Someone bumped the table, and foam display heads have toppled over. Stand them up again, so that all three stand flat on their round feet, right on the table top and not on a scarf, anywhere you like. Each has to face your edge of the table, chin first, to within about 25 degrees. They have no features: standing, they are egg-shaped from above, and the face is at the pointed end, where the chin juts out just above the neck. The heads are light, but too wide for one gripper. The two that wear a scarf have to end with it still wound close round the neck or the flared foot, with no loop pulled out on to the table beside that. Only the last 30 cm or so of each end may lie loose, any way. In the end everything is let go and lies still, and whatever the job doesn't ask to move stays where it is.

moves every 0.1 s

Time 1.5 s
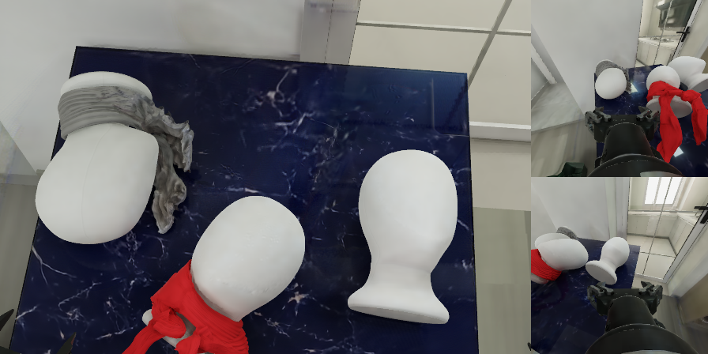C566 R581775301481559579597500524103e570734157 L415774313526557578594502467102e405727164

R502501506501497499500 L505497509500504498500
R505502512501494498500 L510495518500509495500
R507503516502493497500 L514492526501511494500
R507503518502492497500e537497516 L516492528501512494500e451500536
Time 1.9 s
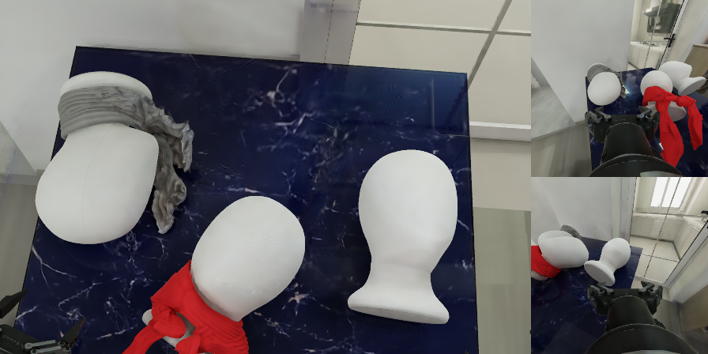C566 R582775306476558578595497531103e578736161 L421771321540554574589496455102e394731174

R505503516502493497500e536494514 L517493525501511495500e452493534
R506504515501493496500 L516495523500510496500
R504504515501493497500 L521493524501511496500
R505503517502492497500 L523491526501512496500e463494543
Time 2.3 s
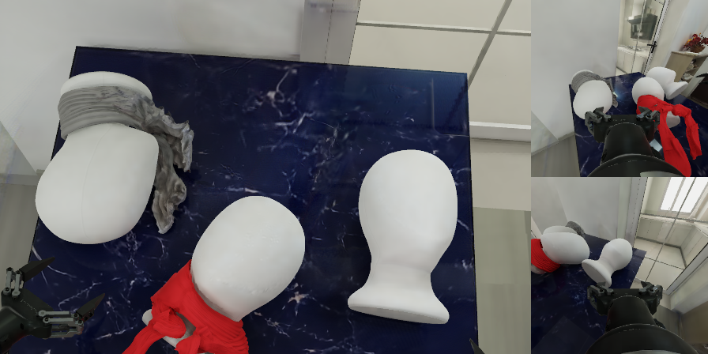C566 R584777312471558577591492541103e591734167 L430767330555550567580491441102e379730190

R504502511501495499500 L513495516501507497500e472487527
R504503510501496498500 L513497514501506499500
R502503513502494498500e522494515 L523496517500509498500
R503504516502493497500e526493519 L527489523502511497500
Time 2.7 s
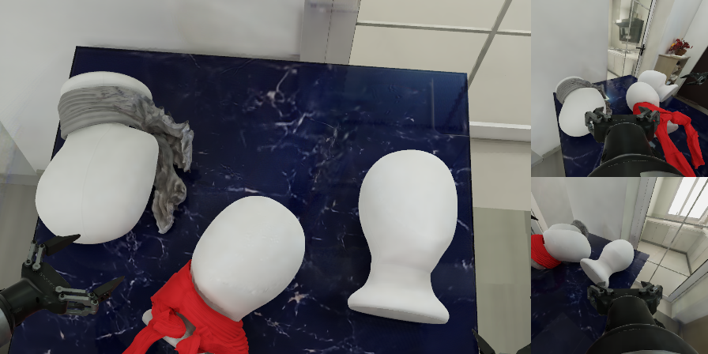C566 R586778316467557575587488548103e598734172 L439764337565547560572489431102e369726203

R504504510500496498500 L515494515501507498500e480486529
R503503511501495498500 L516497513501506499500e479481530
R501503514501493498500 L524497516501508500500
R503504516501493497500 L529493520501510499500
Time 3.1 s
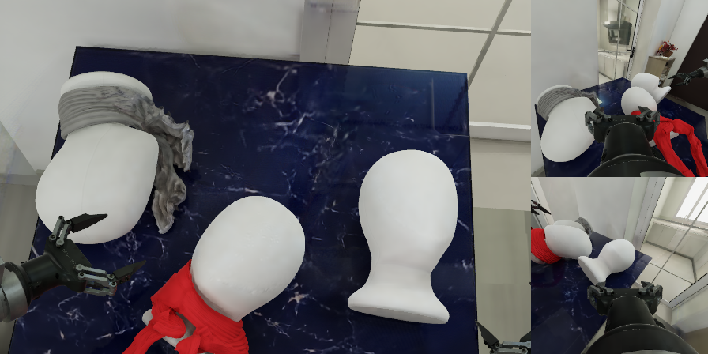C566 R587779321462557573583485554103e605733178 L448762343572545553563489423102e362721218

R502503510501496498500 L517495514501506499500
R502503510501496498500 L517497513501506500500
R501504513502494497500 L526497514501508500500e493492538
R502504517502493497500 L530492519502509500500e498499543
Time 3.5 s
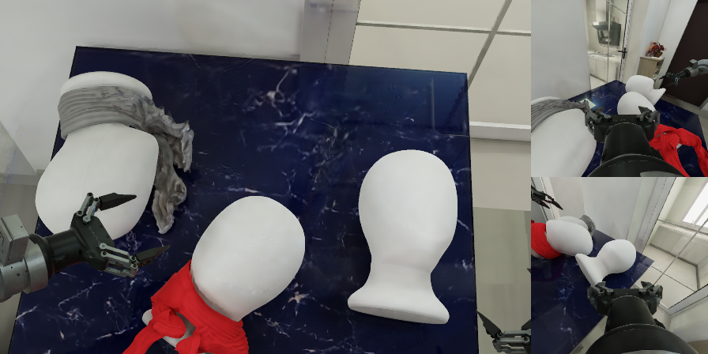C566 R588780326459557571578480560103e610732184 L458760348578543545554490417102e360719233

R501504510501495498500 L517497512501506501500
R501503510501495498500 L519498512501506501500
R500504513501494497500 L527498514501507501500
R502504517501493497500 L533495517501508500500
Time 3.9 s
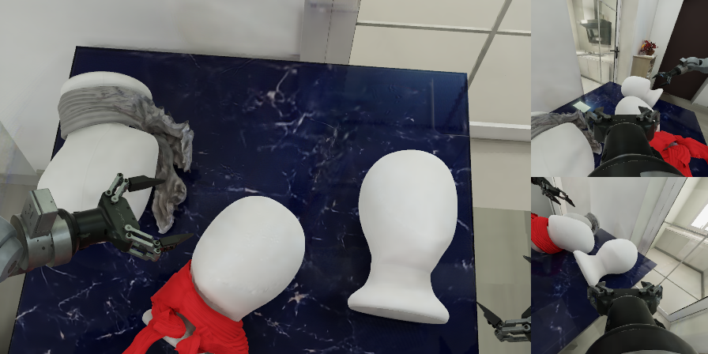C566 R588782331455557569572477566103e615731191 L469758353582544538545492411102e363725245

R501503511501495498500 L520497511501505500500
R501504510501496498500 L520498511501506501500e508505527
R499505512501494497500 L527500513501508503500e513507535
R500505516501493497500 L533498516501509502500
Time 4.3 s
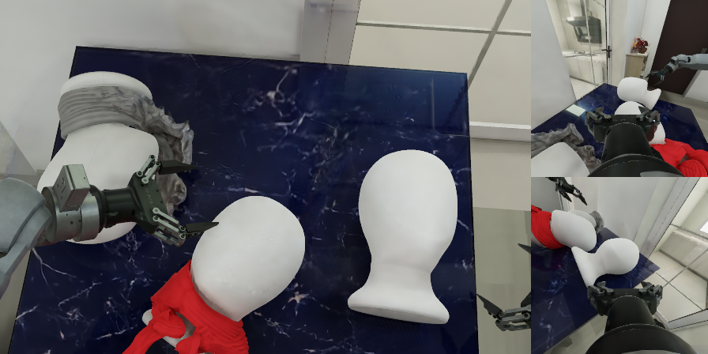C566 R588783335452558566565474571103e619731198 L479758357584545530536494407102e369729257

R501503511501495498500 L520500510500505501500
R500504510501495498500 L520502510500504502500
R498505512501494497500 L527504512500507504500
R499505516502493497500 L536502513501509503500e521499541
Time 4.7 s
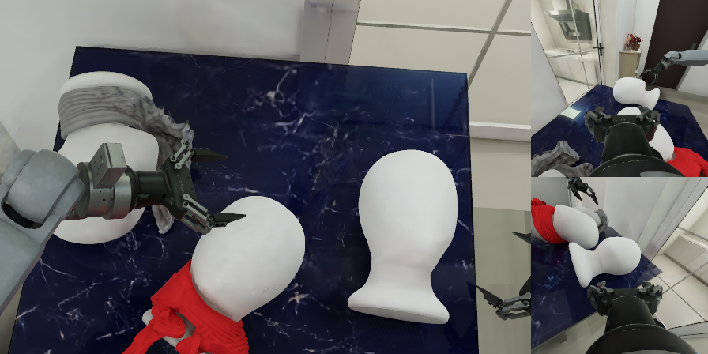C566 R587785340448558563558470576103e621730205 L491758361585548522527496404102e377733269

R500503511501496498500 L520502511500505502500e510494526
R501504510500496498500 L519505509500505503500
R498505512501494497500 L527508510500507504500
R498505516502493497500 L535507510500509504500
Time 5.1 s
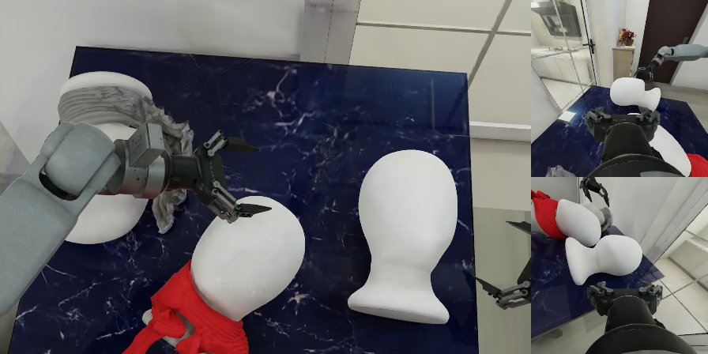C566 R587787345446559559551467580103e623731212 L502760364585552514518498402102e384731281

R499503510501495498500 L520506508499505503500
R499504511501496498500 L519508509499504504500
R497506512501494497500 L524514509499506506500e522489530
R495506515501493498500 L534514508499509506500e529487535
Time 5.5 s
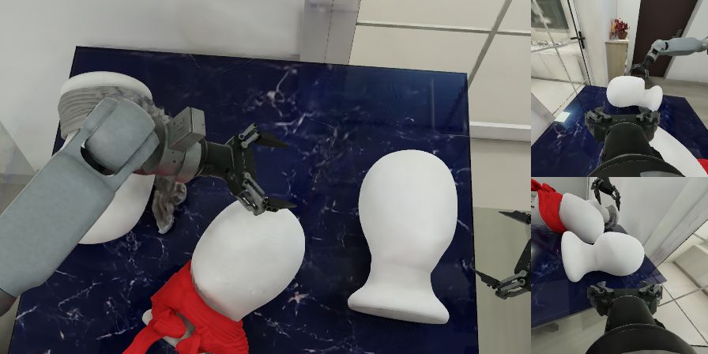C566 R586789348444561556544465582103e623733219 L510763366582556507510498401102e393730291

R498503511501496499500 L518510507499505504500
R498504510501496498500 L517513507499504505500
R496507511501494497500 L521519507498506507500
R494506515502493498500 L532520505498508507500
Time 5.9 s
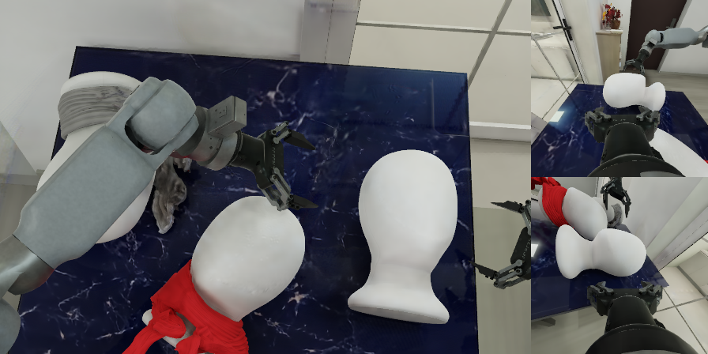C566 R585791353441562552535462585103e621736227 L522770368577564497500496400102e405726301

R496504510501496499500 L516514506499504505500
R497504509501496498500 L512517505499504505500
R496506509501495498500 L513520505498505506500
R495505510501495498500 L518519502498505505500
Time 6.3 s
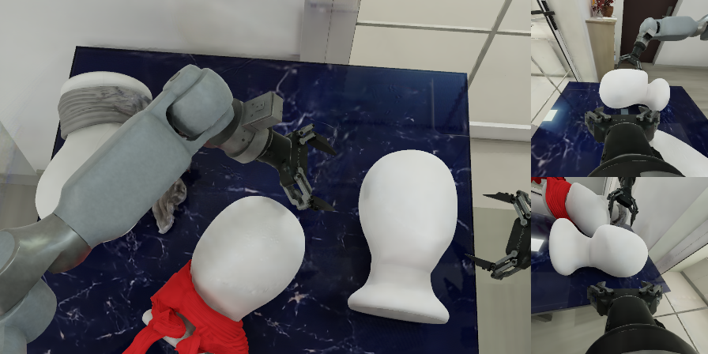C566 R583794357439563549528460587103e619738233 L529777368572569490492494400102e416723307

R497504508500496498500 L511516505499503505500
R497502507500497499500 L507513504499502504500
R498502506 L507509502499502503500
R498503504501498500500 L504509502499502502500e510490507
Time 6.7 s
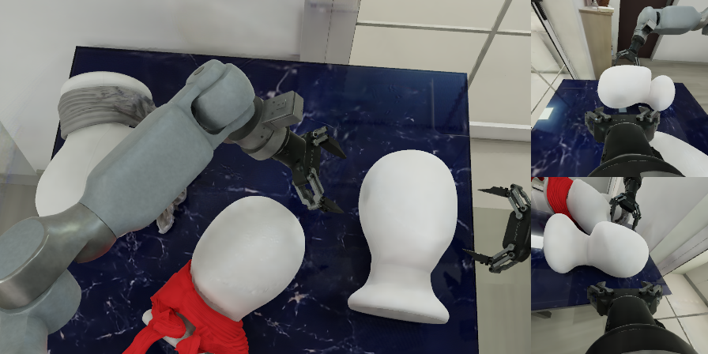C566 R583795359439564547524459588103e618739237 L533782369568572487489492401102e424721310

R498502503501498499500 L503508502499501502500e508490507
R498502502 L501507503
R498501502500498500500 L503505501500501502500
R498501502 L504505500
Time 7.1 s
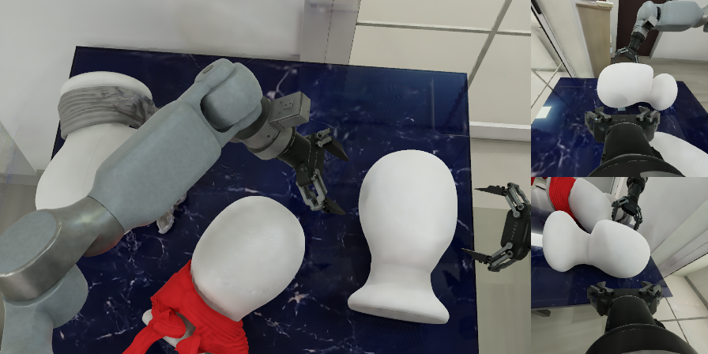C566 R582795360438564546522458588103e618739239 L534784369566574486488491401102e427719312

R499501503500499499500 L504504501500501501500
R499501502 L502506501499501502500
R499500502 L501503501e505492504
R499501501 Le501493503
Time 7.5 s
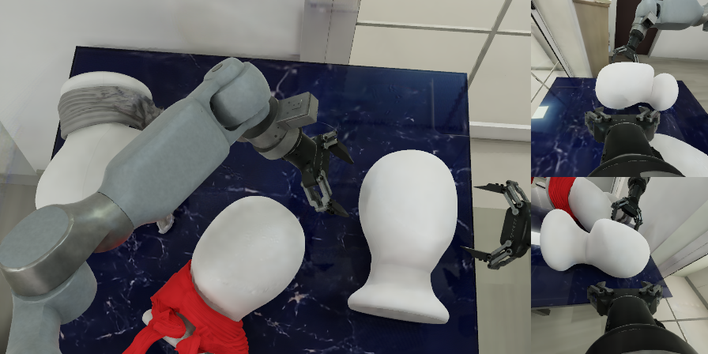C566 R582796361438564545521458588103e617739240 L535786369565575484487490401102e429718313

L498500502
L498501502
hold
hold
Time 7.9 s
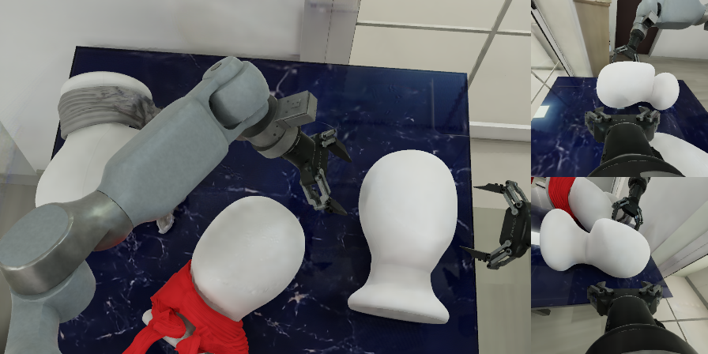C566 R582796361438564545521458588103e617739240 L535786369564575484487490401102e430717313

hold
hold
R491501501 L509504498
R482502503 L518509496501501499500
R479501504 L519510494
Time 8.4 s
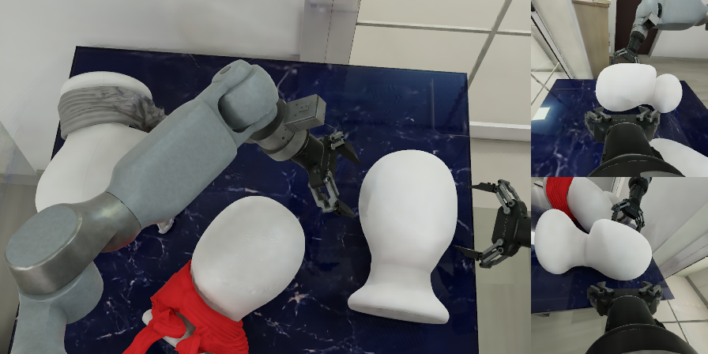C566 R578797362438565545521458589103e616740240 L539787368565574484486492401102e432718313

R483501503 L514510495
R488499503 L509506499
R490498502 L509504498
R492497502 L507504499
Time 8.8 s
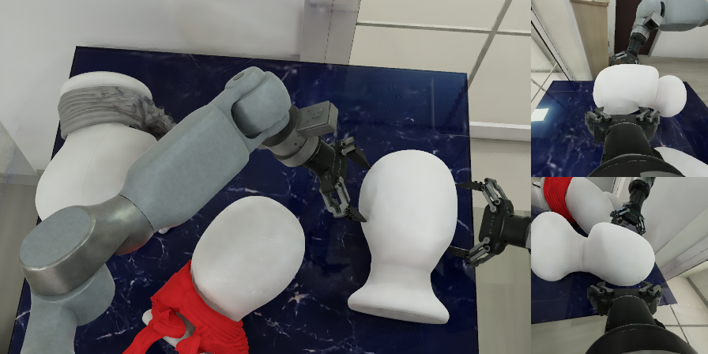C566 R574797362438565545521459589103e615742241 L543789367565574484486492401102e435719313

R492497502 L506504499
R493489502 L504495498
R493480501 L504485498
R492468509506499500500 L502473505505500499500e488486504
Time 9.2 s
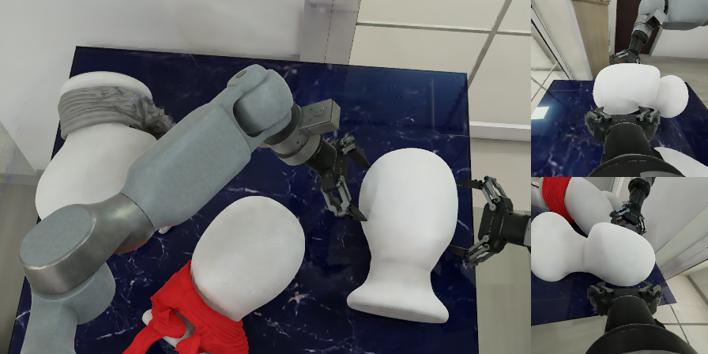C566 R573794363440566545521458588103e615741241 L543787368565575486487492401102e434718313

R490460518511499499500 L501465512509500498500e482484504
R487459525515499499500 L497465518514501497500
R486462528518499498500 L497467521516502496500
R485467526516499499500 L496471520515501497500
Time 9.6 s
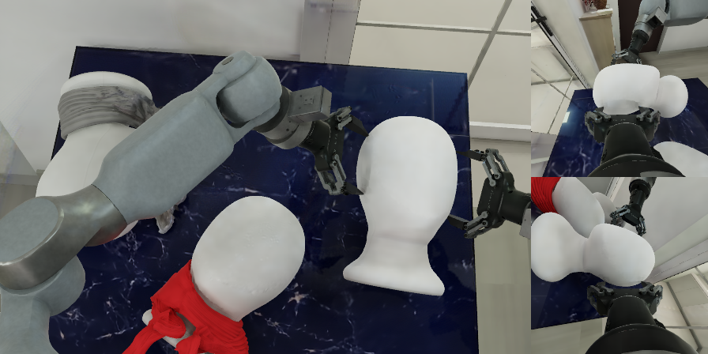C566 R571782372442559556519443580103e615741241 L541776376567574498487509401102e427713314

R486470523513499499500 L497473517513501497500
R490481513508499500500 L501483508507501498500
R492489504504499501500 L503492501
R494495500 L505497497
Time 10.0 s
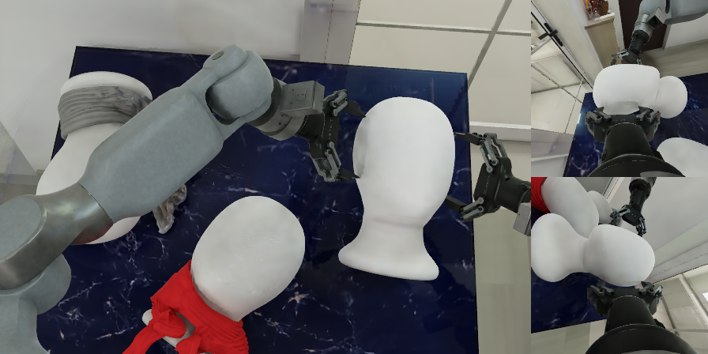C566 R570776378443554562517434573103e614742243 L539769381568573506487520403102e422712314

R494496500 L505498497
R494496500 L505498497
R494496500 L505498497
R494496500 L504498497
R494496500 L504498497
R494496500 L504498497
R494496500 L504499497
R494496500 L504499497
R494496500 L504499497
R494496500 L504499498
R494496500 L504499497
R494496500 L504499497
R491489507505499501500 L501492504504501499500
R488482515509499500500 L498486511508501498500
R482473524514499499500 L492478520514502497500
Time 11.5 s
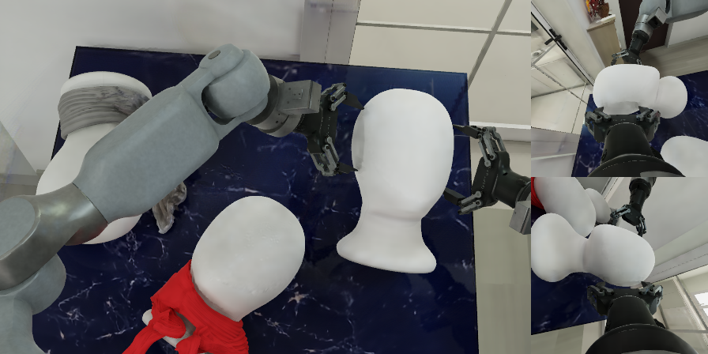C566 R568772382445550567516428567103e613743244 L538766385570571512487528405102e420711314

R479469530518499498500 L488475525518502497500
R476472530519499498500 L486478525518501497500
R476478528518499498500 L486483522517501497500
R481487517512499499500 L491490513511501498500
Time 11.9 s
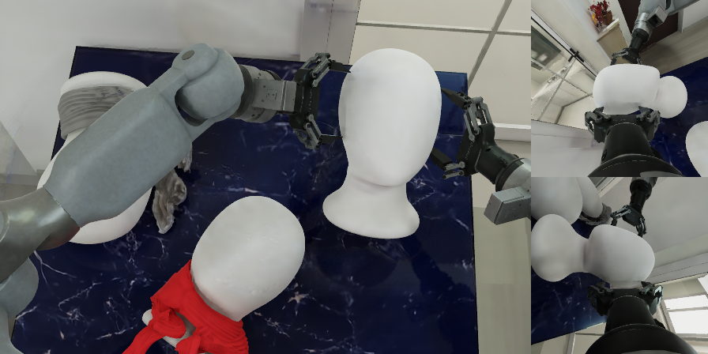C566 R562763394447535577512413547103e608747248 L531758396572563528489551415102e412711311

R479491517512499499500 L489494513511502498500
R476488523516500498500 L486492519516502497500
R478494515510499500500 L488497512510501498500e489509492
R478495514511499500500 L488499511511501498500e490511491
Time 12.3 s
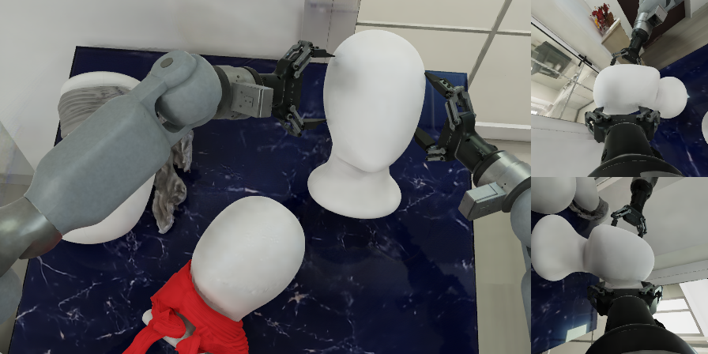C566 R557760402449522583509405531103e602750252 L526756403575555538489566425102e407713309

R475492522517500498500 L485497518516502496500
R466498523518499498500 L476504521517501497500
R465501522517499498500 L475507522517501497500
R466503522517500498500 L475508521517502497500
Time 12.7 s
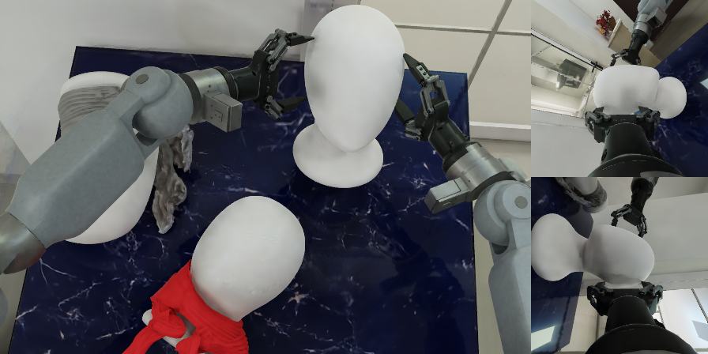C566 R548759413451503587504400505103e593754258 L517756413578539548492583445102e402717305

R464507521516500498500 L473511520516502497500
R466510519514499498500 L475514519514501498500
R470511516512499498500 L479515516512501498500
R477508512509500499500 L486511512509501498500
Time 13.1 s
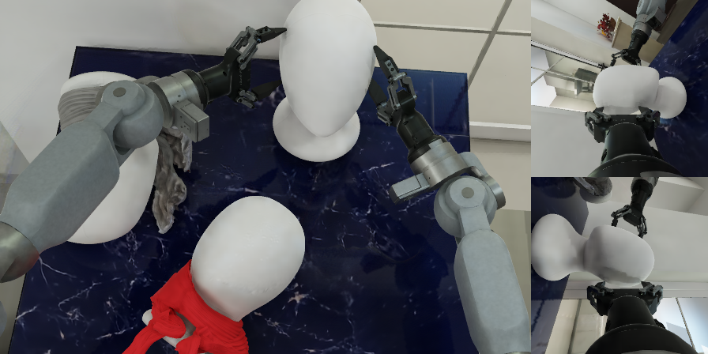C566 R538761421452487587500401485103e584755267 L507760421580525554495593463102e402721303

R481509509506500499500 L489511509506501499500
R483507507506499499500 L492509507506501499500
R484506506505499499500 L493508506505501499500e508509500
R487506505504499499500 L496508504503501499500
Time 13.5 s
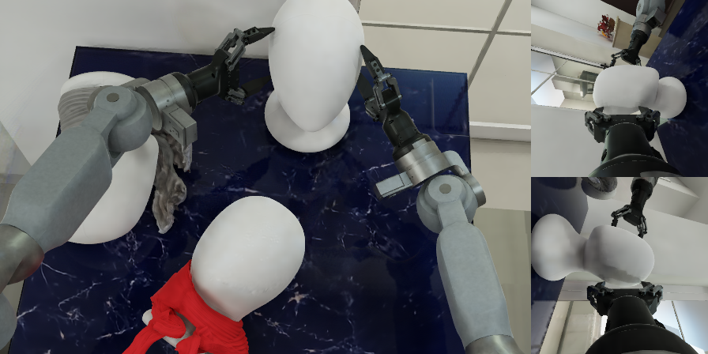C566 R534764424452481586498403477103e579754272 L503763425581520555496596471102e404723303

R490505502 L499507502
R493505500 L502506500
R494503499 L503504498
R494503499 L503504498
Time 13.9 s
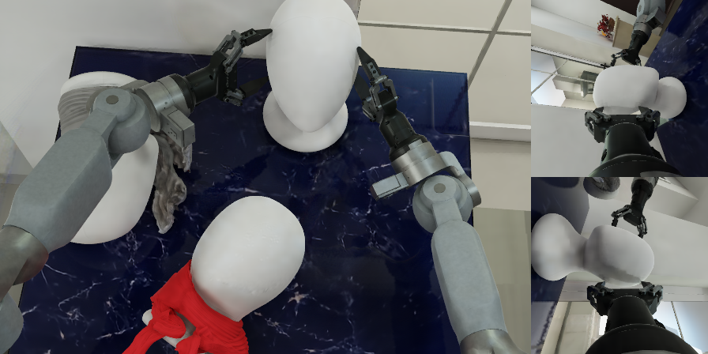C566 R533766425452480586498403476103e577753274 L502765425581519555497596471102e406724303

R494504499 L503505498
R494503498e503497503 L504504498
R494503498e504497503 L504504498
R494503498 L504504498
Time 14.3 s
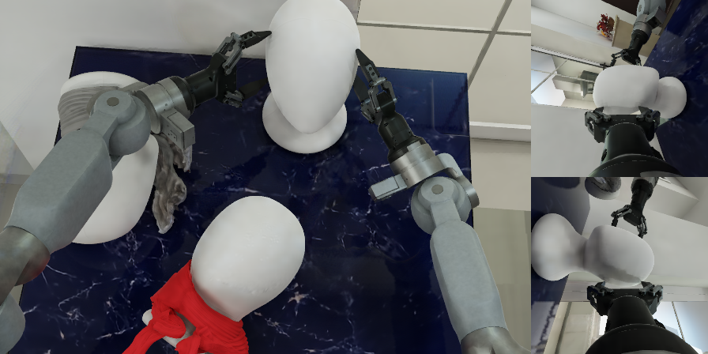C566 R533768425452480586498403476103e578753275 L502767426581519555497596471102e406725303

R495502499 L504503498
R495501499 L504502498
R494499498 L504500498
R494499498 L504500498
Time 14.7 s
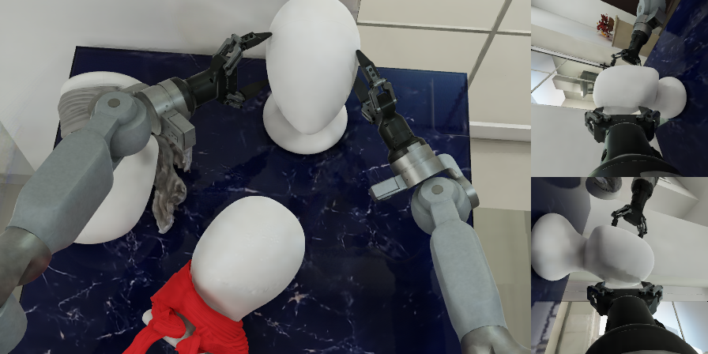C566 R533768425452480586498403476103e578752275 L502767425581519555497596471102e406725303

R494499498 L504500498
R494499498 L504500498
R495499498 L503500498
R495499498 L503500498
R495499498 L503500498
R495499498 L503500498
R495499499 L504500498
R495499499 L504500498
R495499498 L503500498
R502499498 L497499498
R508500498 L490499498
R518501495 L481499496
R528503493 L473499496
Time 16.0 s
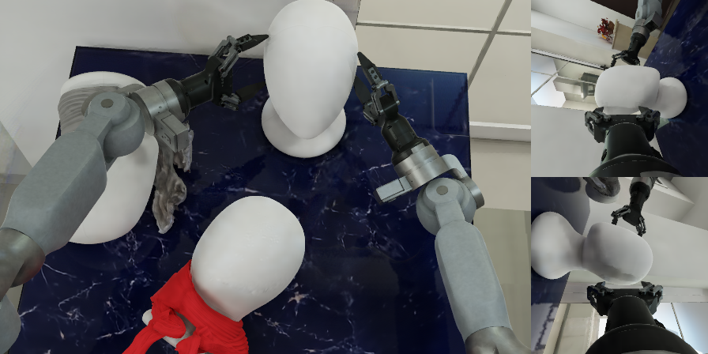C566 R535768423450479584499403475103e580752274 L499767423583519553497596472102e403724301

R525507481499499497500 L471502489498498504500
R516511470499496494500 L475504481495498508500
R509509470499495494500 L483502480495500508500
R507509470499494493500 L486502478495501507500
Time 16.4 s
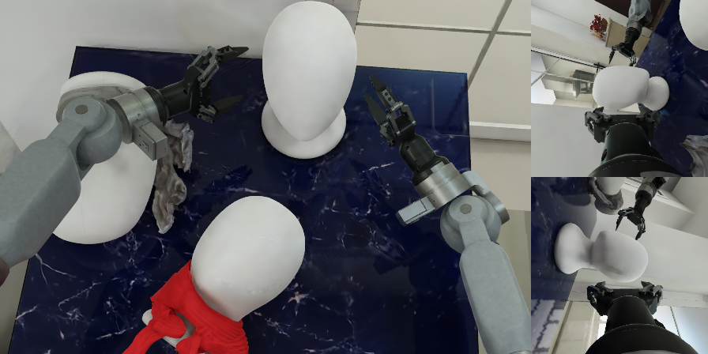C566 R539770414444483581495403476103e588753267 L491768418580528553489594467102e394722297

R505509466499494492500 L482503477494500508500
R507510466499495492500 L479503477494499508500
R504509465499494493500 L482501476494499508500
R502508464499493493500 L482503474492500508500
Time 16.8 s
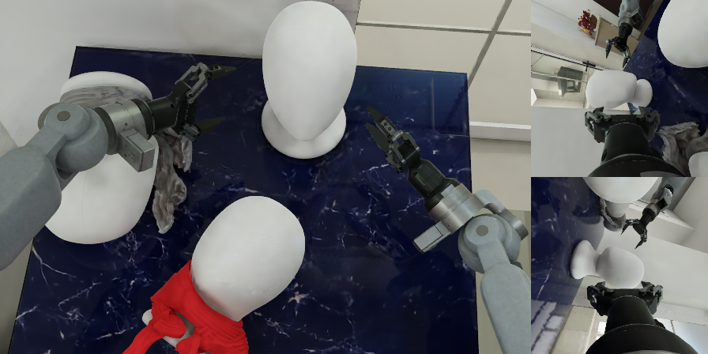C566 R538772400435490575488404476103e597752257 L485770408576541550479589459102e384717292

R503509465498494493500 L482502476493500507500
R502509466498494493500 L481502477493499507500
R500507465499494492500 L481504474492500507500
R500507466499494492500 L483502475492500506500e487495487
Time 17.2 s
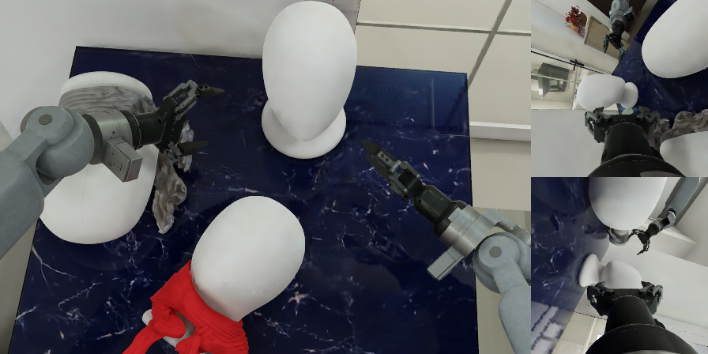C566 R536775384426499568480405477103e606748248 L478771396571555543469580449102e377712287

R498507465499494493500 L483504475492500505500e489497487
R497507465499494493500 L484505473491500505500
R496508466499494493500 L482506475491500505500
R495507467499494493500 L485505477491500504500
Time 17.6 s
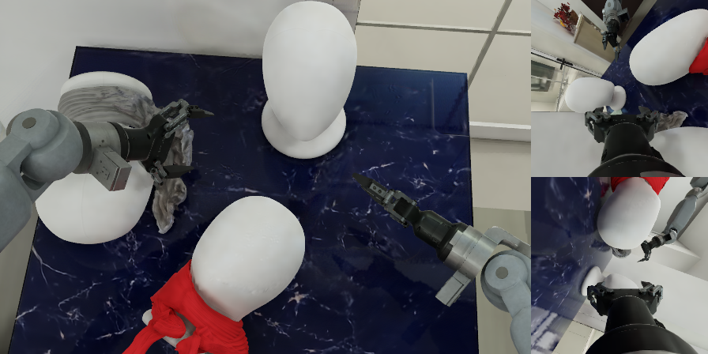C566 R532777370420507560474407476103e613744241 L473773385568565534463571440102e373710283

R494507466498494493500e519481488 L486509476490501504500
R494506467498494493500e519481490 L487510476490501503500
R493506468499493493500 L488511478490501502500
R491506467499493493500 L489514478490502502500
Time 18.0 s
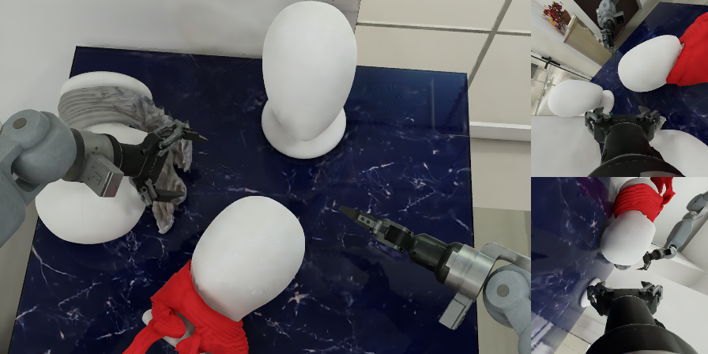C566 R527779357416515551468409475103e619738237 L470777374567571522458560432102e372709282

R491507468498494493500 L490514480491502501500e500506497
R489507469498493493500 L492516482491502500500e502509499
R487507469499493493500 L496520483490502499500
R487507471499493493500 L496520484490503499500
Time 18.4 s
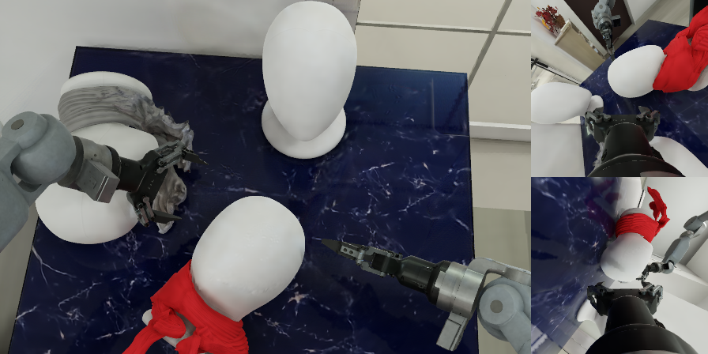C566 R521782344412524541463411473103e622734235 L470783366568573508455551427102e373712282

R486508473498493494500e507488503 L496521487491503499500
R488507479499494494500e506489506 L496521491493502499500
R490505485500495495500 L497519493494501499500
R493504489500496496500 L496515494495501500500
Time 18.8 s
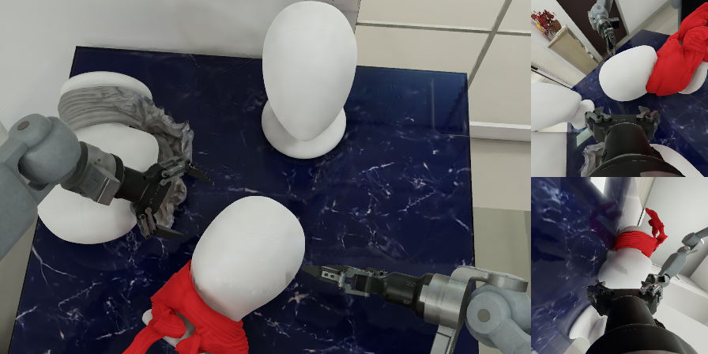C566 R515784335411531533460413472103e624731236 L471789362570571499452546425102e376714285

R496504492499497497500 L496511496496501500500
R496503495499498497500 L496510497496501500500
R496503498500499497500e503493508 L495510498497500500500
R497502499500499498500e504491509 L495509499
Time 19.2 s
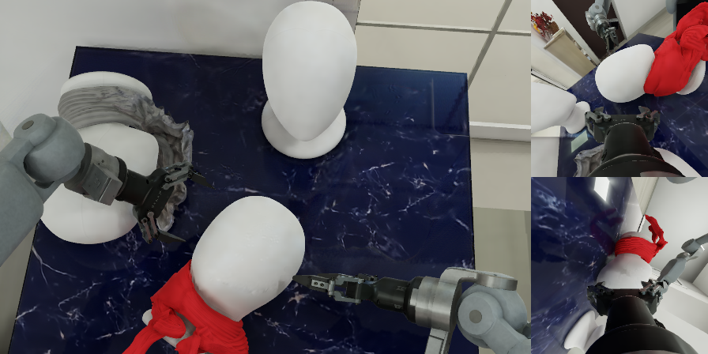C566 R511785332410534529458414471103e624730238 L472792360571571494450543425102e378716286

R500503499500499498500 L495508499498500500500
R501503500500499498500 L496507499
R500503500 L496507499498500500500
R499502501501499498500 L495507499e503507499
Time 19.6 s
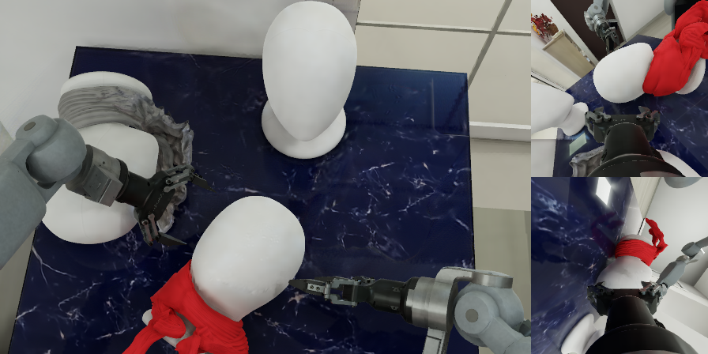C566 R509786330410536526457415470103e624729240 L472794359571570492450542425102e379717287

R500502500e503493507 L496506499498499501500e503507499
R502500502e503492506 L495504501
R504501503 L495502502
R504500504 L494502502
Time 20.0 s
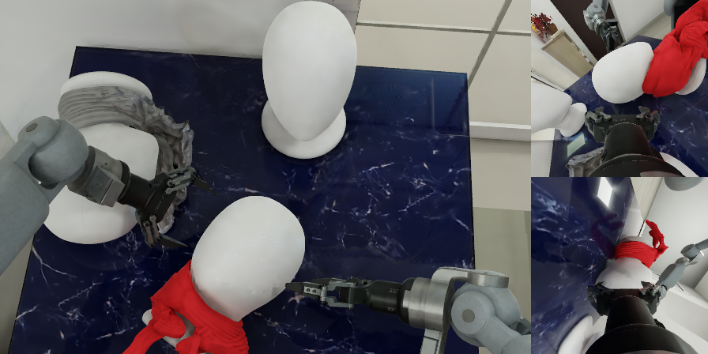C566 R508786329410537525457415469103e625728241 L472795358571570491450541424102e380719287

R504500504 L494502502
R504500505 L494502501
R504501505 L494501501
R504501504 L495501501
R503501502 L497501501
R502500501
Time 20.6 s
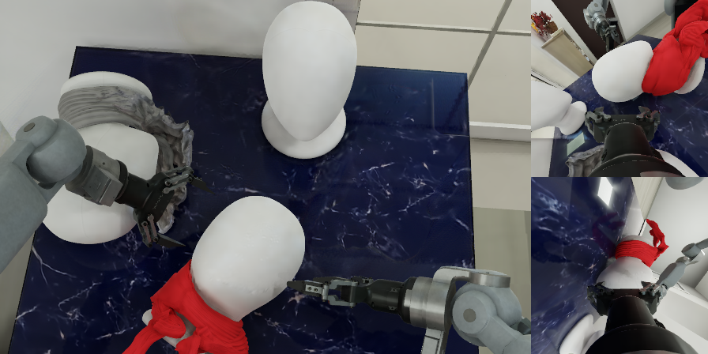C566 R509786330411537526456415469103e625728241 L472796359571570491450541424102e380718287

hold
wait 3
R492503505 L508502496
R485505509 L517503492500500499500
R482504509 L521502490
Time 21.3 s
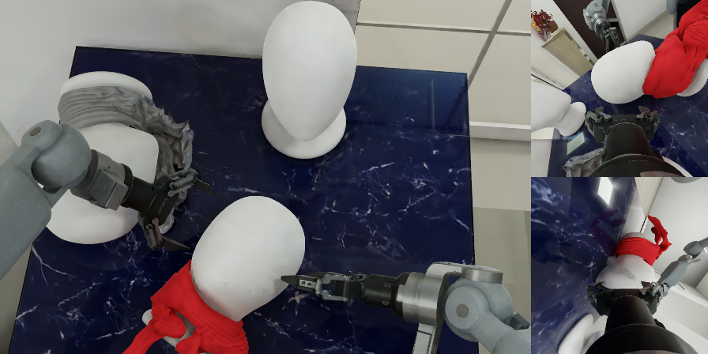C566 R506787333411537526456415470103e623730243 L474796357571570492451541423102e380719286

R485505506500499499500 L518502491
R489504505e496501513 L514500493
R491502505e497498512 L511499493
R493503505 L509498494
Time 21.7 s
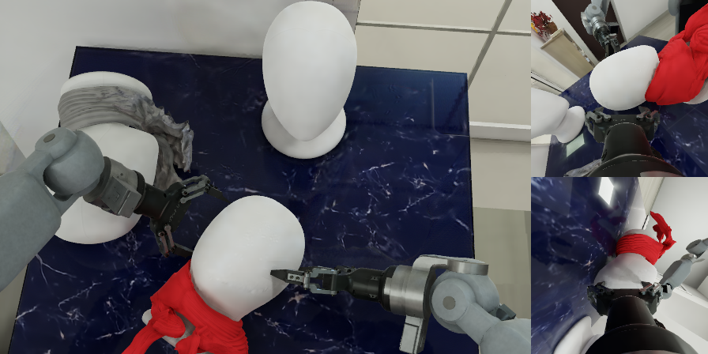C566 R502788335411538526455416469103e621731247 L478797355571570492451541423102e380720286

R493503504 L508498494
R495498501 L508494495
R496493500 L509489494
R508483504505499499500e509484502 L520476499506501496500
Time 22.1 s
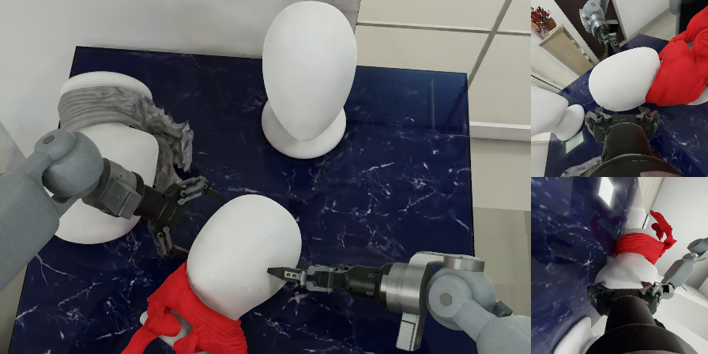C566 R502788336411538526455416469103e621731248 L478796355570571494451541423102e379719285

R519473509511498497500e515476500 L531465506510500494500e496502494
R524474511512497496500 L537466507512500494500e499506495
R519481508511497497500 L533475505511500495500
R516486507509498498500 L528480503509500495500
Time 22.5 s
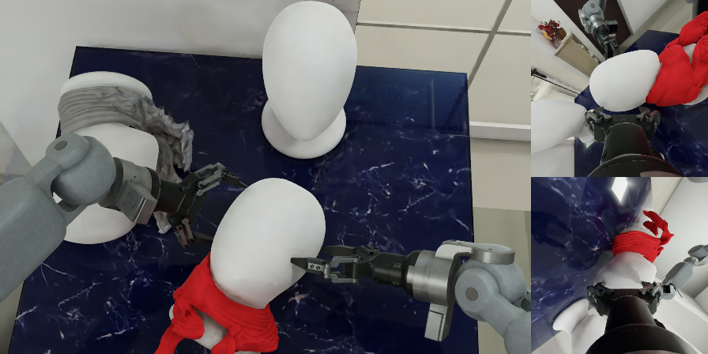C566 R512780340413540529451425456103e626723247 L488786359574567506456555429102e378720283

R511488505507498499500 L524483502507500495500
R509489505506498499500 L521485501506501496500
R507491504505498500500 L519487500505501496500
R505492504504499500500 L517489500504501496500
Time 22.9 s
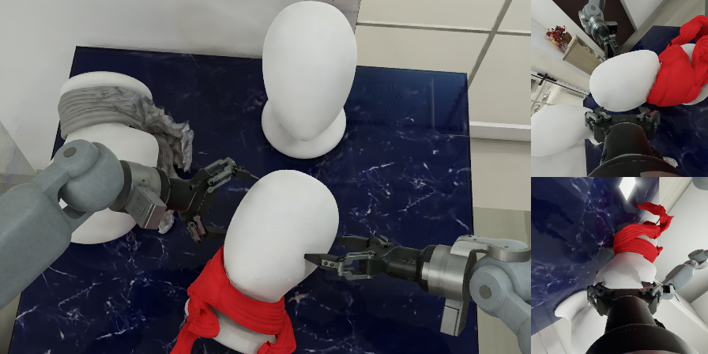C566 R516778342413540530450430450103e627720246 L492783360576564511458561433102e378721282

R503493503503499500500 L516491498503501497500
R502493502503499500500 L515491498503501498500
R502493502503499500500 L515491498502501497500
R502494502503499500500e502493503 L514491498502501497500
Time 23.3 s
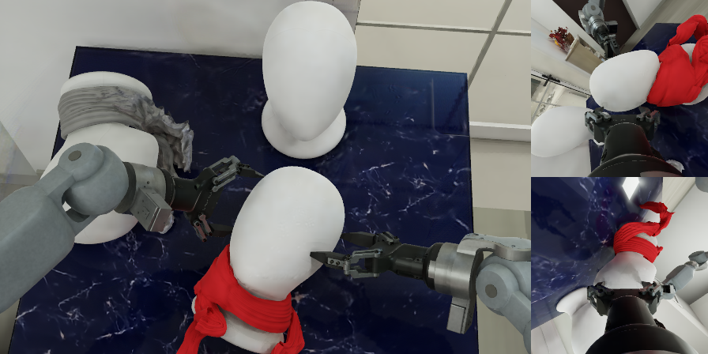C566 R519776343414540532449432447103e628719245 L495781361576563515460564435102e378721282

R502494502503498500500e502493503 L514491498502501497500
R501495500 L513492497502501498500
R499496500 L511494496
R497497499 L510495496
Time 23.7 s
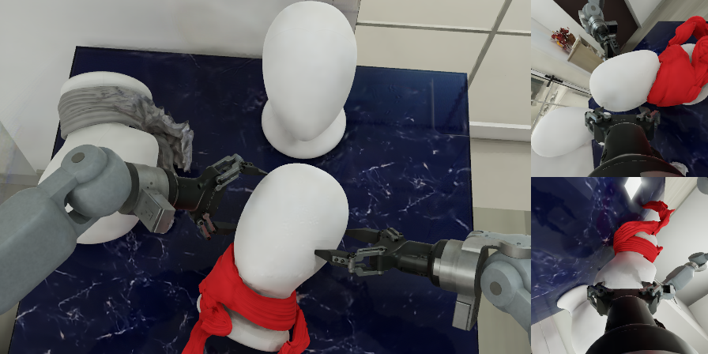C566 R520775343414540531449434445103e629717246 L496780362577562516461565436102e378721282

R496497499 L509495496
R496497499 L509495496
R496497499 L509495496
R496498499 L509496495
R497498499 L509496496
R497498499 L509496496
R496498499 L509496496
R496498499 L508496496
R496498499 L508495496
R496498499 L509495496
R496497499 L509496496
R505493503505499499500 L517490500504501496500
R514490507509498498500 L525485504509500495500
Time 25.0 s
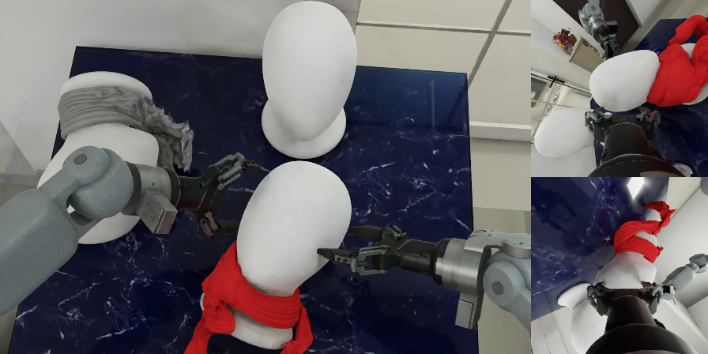C566 R521775344414540532449436443103e629717246 L497779363577561518461567437102e378722282

R523486510511496497500 L533480506512499494500
R527485513513496496500 L537477507513498494500
R523487513511497497500 L533479505511499494500
R522488513511497497500 L533481505512500494500
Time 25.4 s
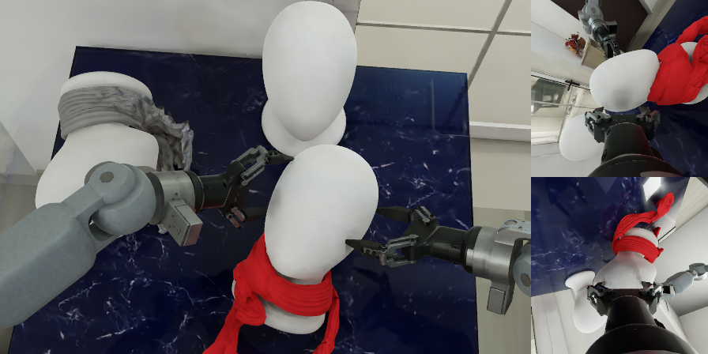C566 R532770349415540535448449431103e631712244 L507773367580552530468579448102e380725282

R525487514513496496500 L534481509514498494500
R522489513511497497500 L532483504511499494500e513517501
R522492514511496497500 L531485503511499494500e515519501
R524491515514494496500 L533485508513498494500
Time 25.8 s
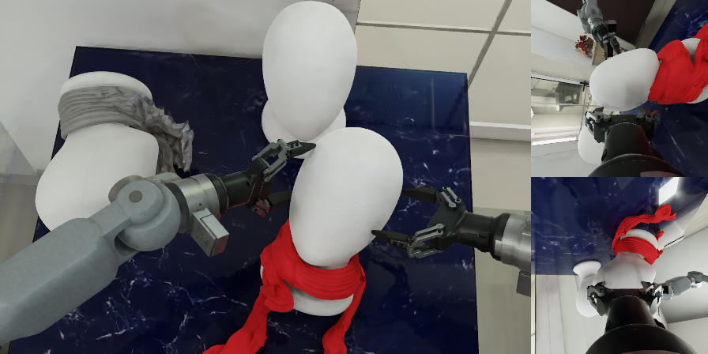C566 R544767355416540537450468420103e632710243 L518768373581538544477590464102e385731283

R521492515511496497500 L530487504510499495500
R519494515510496498500 L528489505510498495500
R522495517513495497500 L531490509514497494500
R518497514510496497500 L527492504510498495500
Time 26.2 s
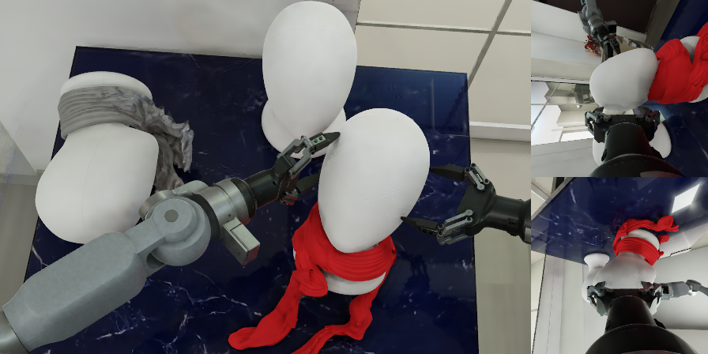C566 R554764361416538539453485413103e631710245 L528764377580525554484597479102e392737284

R518498514510495497500 L526495504510498495500
R520498518514494496500 L529494509514496495500
R517500515510496497500e494510508 L526498503509498496500
R516500515510495497500e492512511 L525500503509498496500
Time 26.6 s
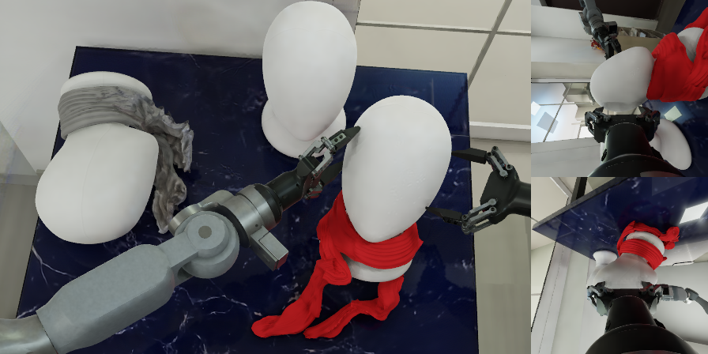C566 R563764367416538539459502409103e630712249 L536762382578511562491599494102e401743284

R518501520514494497500 L527500509514496495500e534522499
R515502516509496497500 L525504503509498496500e529519498
R512503514508496498500 L521506503507498497500
R512502515510495498500 L521504504510498497500
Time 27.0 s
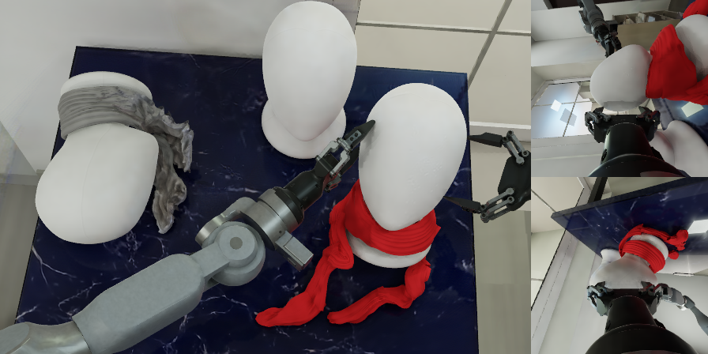C566 R571765373415536539465518408103e627715254 L542762386574496567497600509102e411750284

R513504514509496497500 L523507502509498497500
R507503511506497498500 L518506500506499498500
R505502509505497499500 L515505499504500499500
R504502508505497499500 L515505499504500499500
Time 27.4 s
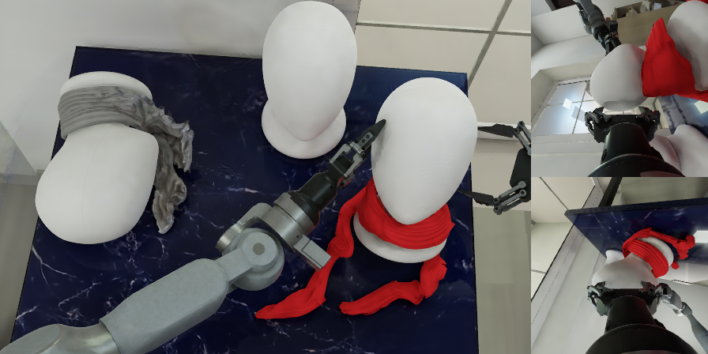C566 R576766376415536539470527409103e624717260 L547763389571487570500598518102e420753284

R504502507505498499500 L515505498504500499500
R502501505504498499500 L513505497504500499500
R500501504 L511505496
R498502503 L510507495
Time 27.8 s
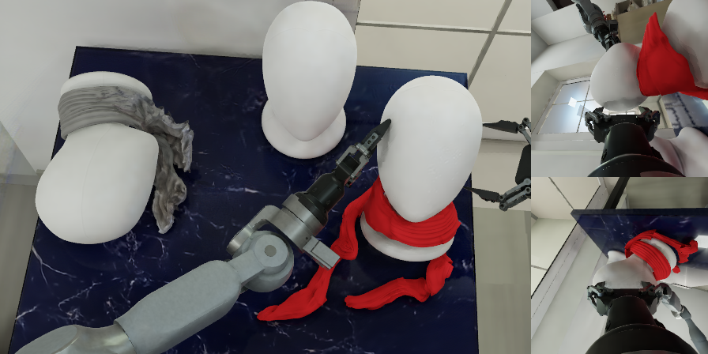C566 R578767378415536539472532409103e622718262 L549763390569483570501597523102e424754284

R497504502 L508508494
R496503501 L508507494
R496504500 L508509493
R496505500 L508510493e501497504
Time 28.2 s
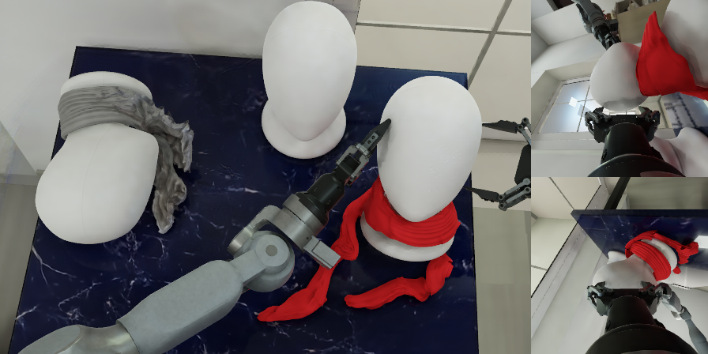C566 R578768379415535539472532409103e622718263 L549764390568482571502597523102e425754284

R496505500 L508510492e500497504
R497504500 L508508492
R496503499 L508508492
R496502499 L508508492
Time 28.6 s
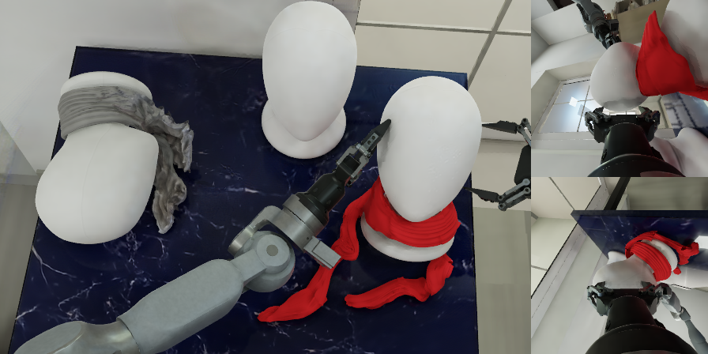C566 R578768379415535539472532410103e622718263 L549764390568482571502597523102e425753285

R496502499 L508508492
R496502499 L508508492
R496502499 L508508492
R497502499 L508508491
R497502499 L508508491
R497501499 L508508491
R497501499 L508508491
R497502499 L508508491
R497502499 L508508492
R494500497500499499500 L505507488500502500500
R491498494501498498500 L502506485500501499500
R487496489501497496500 L498507480500500497500
R486496488501497496500 L497506479500501496500
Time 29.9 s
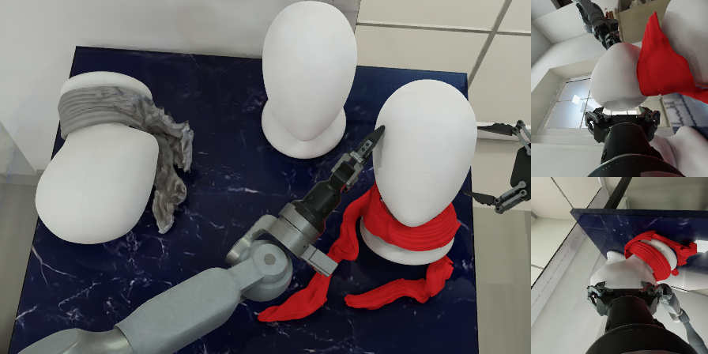C566 R576768376416539538475534409103e624717261 L546764387566478572505597525102e424755283

R488496491501498498500 L500506483
R489497492500499498500 L501506486499501498500
R489497492500498498500 L501505486
R488497492501498498500 L501505486500501498500
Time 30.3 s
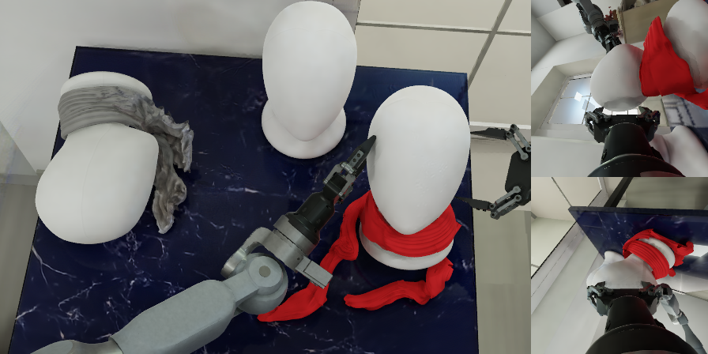C566 R573767374417542537478535409103e626715257 L543765384565476572508597525102e422756279

R490497493 L502504488
R491498494e500504495 L504504490e498499500
R491498495500498499500e499505497 L504504490500502499500
R491498495 L504503490
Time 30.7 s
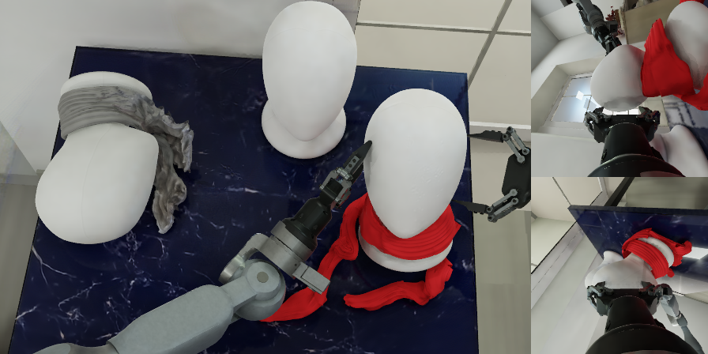C566 R572767372418544537479536409103e626716255 L542766382564474572510596525102e421757279

R490498494501498499500 L503504490500501499500
R491498494 L503503489
R492498495 L505503491
R493499497 L506502493
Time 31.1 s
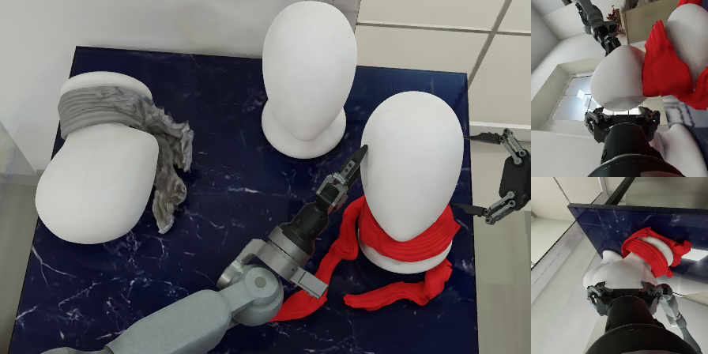C566 R571766371418545536480537409103e627715254 L541766381563474573511596525102e420757277

R494499498 L507502494
R494499498 L507502494
R494499498 L507502494
R494499498 L507502494
R494499498 L507502494
R494499498 L507502494
R494499498 L507502494
R494499498 L507502494
R494499498 L507502494
R494499498 L507502494
R494499498 L507502494
R489497498 L502500494501502500500
R484496497502500501500 L497498494502503500500
R477496496503500501500 L491498494502504500500
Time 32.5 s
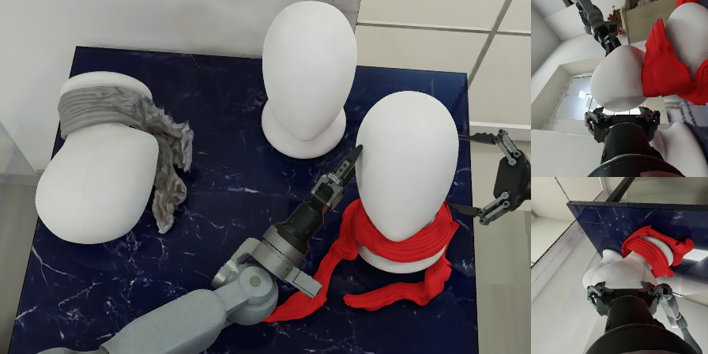C566 R568766371419544538479538410103e627715253 L538766381564472572511596527102e418757277

R476497495504500501500 L489498493503504500500
R481496496503500501500 L494498494502503500500
R484498496 L497500493502503501500
R484498497502500501500 L497499493502503501500
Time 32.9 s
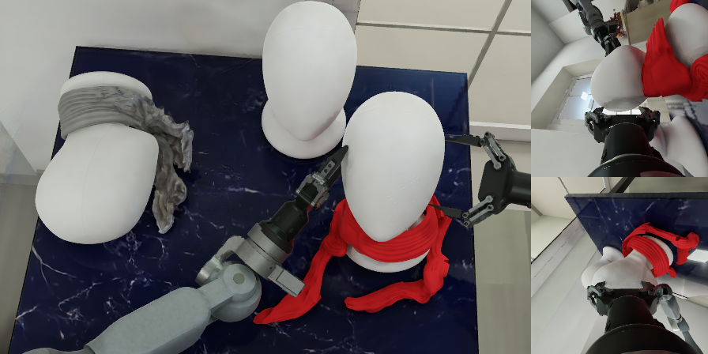C566 R562766370419543540478541411103e628715251 L532765381565470570511595530102e414756277

R484498497 L497499493502503500500
R487498497502500501500 L500499493502503500500
R490498497 L502500493
R490498497 L503500493
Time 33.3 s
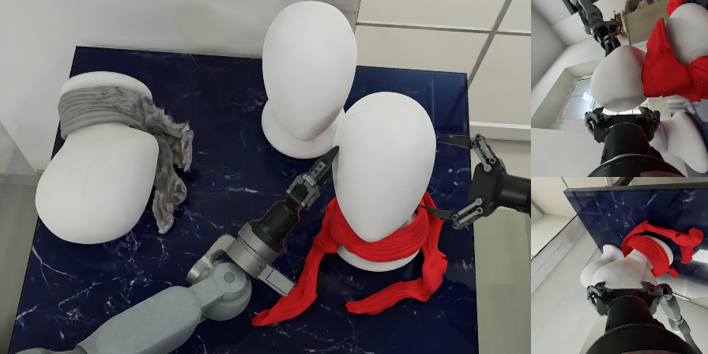C566 R559766370419542542477543412103e628715250 L529765381566469569512594531102e412755276

R490498498501499501500 L502500493
R489498498 L501499494501503500500
R489498498502500501500 L501499494502503500500
R489498498 L502499494
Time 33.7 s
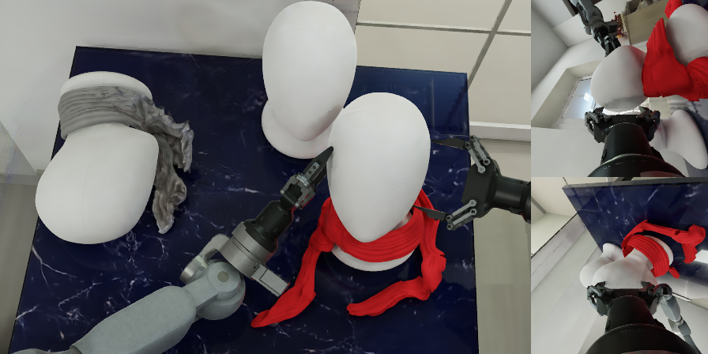C566 R556766370419541542477544413103e628716249 L527765380566468568512594532102e410755276

R493498498 L505500494
R495498498 L507499494
R495498499 L508499494
R495498499 L508499494
R495498499 L508499494
R495498499 L508499494
R495498499 L508499494
R495498499 L508499494
R495498499 L508499494
R495498499 L508499494
R495498499 L508499494
R495498499 L508499494
R495498499 L508499494
R499500495502500502500 L511499491501503502500
R502502492503500504500 L514499488503503504500
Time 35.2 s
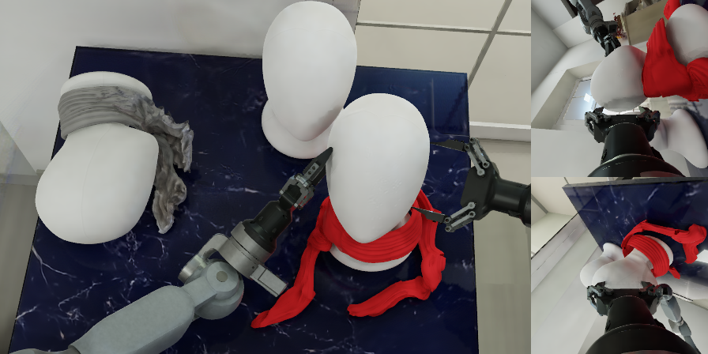C566 R556766369419540543476545414103e629716248 L527765380567468568511594533102e410754276

R505505487504501506500 L518500483504504506500
R507506484504501507500 L520501481504504507500
R506507481504501507500 L519502478504504506500
R503507482504500506500 L516503476504503505500
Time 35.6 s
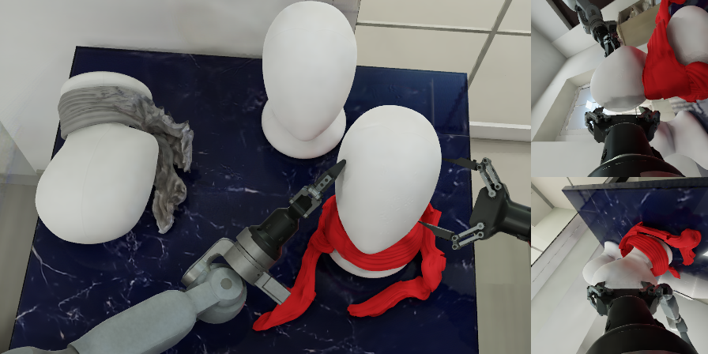C566 R560768364417531547470548417103e630716243 L531765375570469564505592539102e409753277

R500506487502499503500e499508489 L512504481502503503500
R498505488501499501500e499508490 L510506482501502502500
R496505487501499501500 L508507482
R496506486 L508507482
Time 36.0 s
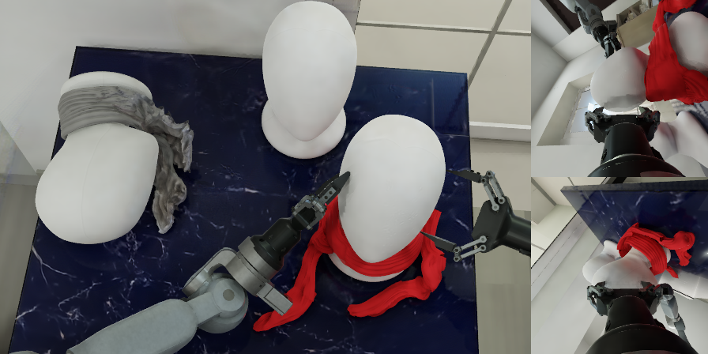C566 R561770360417526549469550419103e630717239 L532765371571469563502591542102e408754276

R496505488501498501500 L508507484500502501500
R496505491 L507507487
R495505491 L507507487
R495506490e498508494 L507507487
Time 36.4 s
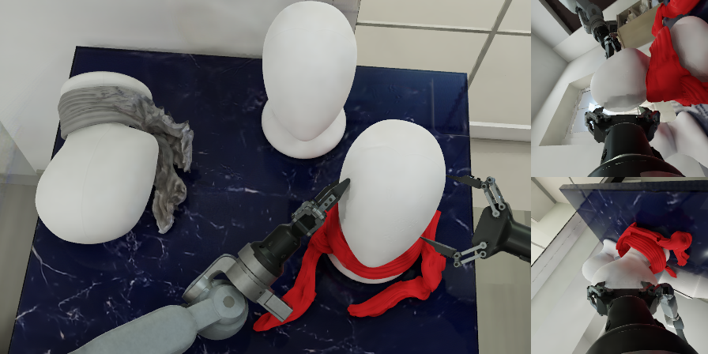C566 R561770358416525549468551420103e630717237 L532765368571468563502590543102e407754274

R495506489e497509493 L507508486
R494506490 L506508487499501502500e501505491
R494506491 L506508488e501506491
R494504493 L506507491
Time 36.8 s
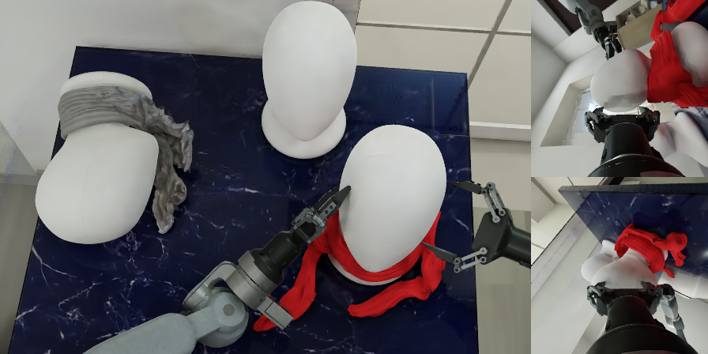C566 R561771356416525549468551420103e630719235 L532766365571469563501590543102e407755272

R494503494 L506506494
R494503494 L506506494
R494503494 L506506494
R494503494 L506506494
R494503495 L506506494
R494503495 L506506494
R494503494 L506506494
R494503494 L506506494
R494503495 L506506494
R494503495 L506506494
R494503494 L506506494
R494503494 L506506494
R495499495 L507503496500503501500
R496495496 L509499497500503501500
R501495502 L513499502499503501500
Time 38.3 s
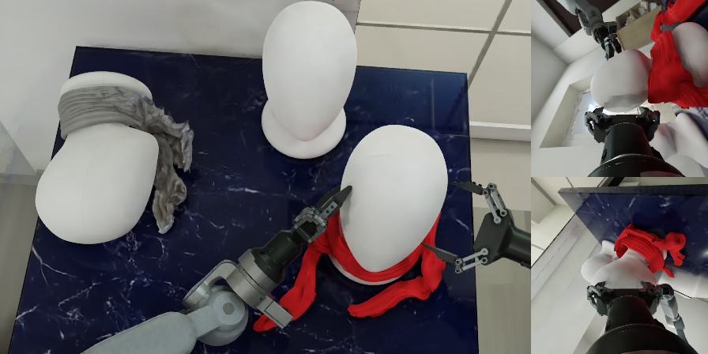C566 R562771356417526549468550419103e630719235 L533766366572469563501590543102e407755273

R504496507501499500500 L517499507
R506497511e493514504 L519500510500503500500
R505498510e492516504 L517501509
R500498506 L512501505
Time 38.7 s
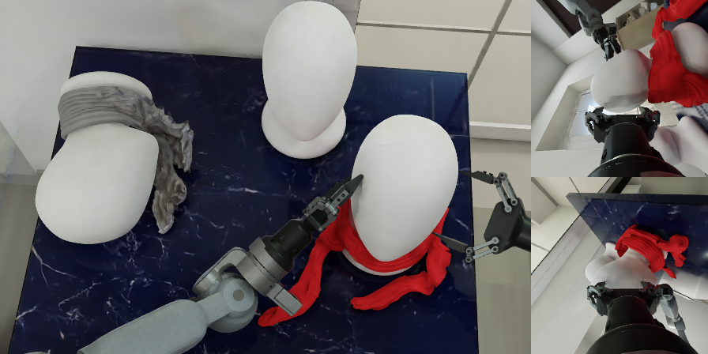C566 R566770360417526549468550420103e628722237 L537766370572469562502590543102e412755276

R499499504 L511500503
R500498504 L512499504
R500498504501499501500 L512499503
R499498503e494511500 L511499502
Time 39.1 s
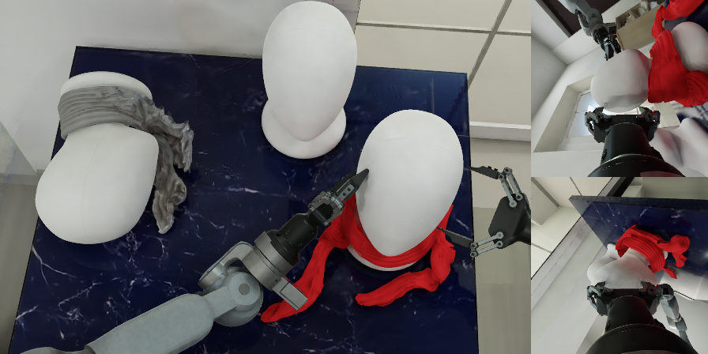C566 R568770362417525550468551420103e627724238 L540766373573469562501590543102e414755277

R498499502e494512500 L510500501
R497501501 L509502500
R496504499 L508504499
R496505499500499499500 L508506498500502500500
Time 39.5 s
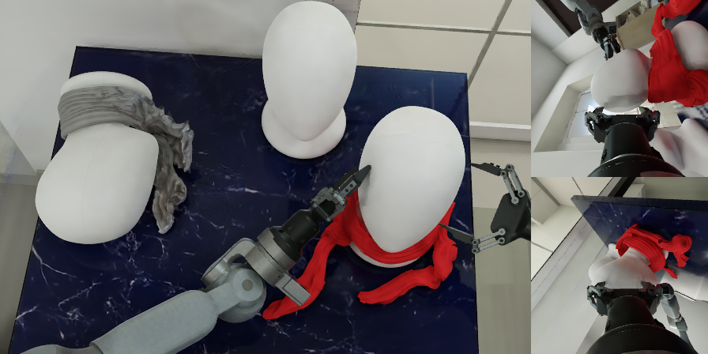C566 R569770364417525550467551421103e626727239 L540766374572469562502590544102e416756278

R496505498 L508506497
R496504498e496508499 L507505496
R495504497e496508499 L507505495
R495503496 L507505495
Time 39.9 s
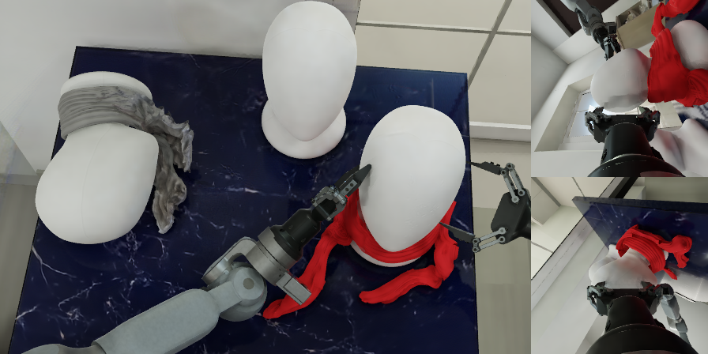C566 R569770364417525550468552421103e625728238 L541766375572468561502590544102e417756278

R495504496 L507505495
R495504496 L507505495
R495504496 L507504495
R495503497 L507504495
R495503497 L507505495
R495504496 L507505495
R495504496 L507505495
R495503496 L507504495
R495503496 L507504495
R495504497 L507505495
R502502494 L500502497
R508501492 L493499498
R517501490 L483500498
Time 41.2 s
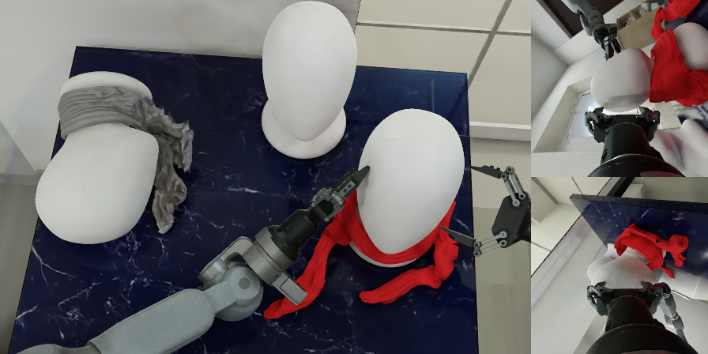C566 R570770362416525548469551420103e625728238 L539766374574469560503590543102e414755278

R526501492 L475501499
R523488493494500499500e503496495 L472502499497500498500
R515474494489498500500e504493499 L473501499493500495500
R510463497491497500500 L476499498493500495500
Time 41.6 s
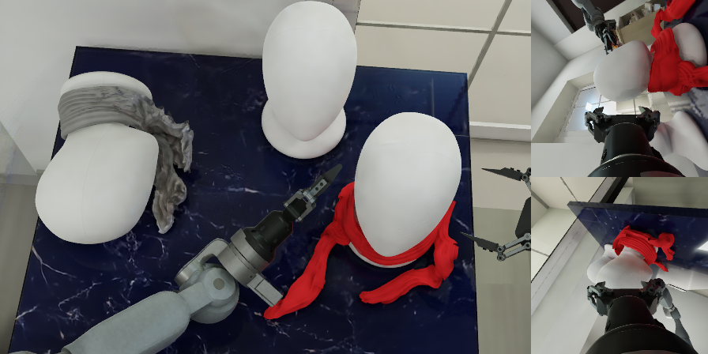C566 R576764358415529543471542414103e627725237 L529766374572470562506593537102e406754275

R506464498490497499500 L474500496493499496500
R502463499488498499500 L471500495493499496500
R500465499489498499500 L473500494493499496500
R496466499488498498500 L472500493493498496500
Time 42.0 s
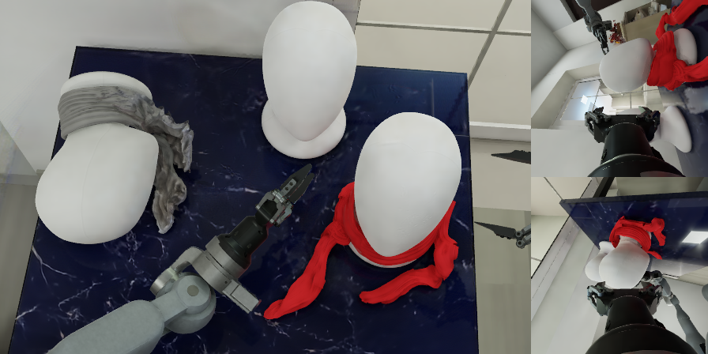C566 R576751357413536535474526407103e629719240 L517766373569473567511596528102e398752269

R491466501486498498500 L470500491492498496500
R491469502489499499500 L474501491493499497500
R486473504489500499500e502485516 L475499490494499497500e481495480
R480476504486500498500e500483520 L473500489493499497500e480494477
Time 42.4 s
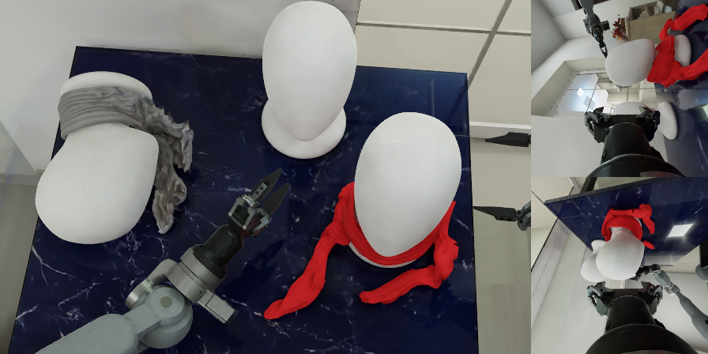C566 R571739358413542526475507404103e629715247 L506767369567477571515597518102e389749262

R481476504488500498500 L474502490494498498500
R478480506490501498500 L476500490495498498500
R473484507488502498500 L475500489494498497500
R470483508488502498500 L474502489494498498500
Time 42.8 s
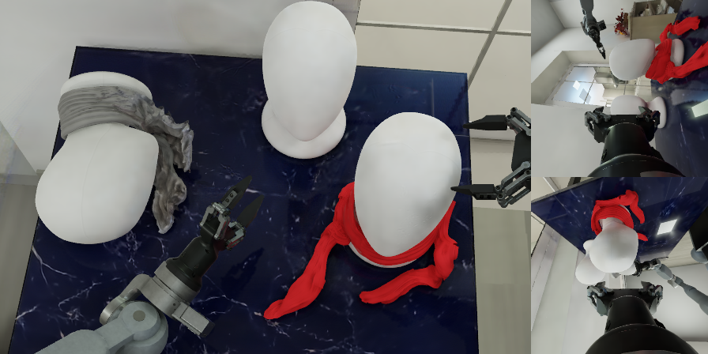C566 R561732361415548520472490404103e628711256 L495768366564481575518598509102e381745255

R469486509489502498500e494486523 L476501489494498498500
R468489509489503499500e495484522 L477502489494498498500
R468492509489503498500 L476502488495498499500
R479495506493502499500 L485501492497499499500
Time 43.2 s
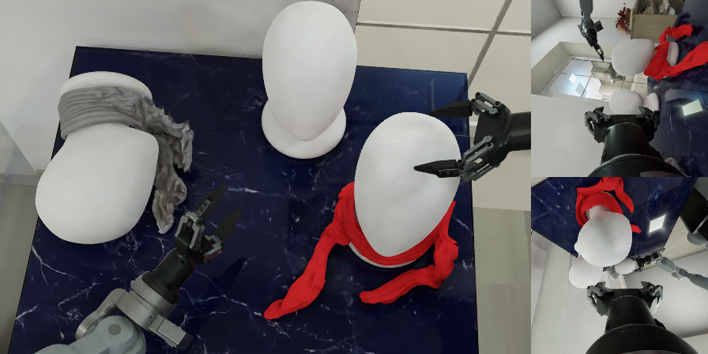C566 R548727364415551515469476408103e625707265 L486769362561486578520598502102e374740250

R478497508494503499500 L483501492497498499500
R474500510491505499500e494487516 L478501490495497498500
R465498510491504499500e491484521 L473503488494497499500
R468502510491504498500 L473502487495497498500
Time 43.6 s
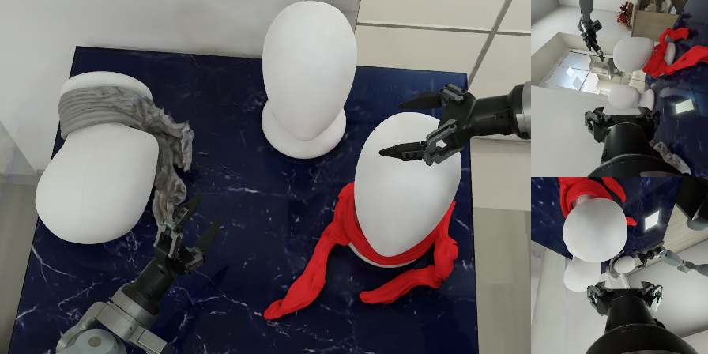C566 R536726369416553513464465414103e622703271 L476769358558490581522597496102e369734246

R466502510491504499500 L470503486494497498500e485481481
R477506509493504498500e497464514 L477504488495497499500e489485484
R480508509494505497500 L478503490496497499500
R475508511493506498500 L475503489495497498500
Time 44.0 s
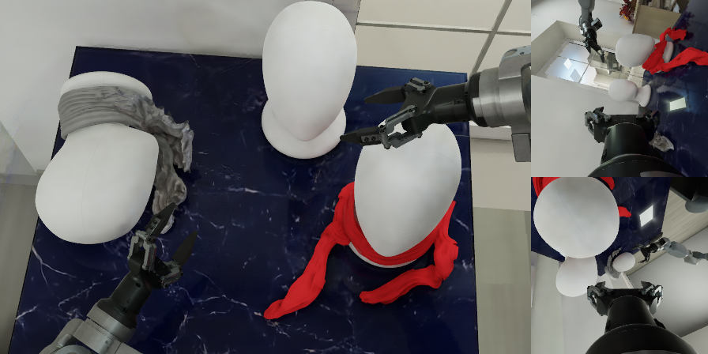C566 R524727372417554513459456420103e620692278 L466771354554495584525596490102e364727241

R470508509492505499500 L474505489495497499500
R471510510493505499500 L477504489495497499500
R472513512493506499500 L476504489495496499500
R470513511492506499500e481484519 L475504489495496499500
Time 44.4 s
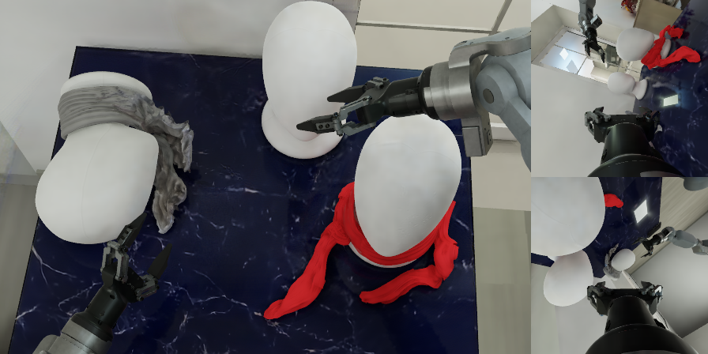C566 R510731376417554513454446429103e614685286 L455773350549501587527595484102e359718238

R482509507495504499500e487483512 L485503493497498499500
R483510508496504499500 L485504494497498499500
R478513511494506500500 L478505493496496499500
R468516509493506500500 L474507491495495500500
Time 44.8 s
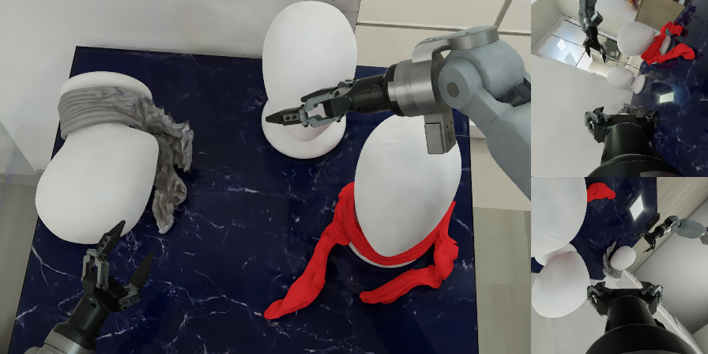C566 R500735380418555514450441437103e608682291 L447775347545505589530593480102e357712237

R480511506495505500500e486491511 L484504494497497500500
R481511506496505501500e486488510 L484504495497497499500
R479515510495506500500 L478506495496496499500
R471519508493506501500 L475508493495495499500e496484496
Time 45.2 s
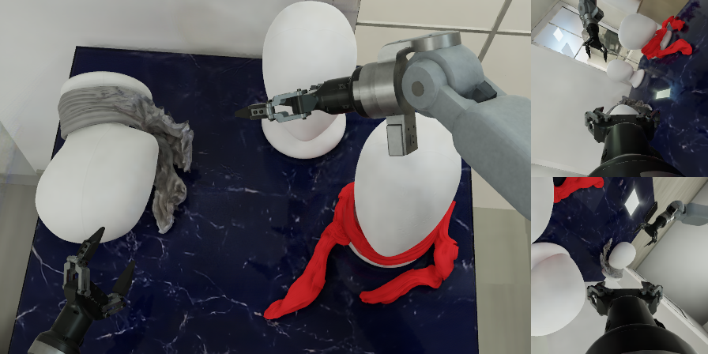C566 R490739383418554516447435446103e602681297 L439777345540510591532592476102e355706237

R482514506495505501500 L484505495497497499500e498491496
R483515507496506501500e485495509 L484506496497497499500
R478517510495507502500e481495511 L477507498496495499500
R473524507494507500500 L474510496495494500500
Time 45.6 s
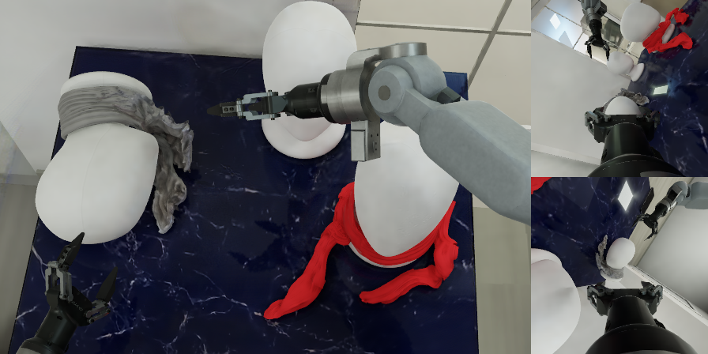C566 R480745386417553520445429456103e595682301 L431780344534514593535590473102e354702236

R484516507496505500500 L484506497497496500500
R484518505495505502500 L484507499497496499500
R480521508494508503500 L478510501496494499500
R475527506494508503500e480514509 L474512502495493499500
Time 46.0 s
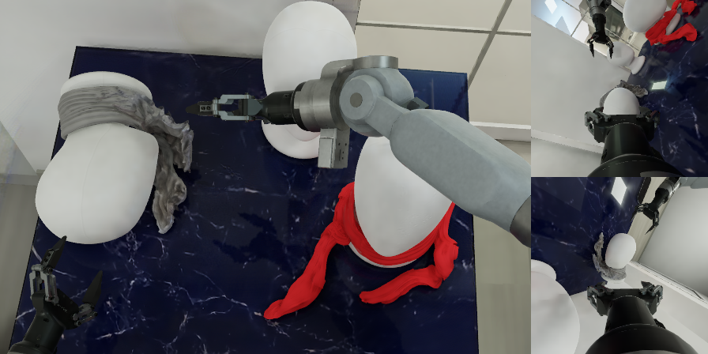C566 R471752388417551523444424466103e589686305 L423784344527519594539587471102e354700237

R483517503496505502500e486507506 L483508501497496500500
R487520505496506501500 L484508504497496500500
R483524508495509503500 L479512506496493499500
R476530504493509504500 L476514508496492499500
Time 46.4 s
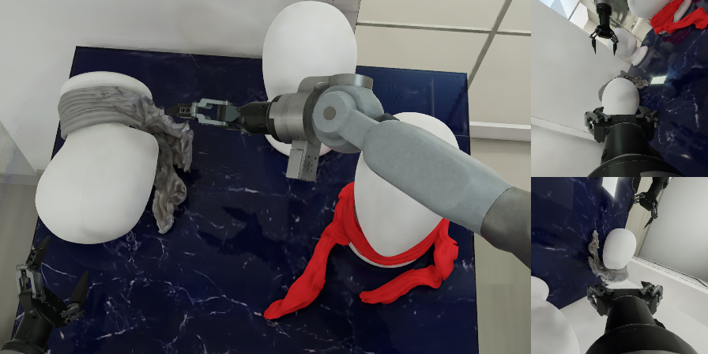C566 R463760390418549528445420477103e583691307 L416788345520524595543585469102e354700237

R485521502495505502500 L485509506498495500500
R488521503496506503500 L486509509498495500500
R486525507495509504500 L483513512497493499500
R481535501494509505500 L480515515496492499500
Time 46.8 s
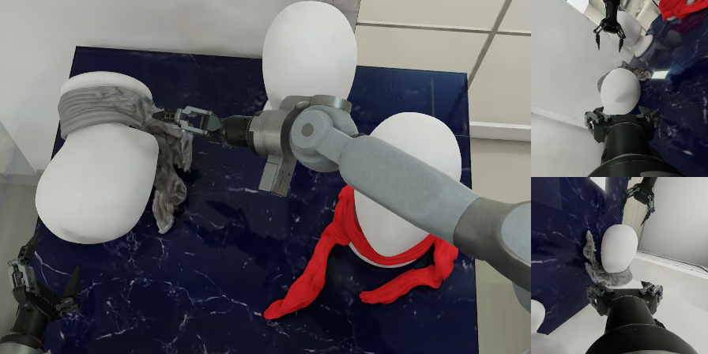C566 R456769391418546533448416488103e577700308 L410793349511529595547583469102e355704236

R487522501496506503500e491528497 L486510510498495499500
R491521502496506503500e494529495 L488508512499495500500e504515493
R491520505496508505500 L488511513498494500500e505519493
R491527500496507504500 L488510513498494499500
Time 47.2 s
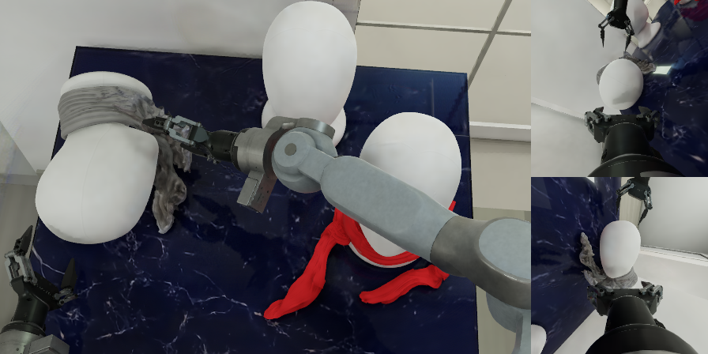C566 R450778391419543539452412497103e573710307 L406798353505531595550581471102e356710234

R493522499496506503500 L490508511498496499500
R495515502497505503500 L492505510499497500500
R497512502498504502500 L493505508499497500500
R499511502499503502500 L495505507
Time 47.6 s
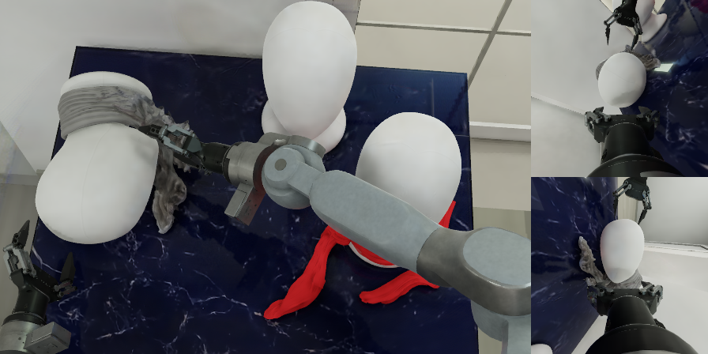C566 R448784391419541542455411502103e570716306 L404800357501533594552580471102e358714234

R499509501499503502500e498514495 L495503506500498500500
R500509502499503501500e498513495 L495503505
R500508501 L496503505500498501500
R501508502499502500500 L496502505
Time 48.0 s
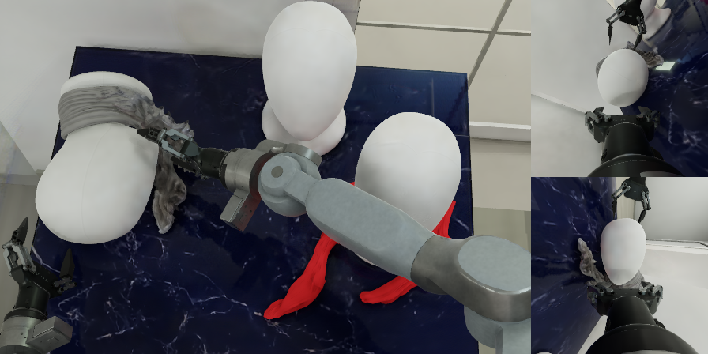C566 R446786391420540544457410504103e569719305 L403801359499533594553580472102e358716234

R501508502499502501500 L498502504499499500500
R501507501499502501500 L497503504
R502505502 L497501503
R502502502 L497500502
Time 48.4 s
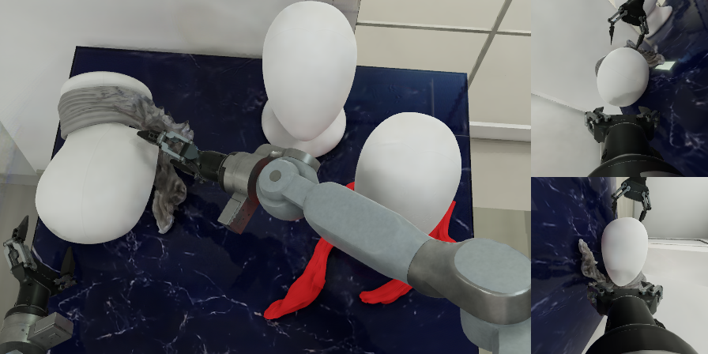C566 R446788391420540545458409506103e568721304 L403802360498534594553580472102e359717234

R502501502 L498500501
R502501502
R502502502
R502502501
hold
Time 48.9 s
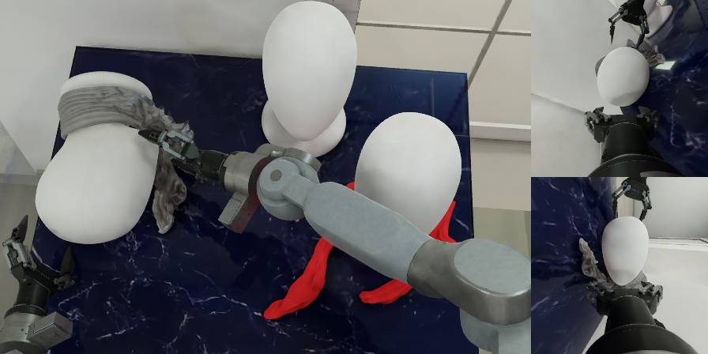C566 R447788391420540545458409506103e568721304 L402802360498534594553580472102e359717234

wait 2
R493503497498500499500 L503499503499500499500
R486505495 L505499505498499498500
R484504494498500499500 L504497505
R488505496 L505498503499500499500
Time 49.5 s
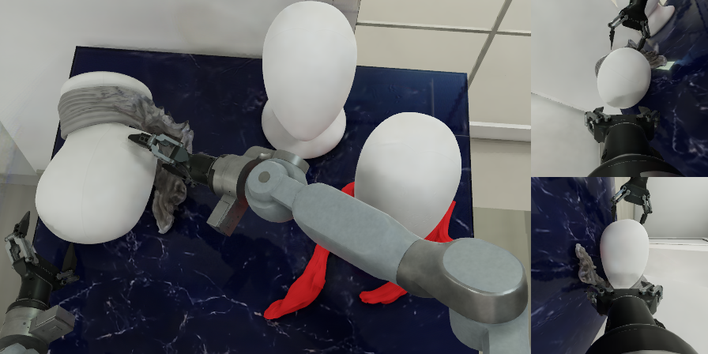C566 R442790390421542544457410508103e565722305 L403802361498536593555579471102e359718235

R492504498498500498500 L504500503498500499500
R493504497 L504499503
R495501499e496506498 L502498502
R497501499e498507497 L503500502
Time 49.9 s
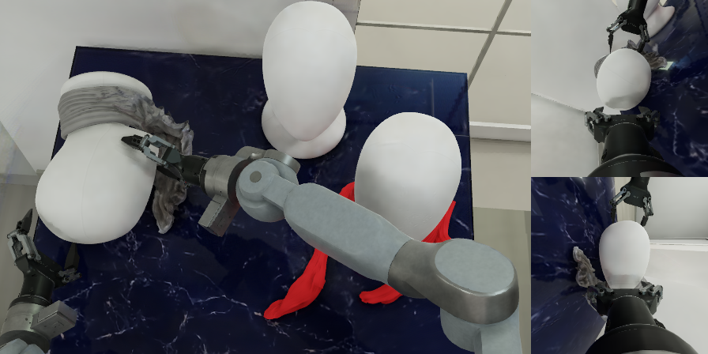C566 R439791389421544543456411510103e563723305 L404802362498537593555578470102e359718235

R497502498 L504499503
R496502497 L505499503
R495501496 L505499503
R495502496 L506499503
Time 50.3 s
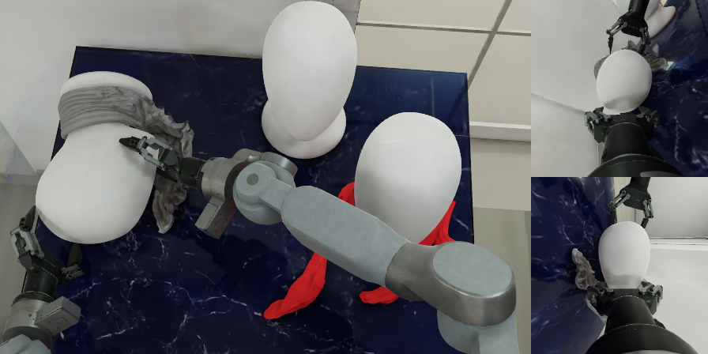C566 R438791388421544544456411510103e562724304 L406801364498538593555578470102e360720236

R496502496 L505499502
R497502496 L503498501
R498502497 L503498501
R498502497 L503498501
R498502497 L502498501
R498502496 L502498501
R498502497 L502498501
R499502497 L502499501
R499502497 L502499501
R499502497 L502499501
R499502497 L502499500
R499502497 L502499500
R499502497 L502499501
R499502497 L502499500
R499502497
R499501497
R499501497
R499501497
R497502496 L502499502
R496502495 L504498503
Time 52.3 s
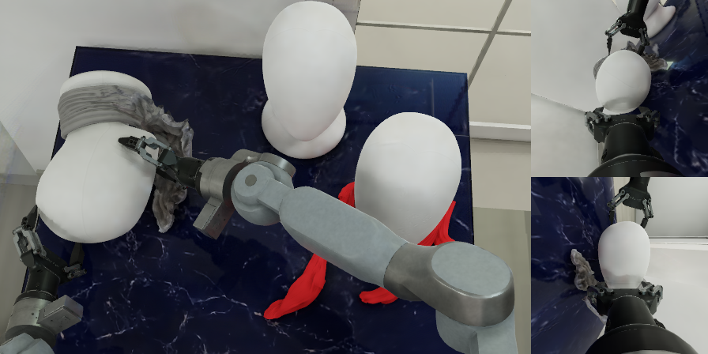C566 R438791389422544544456411510103e562724304 L406802364497538593555578470102e360720236

R496496494 L503492502
R496490494 L502486501
R497484489497501503500 L501475498497503502500
R499480486494504506500 L500467497495506505500
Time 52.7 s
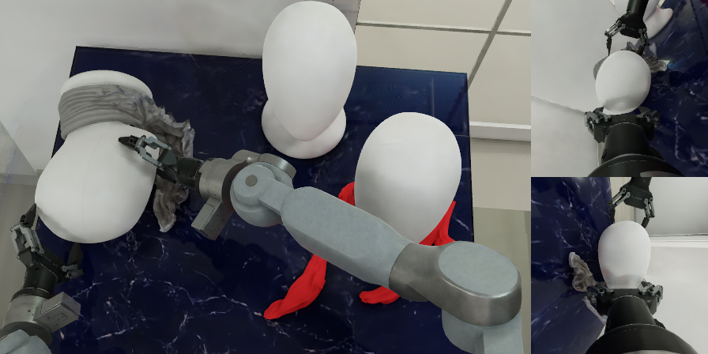C566 R438789388423545545456411513103e563723304 L407798363498541591554577466102e358716236

R500480480492505509500 L500464494494507506500
R500482477492506509500e521515488 L501467491493508507500
R500485475492506509500e519518486 L501469490493508507500
R499486476492506509500 L500474491494507507500
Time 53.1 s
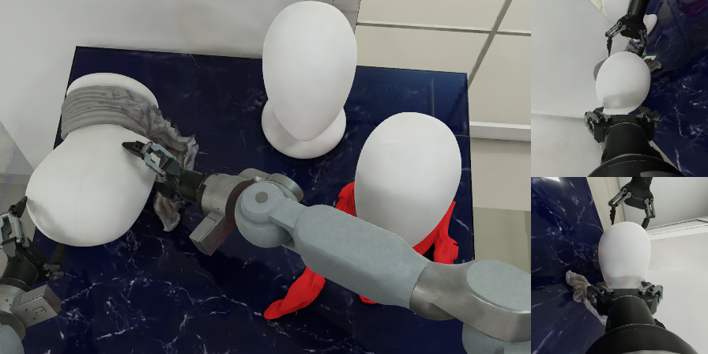C566 R440783380423541549470409528103e572728299 L405785359503552586540578452102e353691241

R498491483494503506500 L501483494496505504500
R497491485496502505500 L500486496496504503500
R497491486496503505500 L501485497496504504500
R497491487496503506500 L501485497497504504500
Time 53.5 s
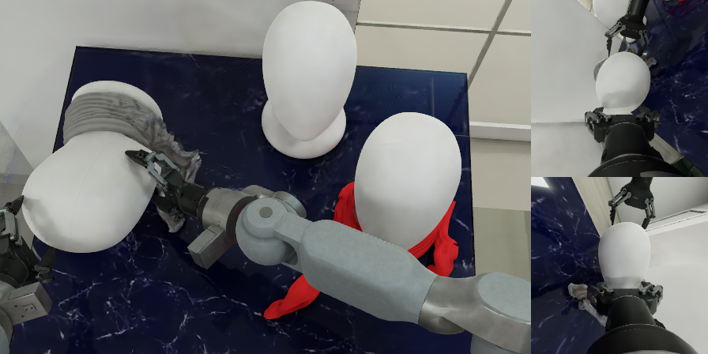C566 R440782375423539550477409535103e575732296 L405780356505558582531577444102e353678243

R497491489496502505500 L502487498498503503500
R497492492498501503500 L502491500
R497492493498501503500 L501492501499502501500e503485505
R496492493498501504500 L501492501498502501500e503482506
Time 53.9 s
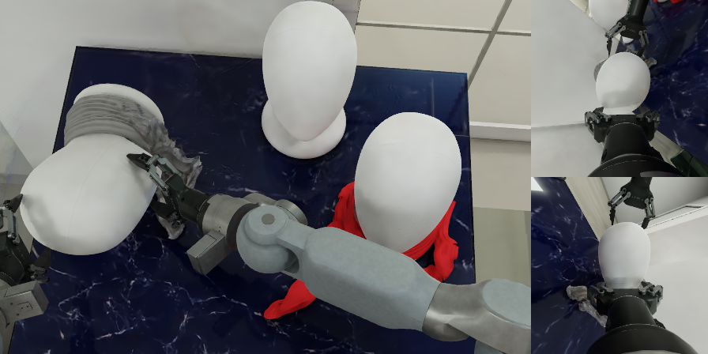C566 R441781373423539551481410539103e576733295 L405778355505560580527576441102e354671244

R496492492498501504500 L501492500498502501500
R497493492498501503500 L502492500499502501500
R497493492498501503500 L502492499499502502500
R497493494499501503500 L502493500
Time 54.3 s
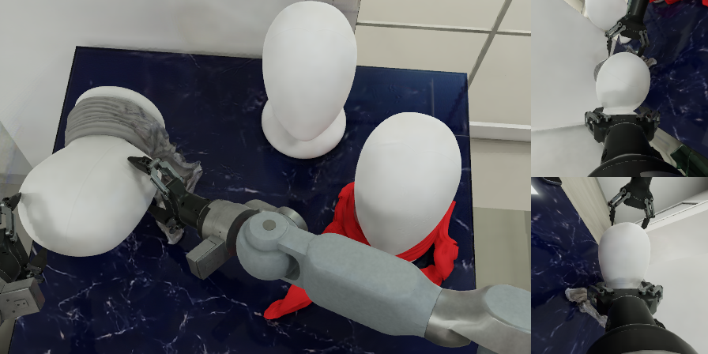C566 R441781371424538552484411542103e577735293 L405776354506562578524575438102e356666246

R497494496 L502496501
R496494497 L501497502
R496494497 L501497502
R496494497 L501497502
R496494497 L501497502
R496494497 L501497502
R496494497 L501497502
R496494497 L501497502
R496494497 L501497502
R496494497 L501497502
R496494497 L501497502
R496494497 L501497502
R496494497 L501497502
R494494497 L502498503
R492493496 L504498504
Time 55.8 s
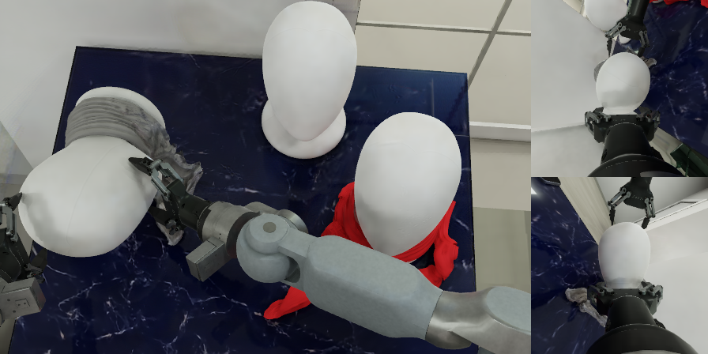C566 R441781371424538553485411542103e577735293 L405775354505562578524575438102e356665246

R493491492497500503500 L505492502497502501500
R494489487494501506500 L504486499495504503500
R496485482491503508500 L506479498492506506500
R498485480489505510500 L508476498489507507500
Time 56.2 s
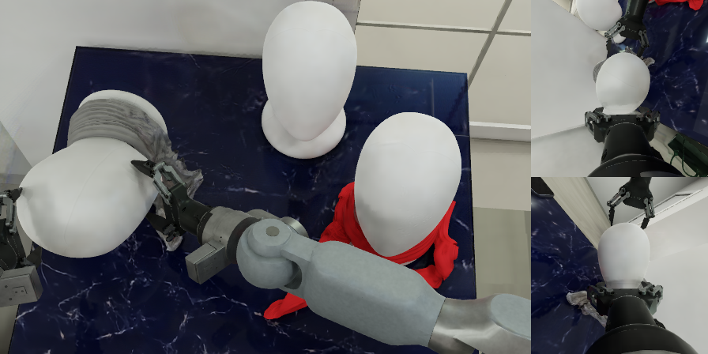C566 R442779367424538553494415552103e579738290 L405770353505570571515570430102e359656247

R498483481488506510500 L508474501488508507500e521453514
R498484483488507510500 L508474504488508507500e526451518
R498484486488507510500 L508477508488509507500
R498484488488508510500 L508479510488509507500
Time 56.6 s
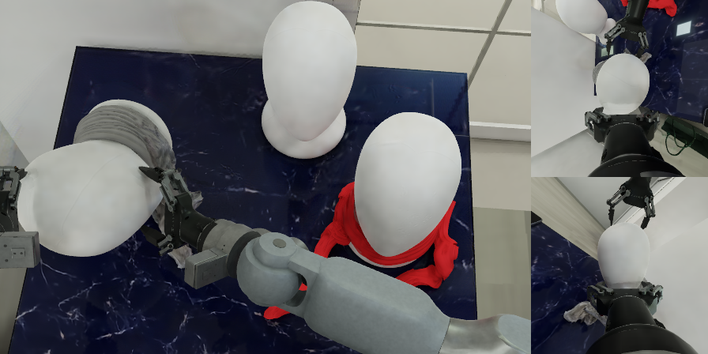C566 R443776363426538556511425565103e580743285 L408760355503582557498557418102e368639253

R497485490488508510500 L508482513488510507500
R497485491489508510500 L507484515488510506500
R496485493489509509500 L507487516488510506500
R495486494489509509500 L506489517489509506500
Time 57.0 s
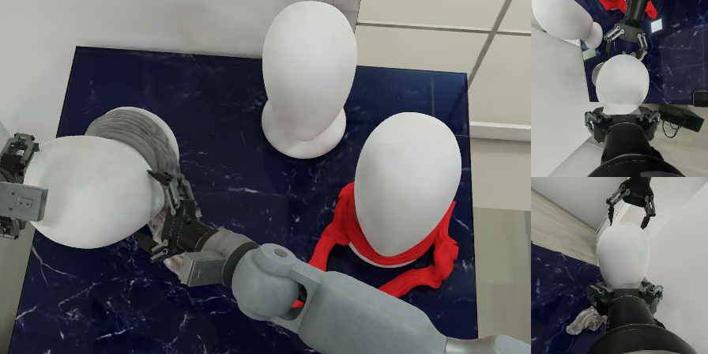C566 R444775360430539559526437573103e579748280 L410754359502590544482543412102e378630261

R494487496494505506500 L504494512493505504500
R495488497496504505500 L504497510494504503500
R495489498495505506500 L506498510494505502500
R495489498495505506500 L506497510494505502500
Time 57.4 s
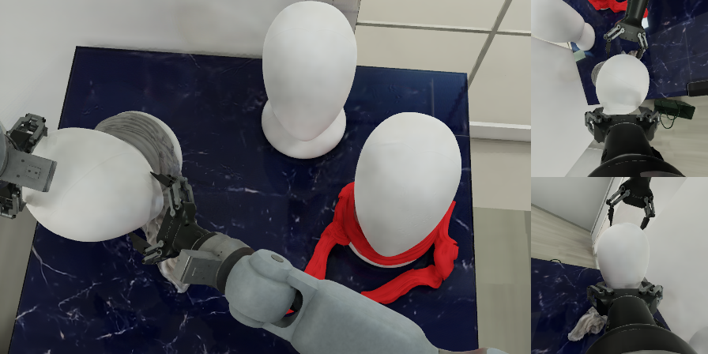C566 R444773359433541562538447576103e575753276 L411751364499594534470532410102e387626269

R495489498496504505500 L505499508495504502500
R495490498498502504500e498498503 L504500505497502501500
R496490499498502503500e500496506 L505501504497502500500
R497491500499501502500 L506501504497502501500
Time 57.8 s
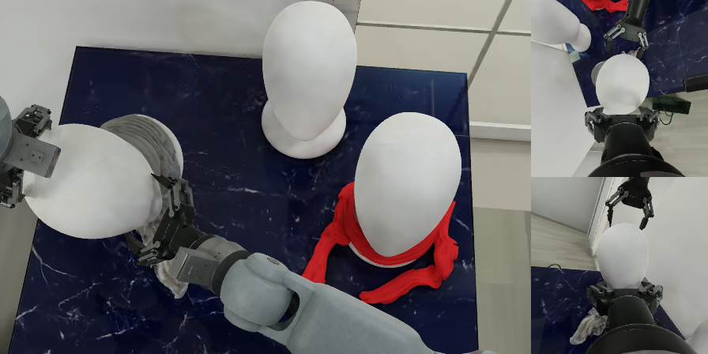C566 R443773359434541563543453577103e574754275 L412750366497595530466527410102e390626273

R497491501499502503500 L506500506497503501500
R496491501498503504500 L506500506497503501500
R496491500498502503500 L505501505497502501500
R497491500e501495507 L505502503
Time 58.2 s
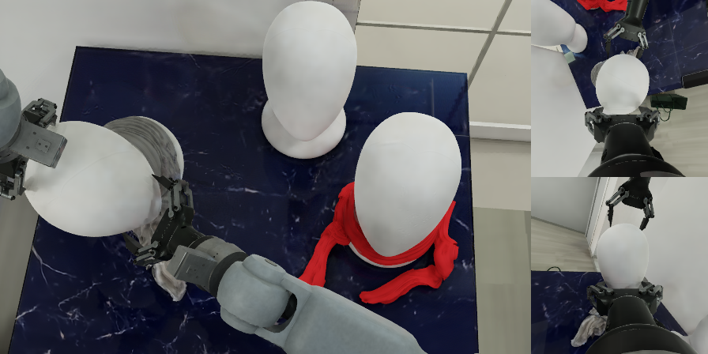C566 R443773359435542564547456577103e573755274 L412750368495596527462523410102e393625276

R497491501e502494508 L504502501
R498491501 L505502500
R498491501 L505502500
R498491501 L505502500
R498491501 L505502500
R498492501 L505502500
R497492502 L505502500
R497492502 L505502500
R498492501 L505502500
R498492501 L505502500
R498492501 L505502500
R498492501 L505502500
R495491501499502503500 L505500503498502500500
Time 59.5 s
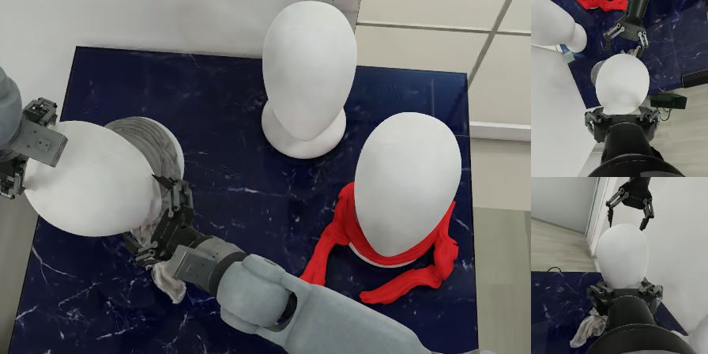C566 R443773358435542564547457577103e573754276 L412750368495596526461522411102e394625278

R492490501497504505500 L506499506495504502500
R490488500494507507500 L506496510493507504500
R490487501493509508500e488498507 L507495513491509505500
R490486501492509509500e492492514 L507496514490509506500
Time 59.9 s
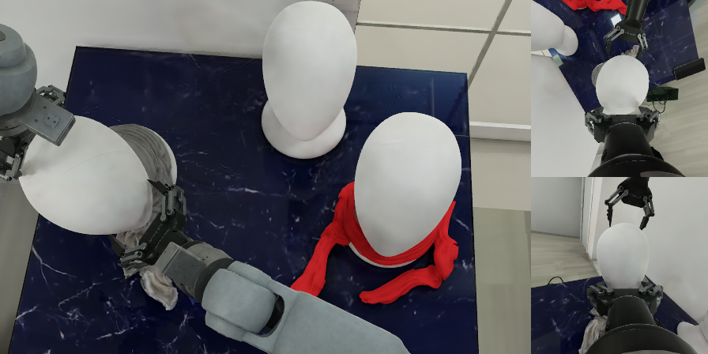C566 R440772357438543565557469576103e569756274 L413747371490598519452512413102e400625283

R492485504494509508500 L507498516491508507500
R492487504493509508500 L508500515491509507500
R493490504492510508500e484503500 L510503514490509506500
R495492506493510508500 L512506514490508506500
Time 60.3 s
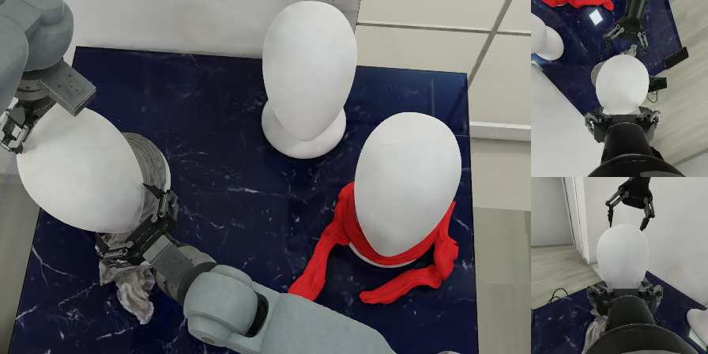C566 R436771356442545567570486570103e563757275 L414746377479598507440493420102e413629295

R496493507493510508500 L513507514490508506500
R498497507492511508500e485505495 L515512513490509506500
R499499507492511508500e488502499 L515514512490509506500
R500501509493511507500 L516517511491508506500e523531526
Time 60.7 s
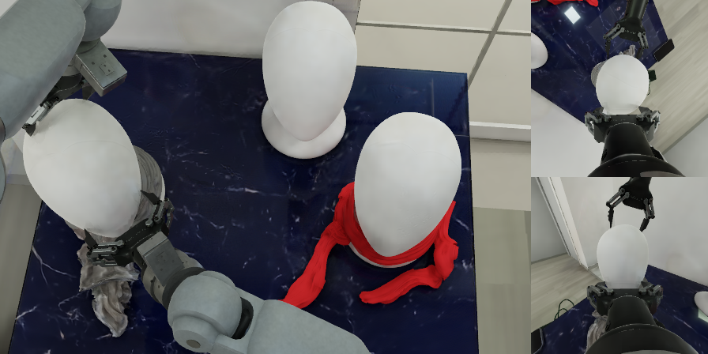C566 R433772356445548569579503561103e557759273 L418748383468595498432476431102e425638305

R500502509493511508500 L516518510490508506500e523534525
R502503509492510508500e492501498 L517520509490508505500
R504502509493509506500e497496506 L517519508492507504500
R506499511497507503500 L513515506494504503500
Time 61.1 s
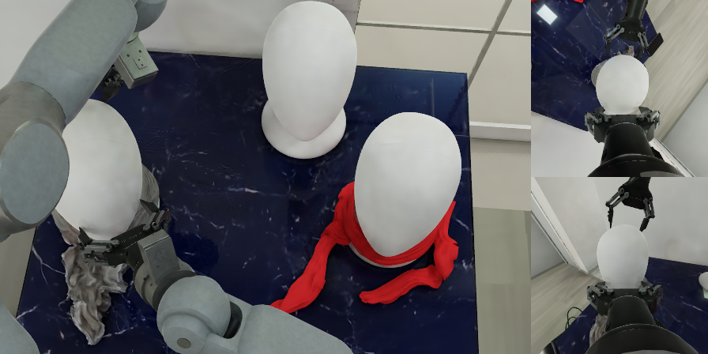C566 R432774355448550569584518551103e553761271 L422753387459591491428462443102e434649312

R505498510498507503500 L511513503495503502500
R505499509497506503500e501494510 L511513501495503502500
R505499509497505503500e505490516 L511512500496503502500
R507497511500503500500 L509509500
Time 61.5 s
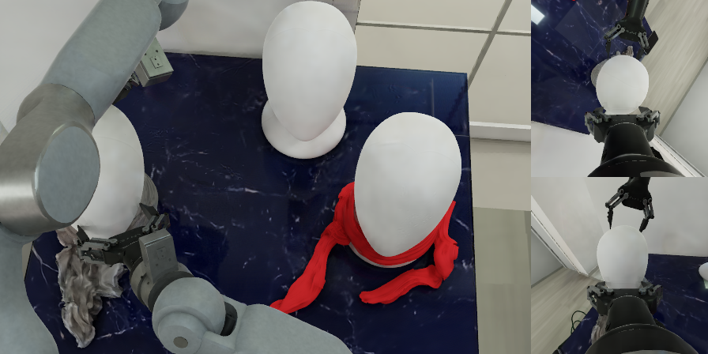C566 R432775355449551569586524545103e553759273 L424755388454588489427456448102e438655315

R507499510501503499500 L506510498
R506501510e509488517 L505512497e497510503
R506501509e512485522 L505511497e497510503
R507503509502501498500 L506511497
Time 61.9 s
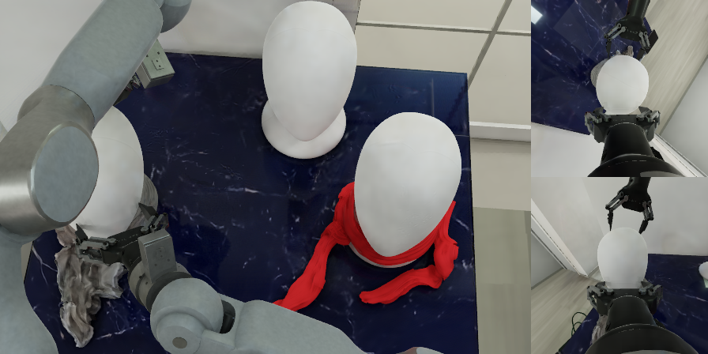C566 R431775355449551570586525544103e555756278 L424756388454588489427455449102e438657315

R508505509 L506513497
R508506509e508491511 L507513497
R508505509e507491511 L507512496
R508505509 L508512496
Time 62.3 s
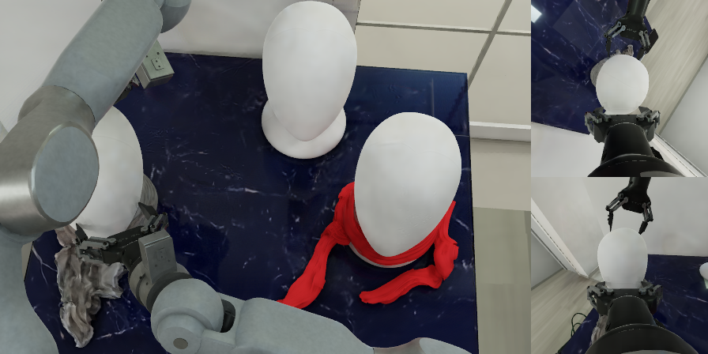C566 R431775356449550570586525544103e556754280 L423756389453588489427455448102e438657316

R508505508 L508511496
R508505508 L508511495
R508505508 L509511495
R508505508 L509511495
R508505508 L509511495498499498500
R508504507 L509511495498499498500
R508504507 L509511495
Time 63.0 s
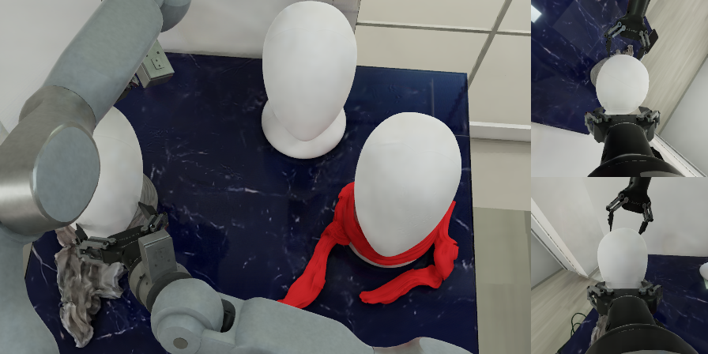C566 R431775356449550570586525544103e556754281 L423756389453588489427455448102e438658316

R508504507 L509511495
R508505507 L509511495
R508505507 L509511495
R508504507 L509511495
R508504507 L509511495
R508504507 L509511495
R505502502 L504504498
R502499497500501499500 L500497502499500499500
R506496489 L500489507
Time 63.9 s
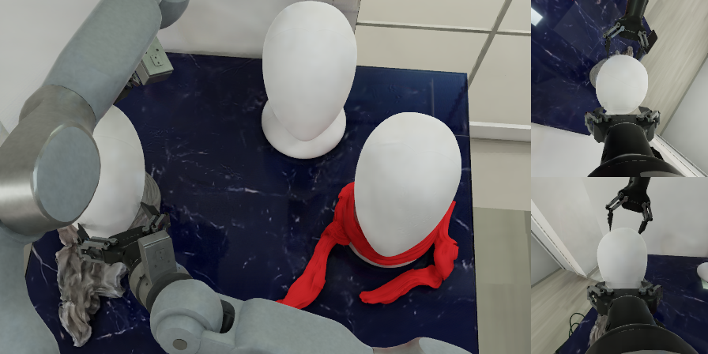C566 R432775355451551571587524543103e557754280 L423755389454588488427455449102e439658316

R508492481e512498501 L499482511
R518486478e522496502 L503477512
R526479479 L499473510
R536472488 L497468501
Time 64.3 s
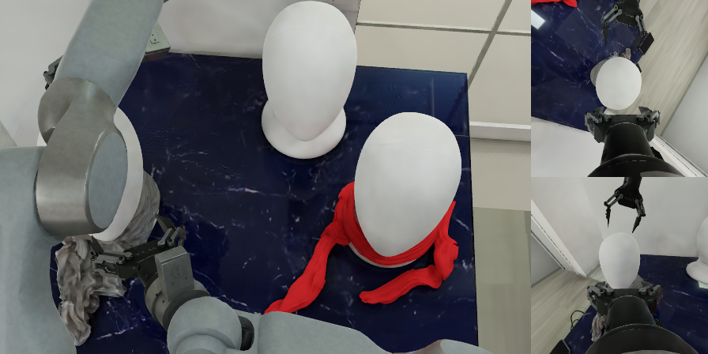C566 R441769348451551571587524543103e565753280 L424746391455588487426455450102e446655315

R541469495 L497466492e497470488
R538472502 L501475486e488469487
R529477504e530484506 L503486486
R522482503e525483509 L504492487
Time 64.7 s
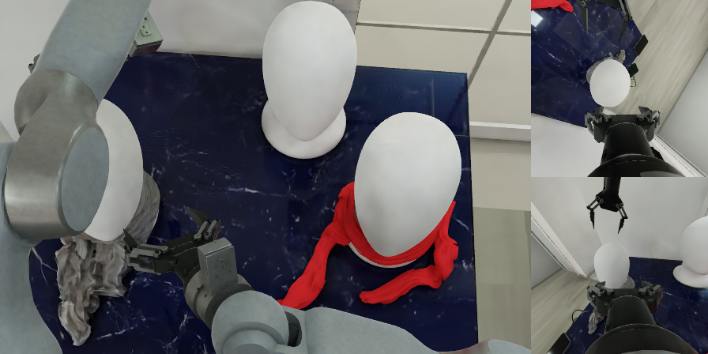C566 R454760348451551571587524543103e577749280 L423736387454588488427454449102e443645311

R519486503 L503492490
R511491500 L502495494e491492496
R509493501 L502497496e490495497
R508494501e513488506 L503498495
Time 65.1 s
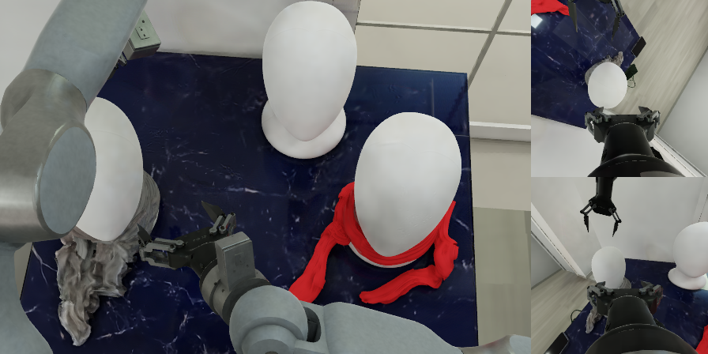C566 R459756349451551571587524543103e582746281 L423734384454588488427454449102e441641309

R508494501e513486507 L503497496
R506495500 L502498497
R505497499 L502499498e493497498
R505497499 L502498498e493498498
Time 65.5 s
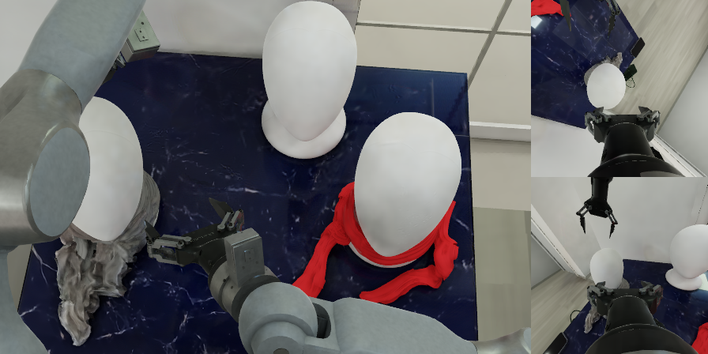C566 R462755349451551571587524543103e586742282 L423732382454588488427454449102e441639307

R505496500 L503498498
R504496500e508490504 L502498498
R503496500e508490505 L502499499
R501498499
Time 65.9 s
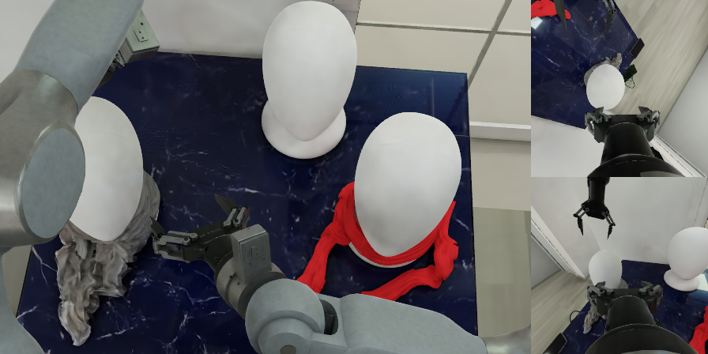C566 R464753350451550571587524543103e588740283 L423731382454588488427454450102e440638307

R499500498 L502501500
R499501497 L502501500
R499501497 L501501501
R499501498 L501501501
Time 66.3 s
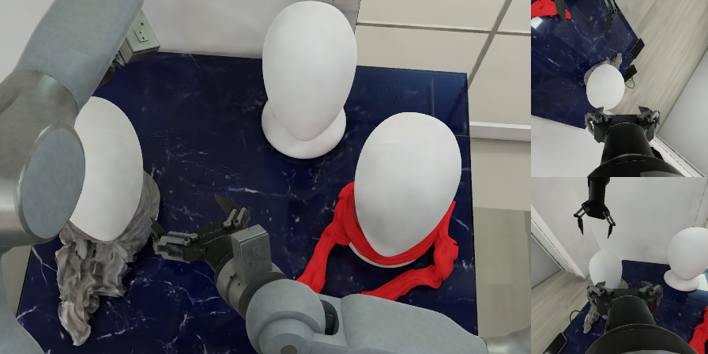C566 R464753350451550571587524543103e588739283 L423731381454588488427455449102e440638306

hold
hold
hold
hold
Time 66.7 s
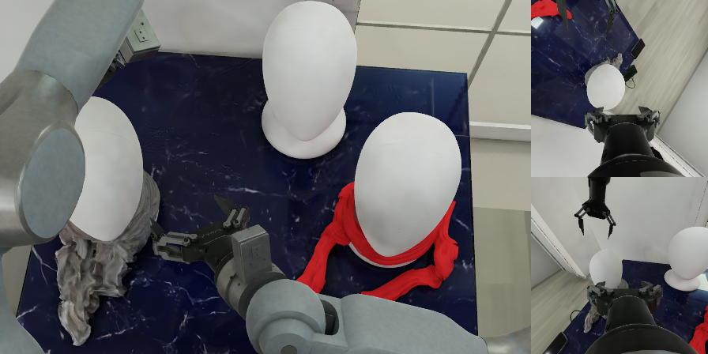C566 R464753350451551571587524543103e588739283 L423731381454588488427455449102e440638307

hold
hold
hold
hold
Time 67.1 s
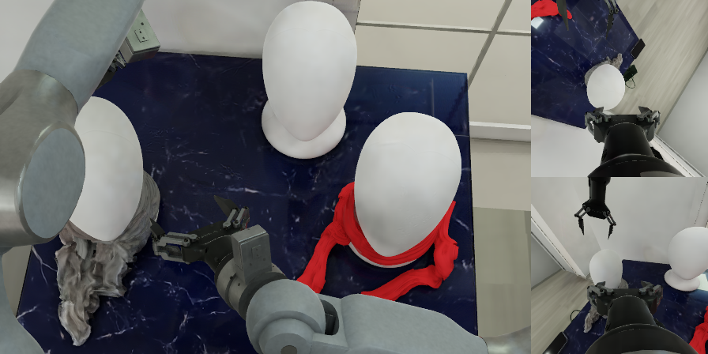C566 R464753350451551571587524544103e588739283 L423731381454588488427455449102e440638307

hold
hold
hold
hold
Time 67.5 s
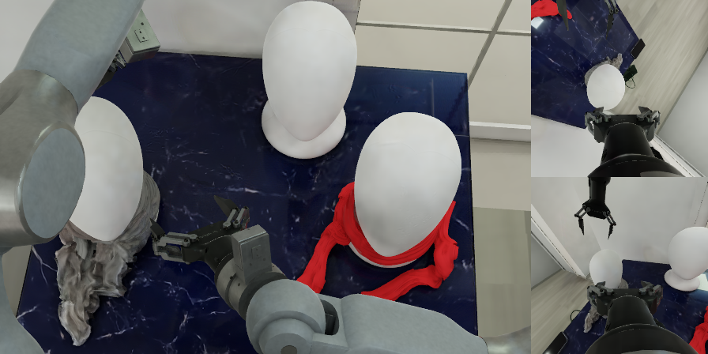C566 R464753350451551571587524544103e588739283 L423731381454588488427455449102e440638307

done
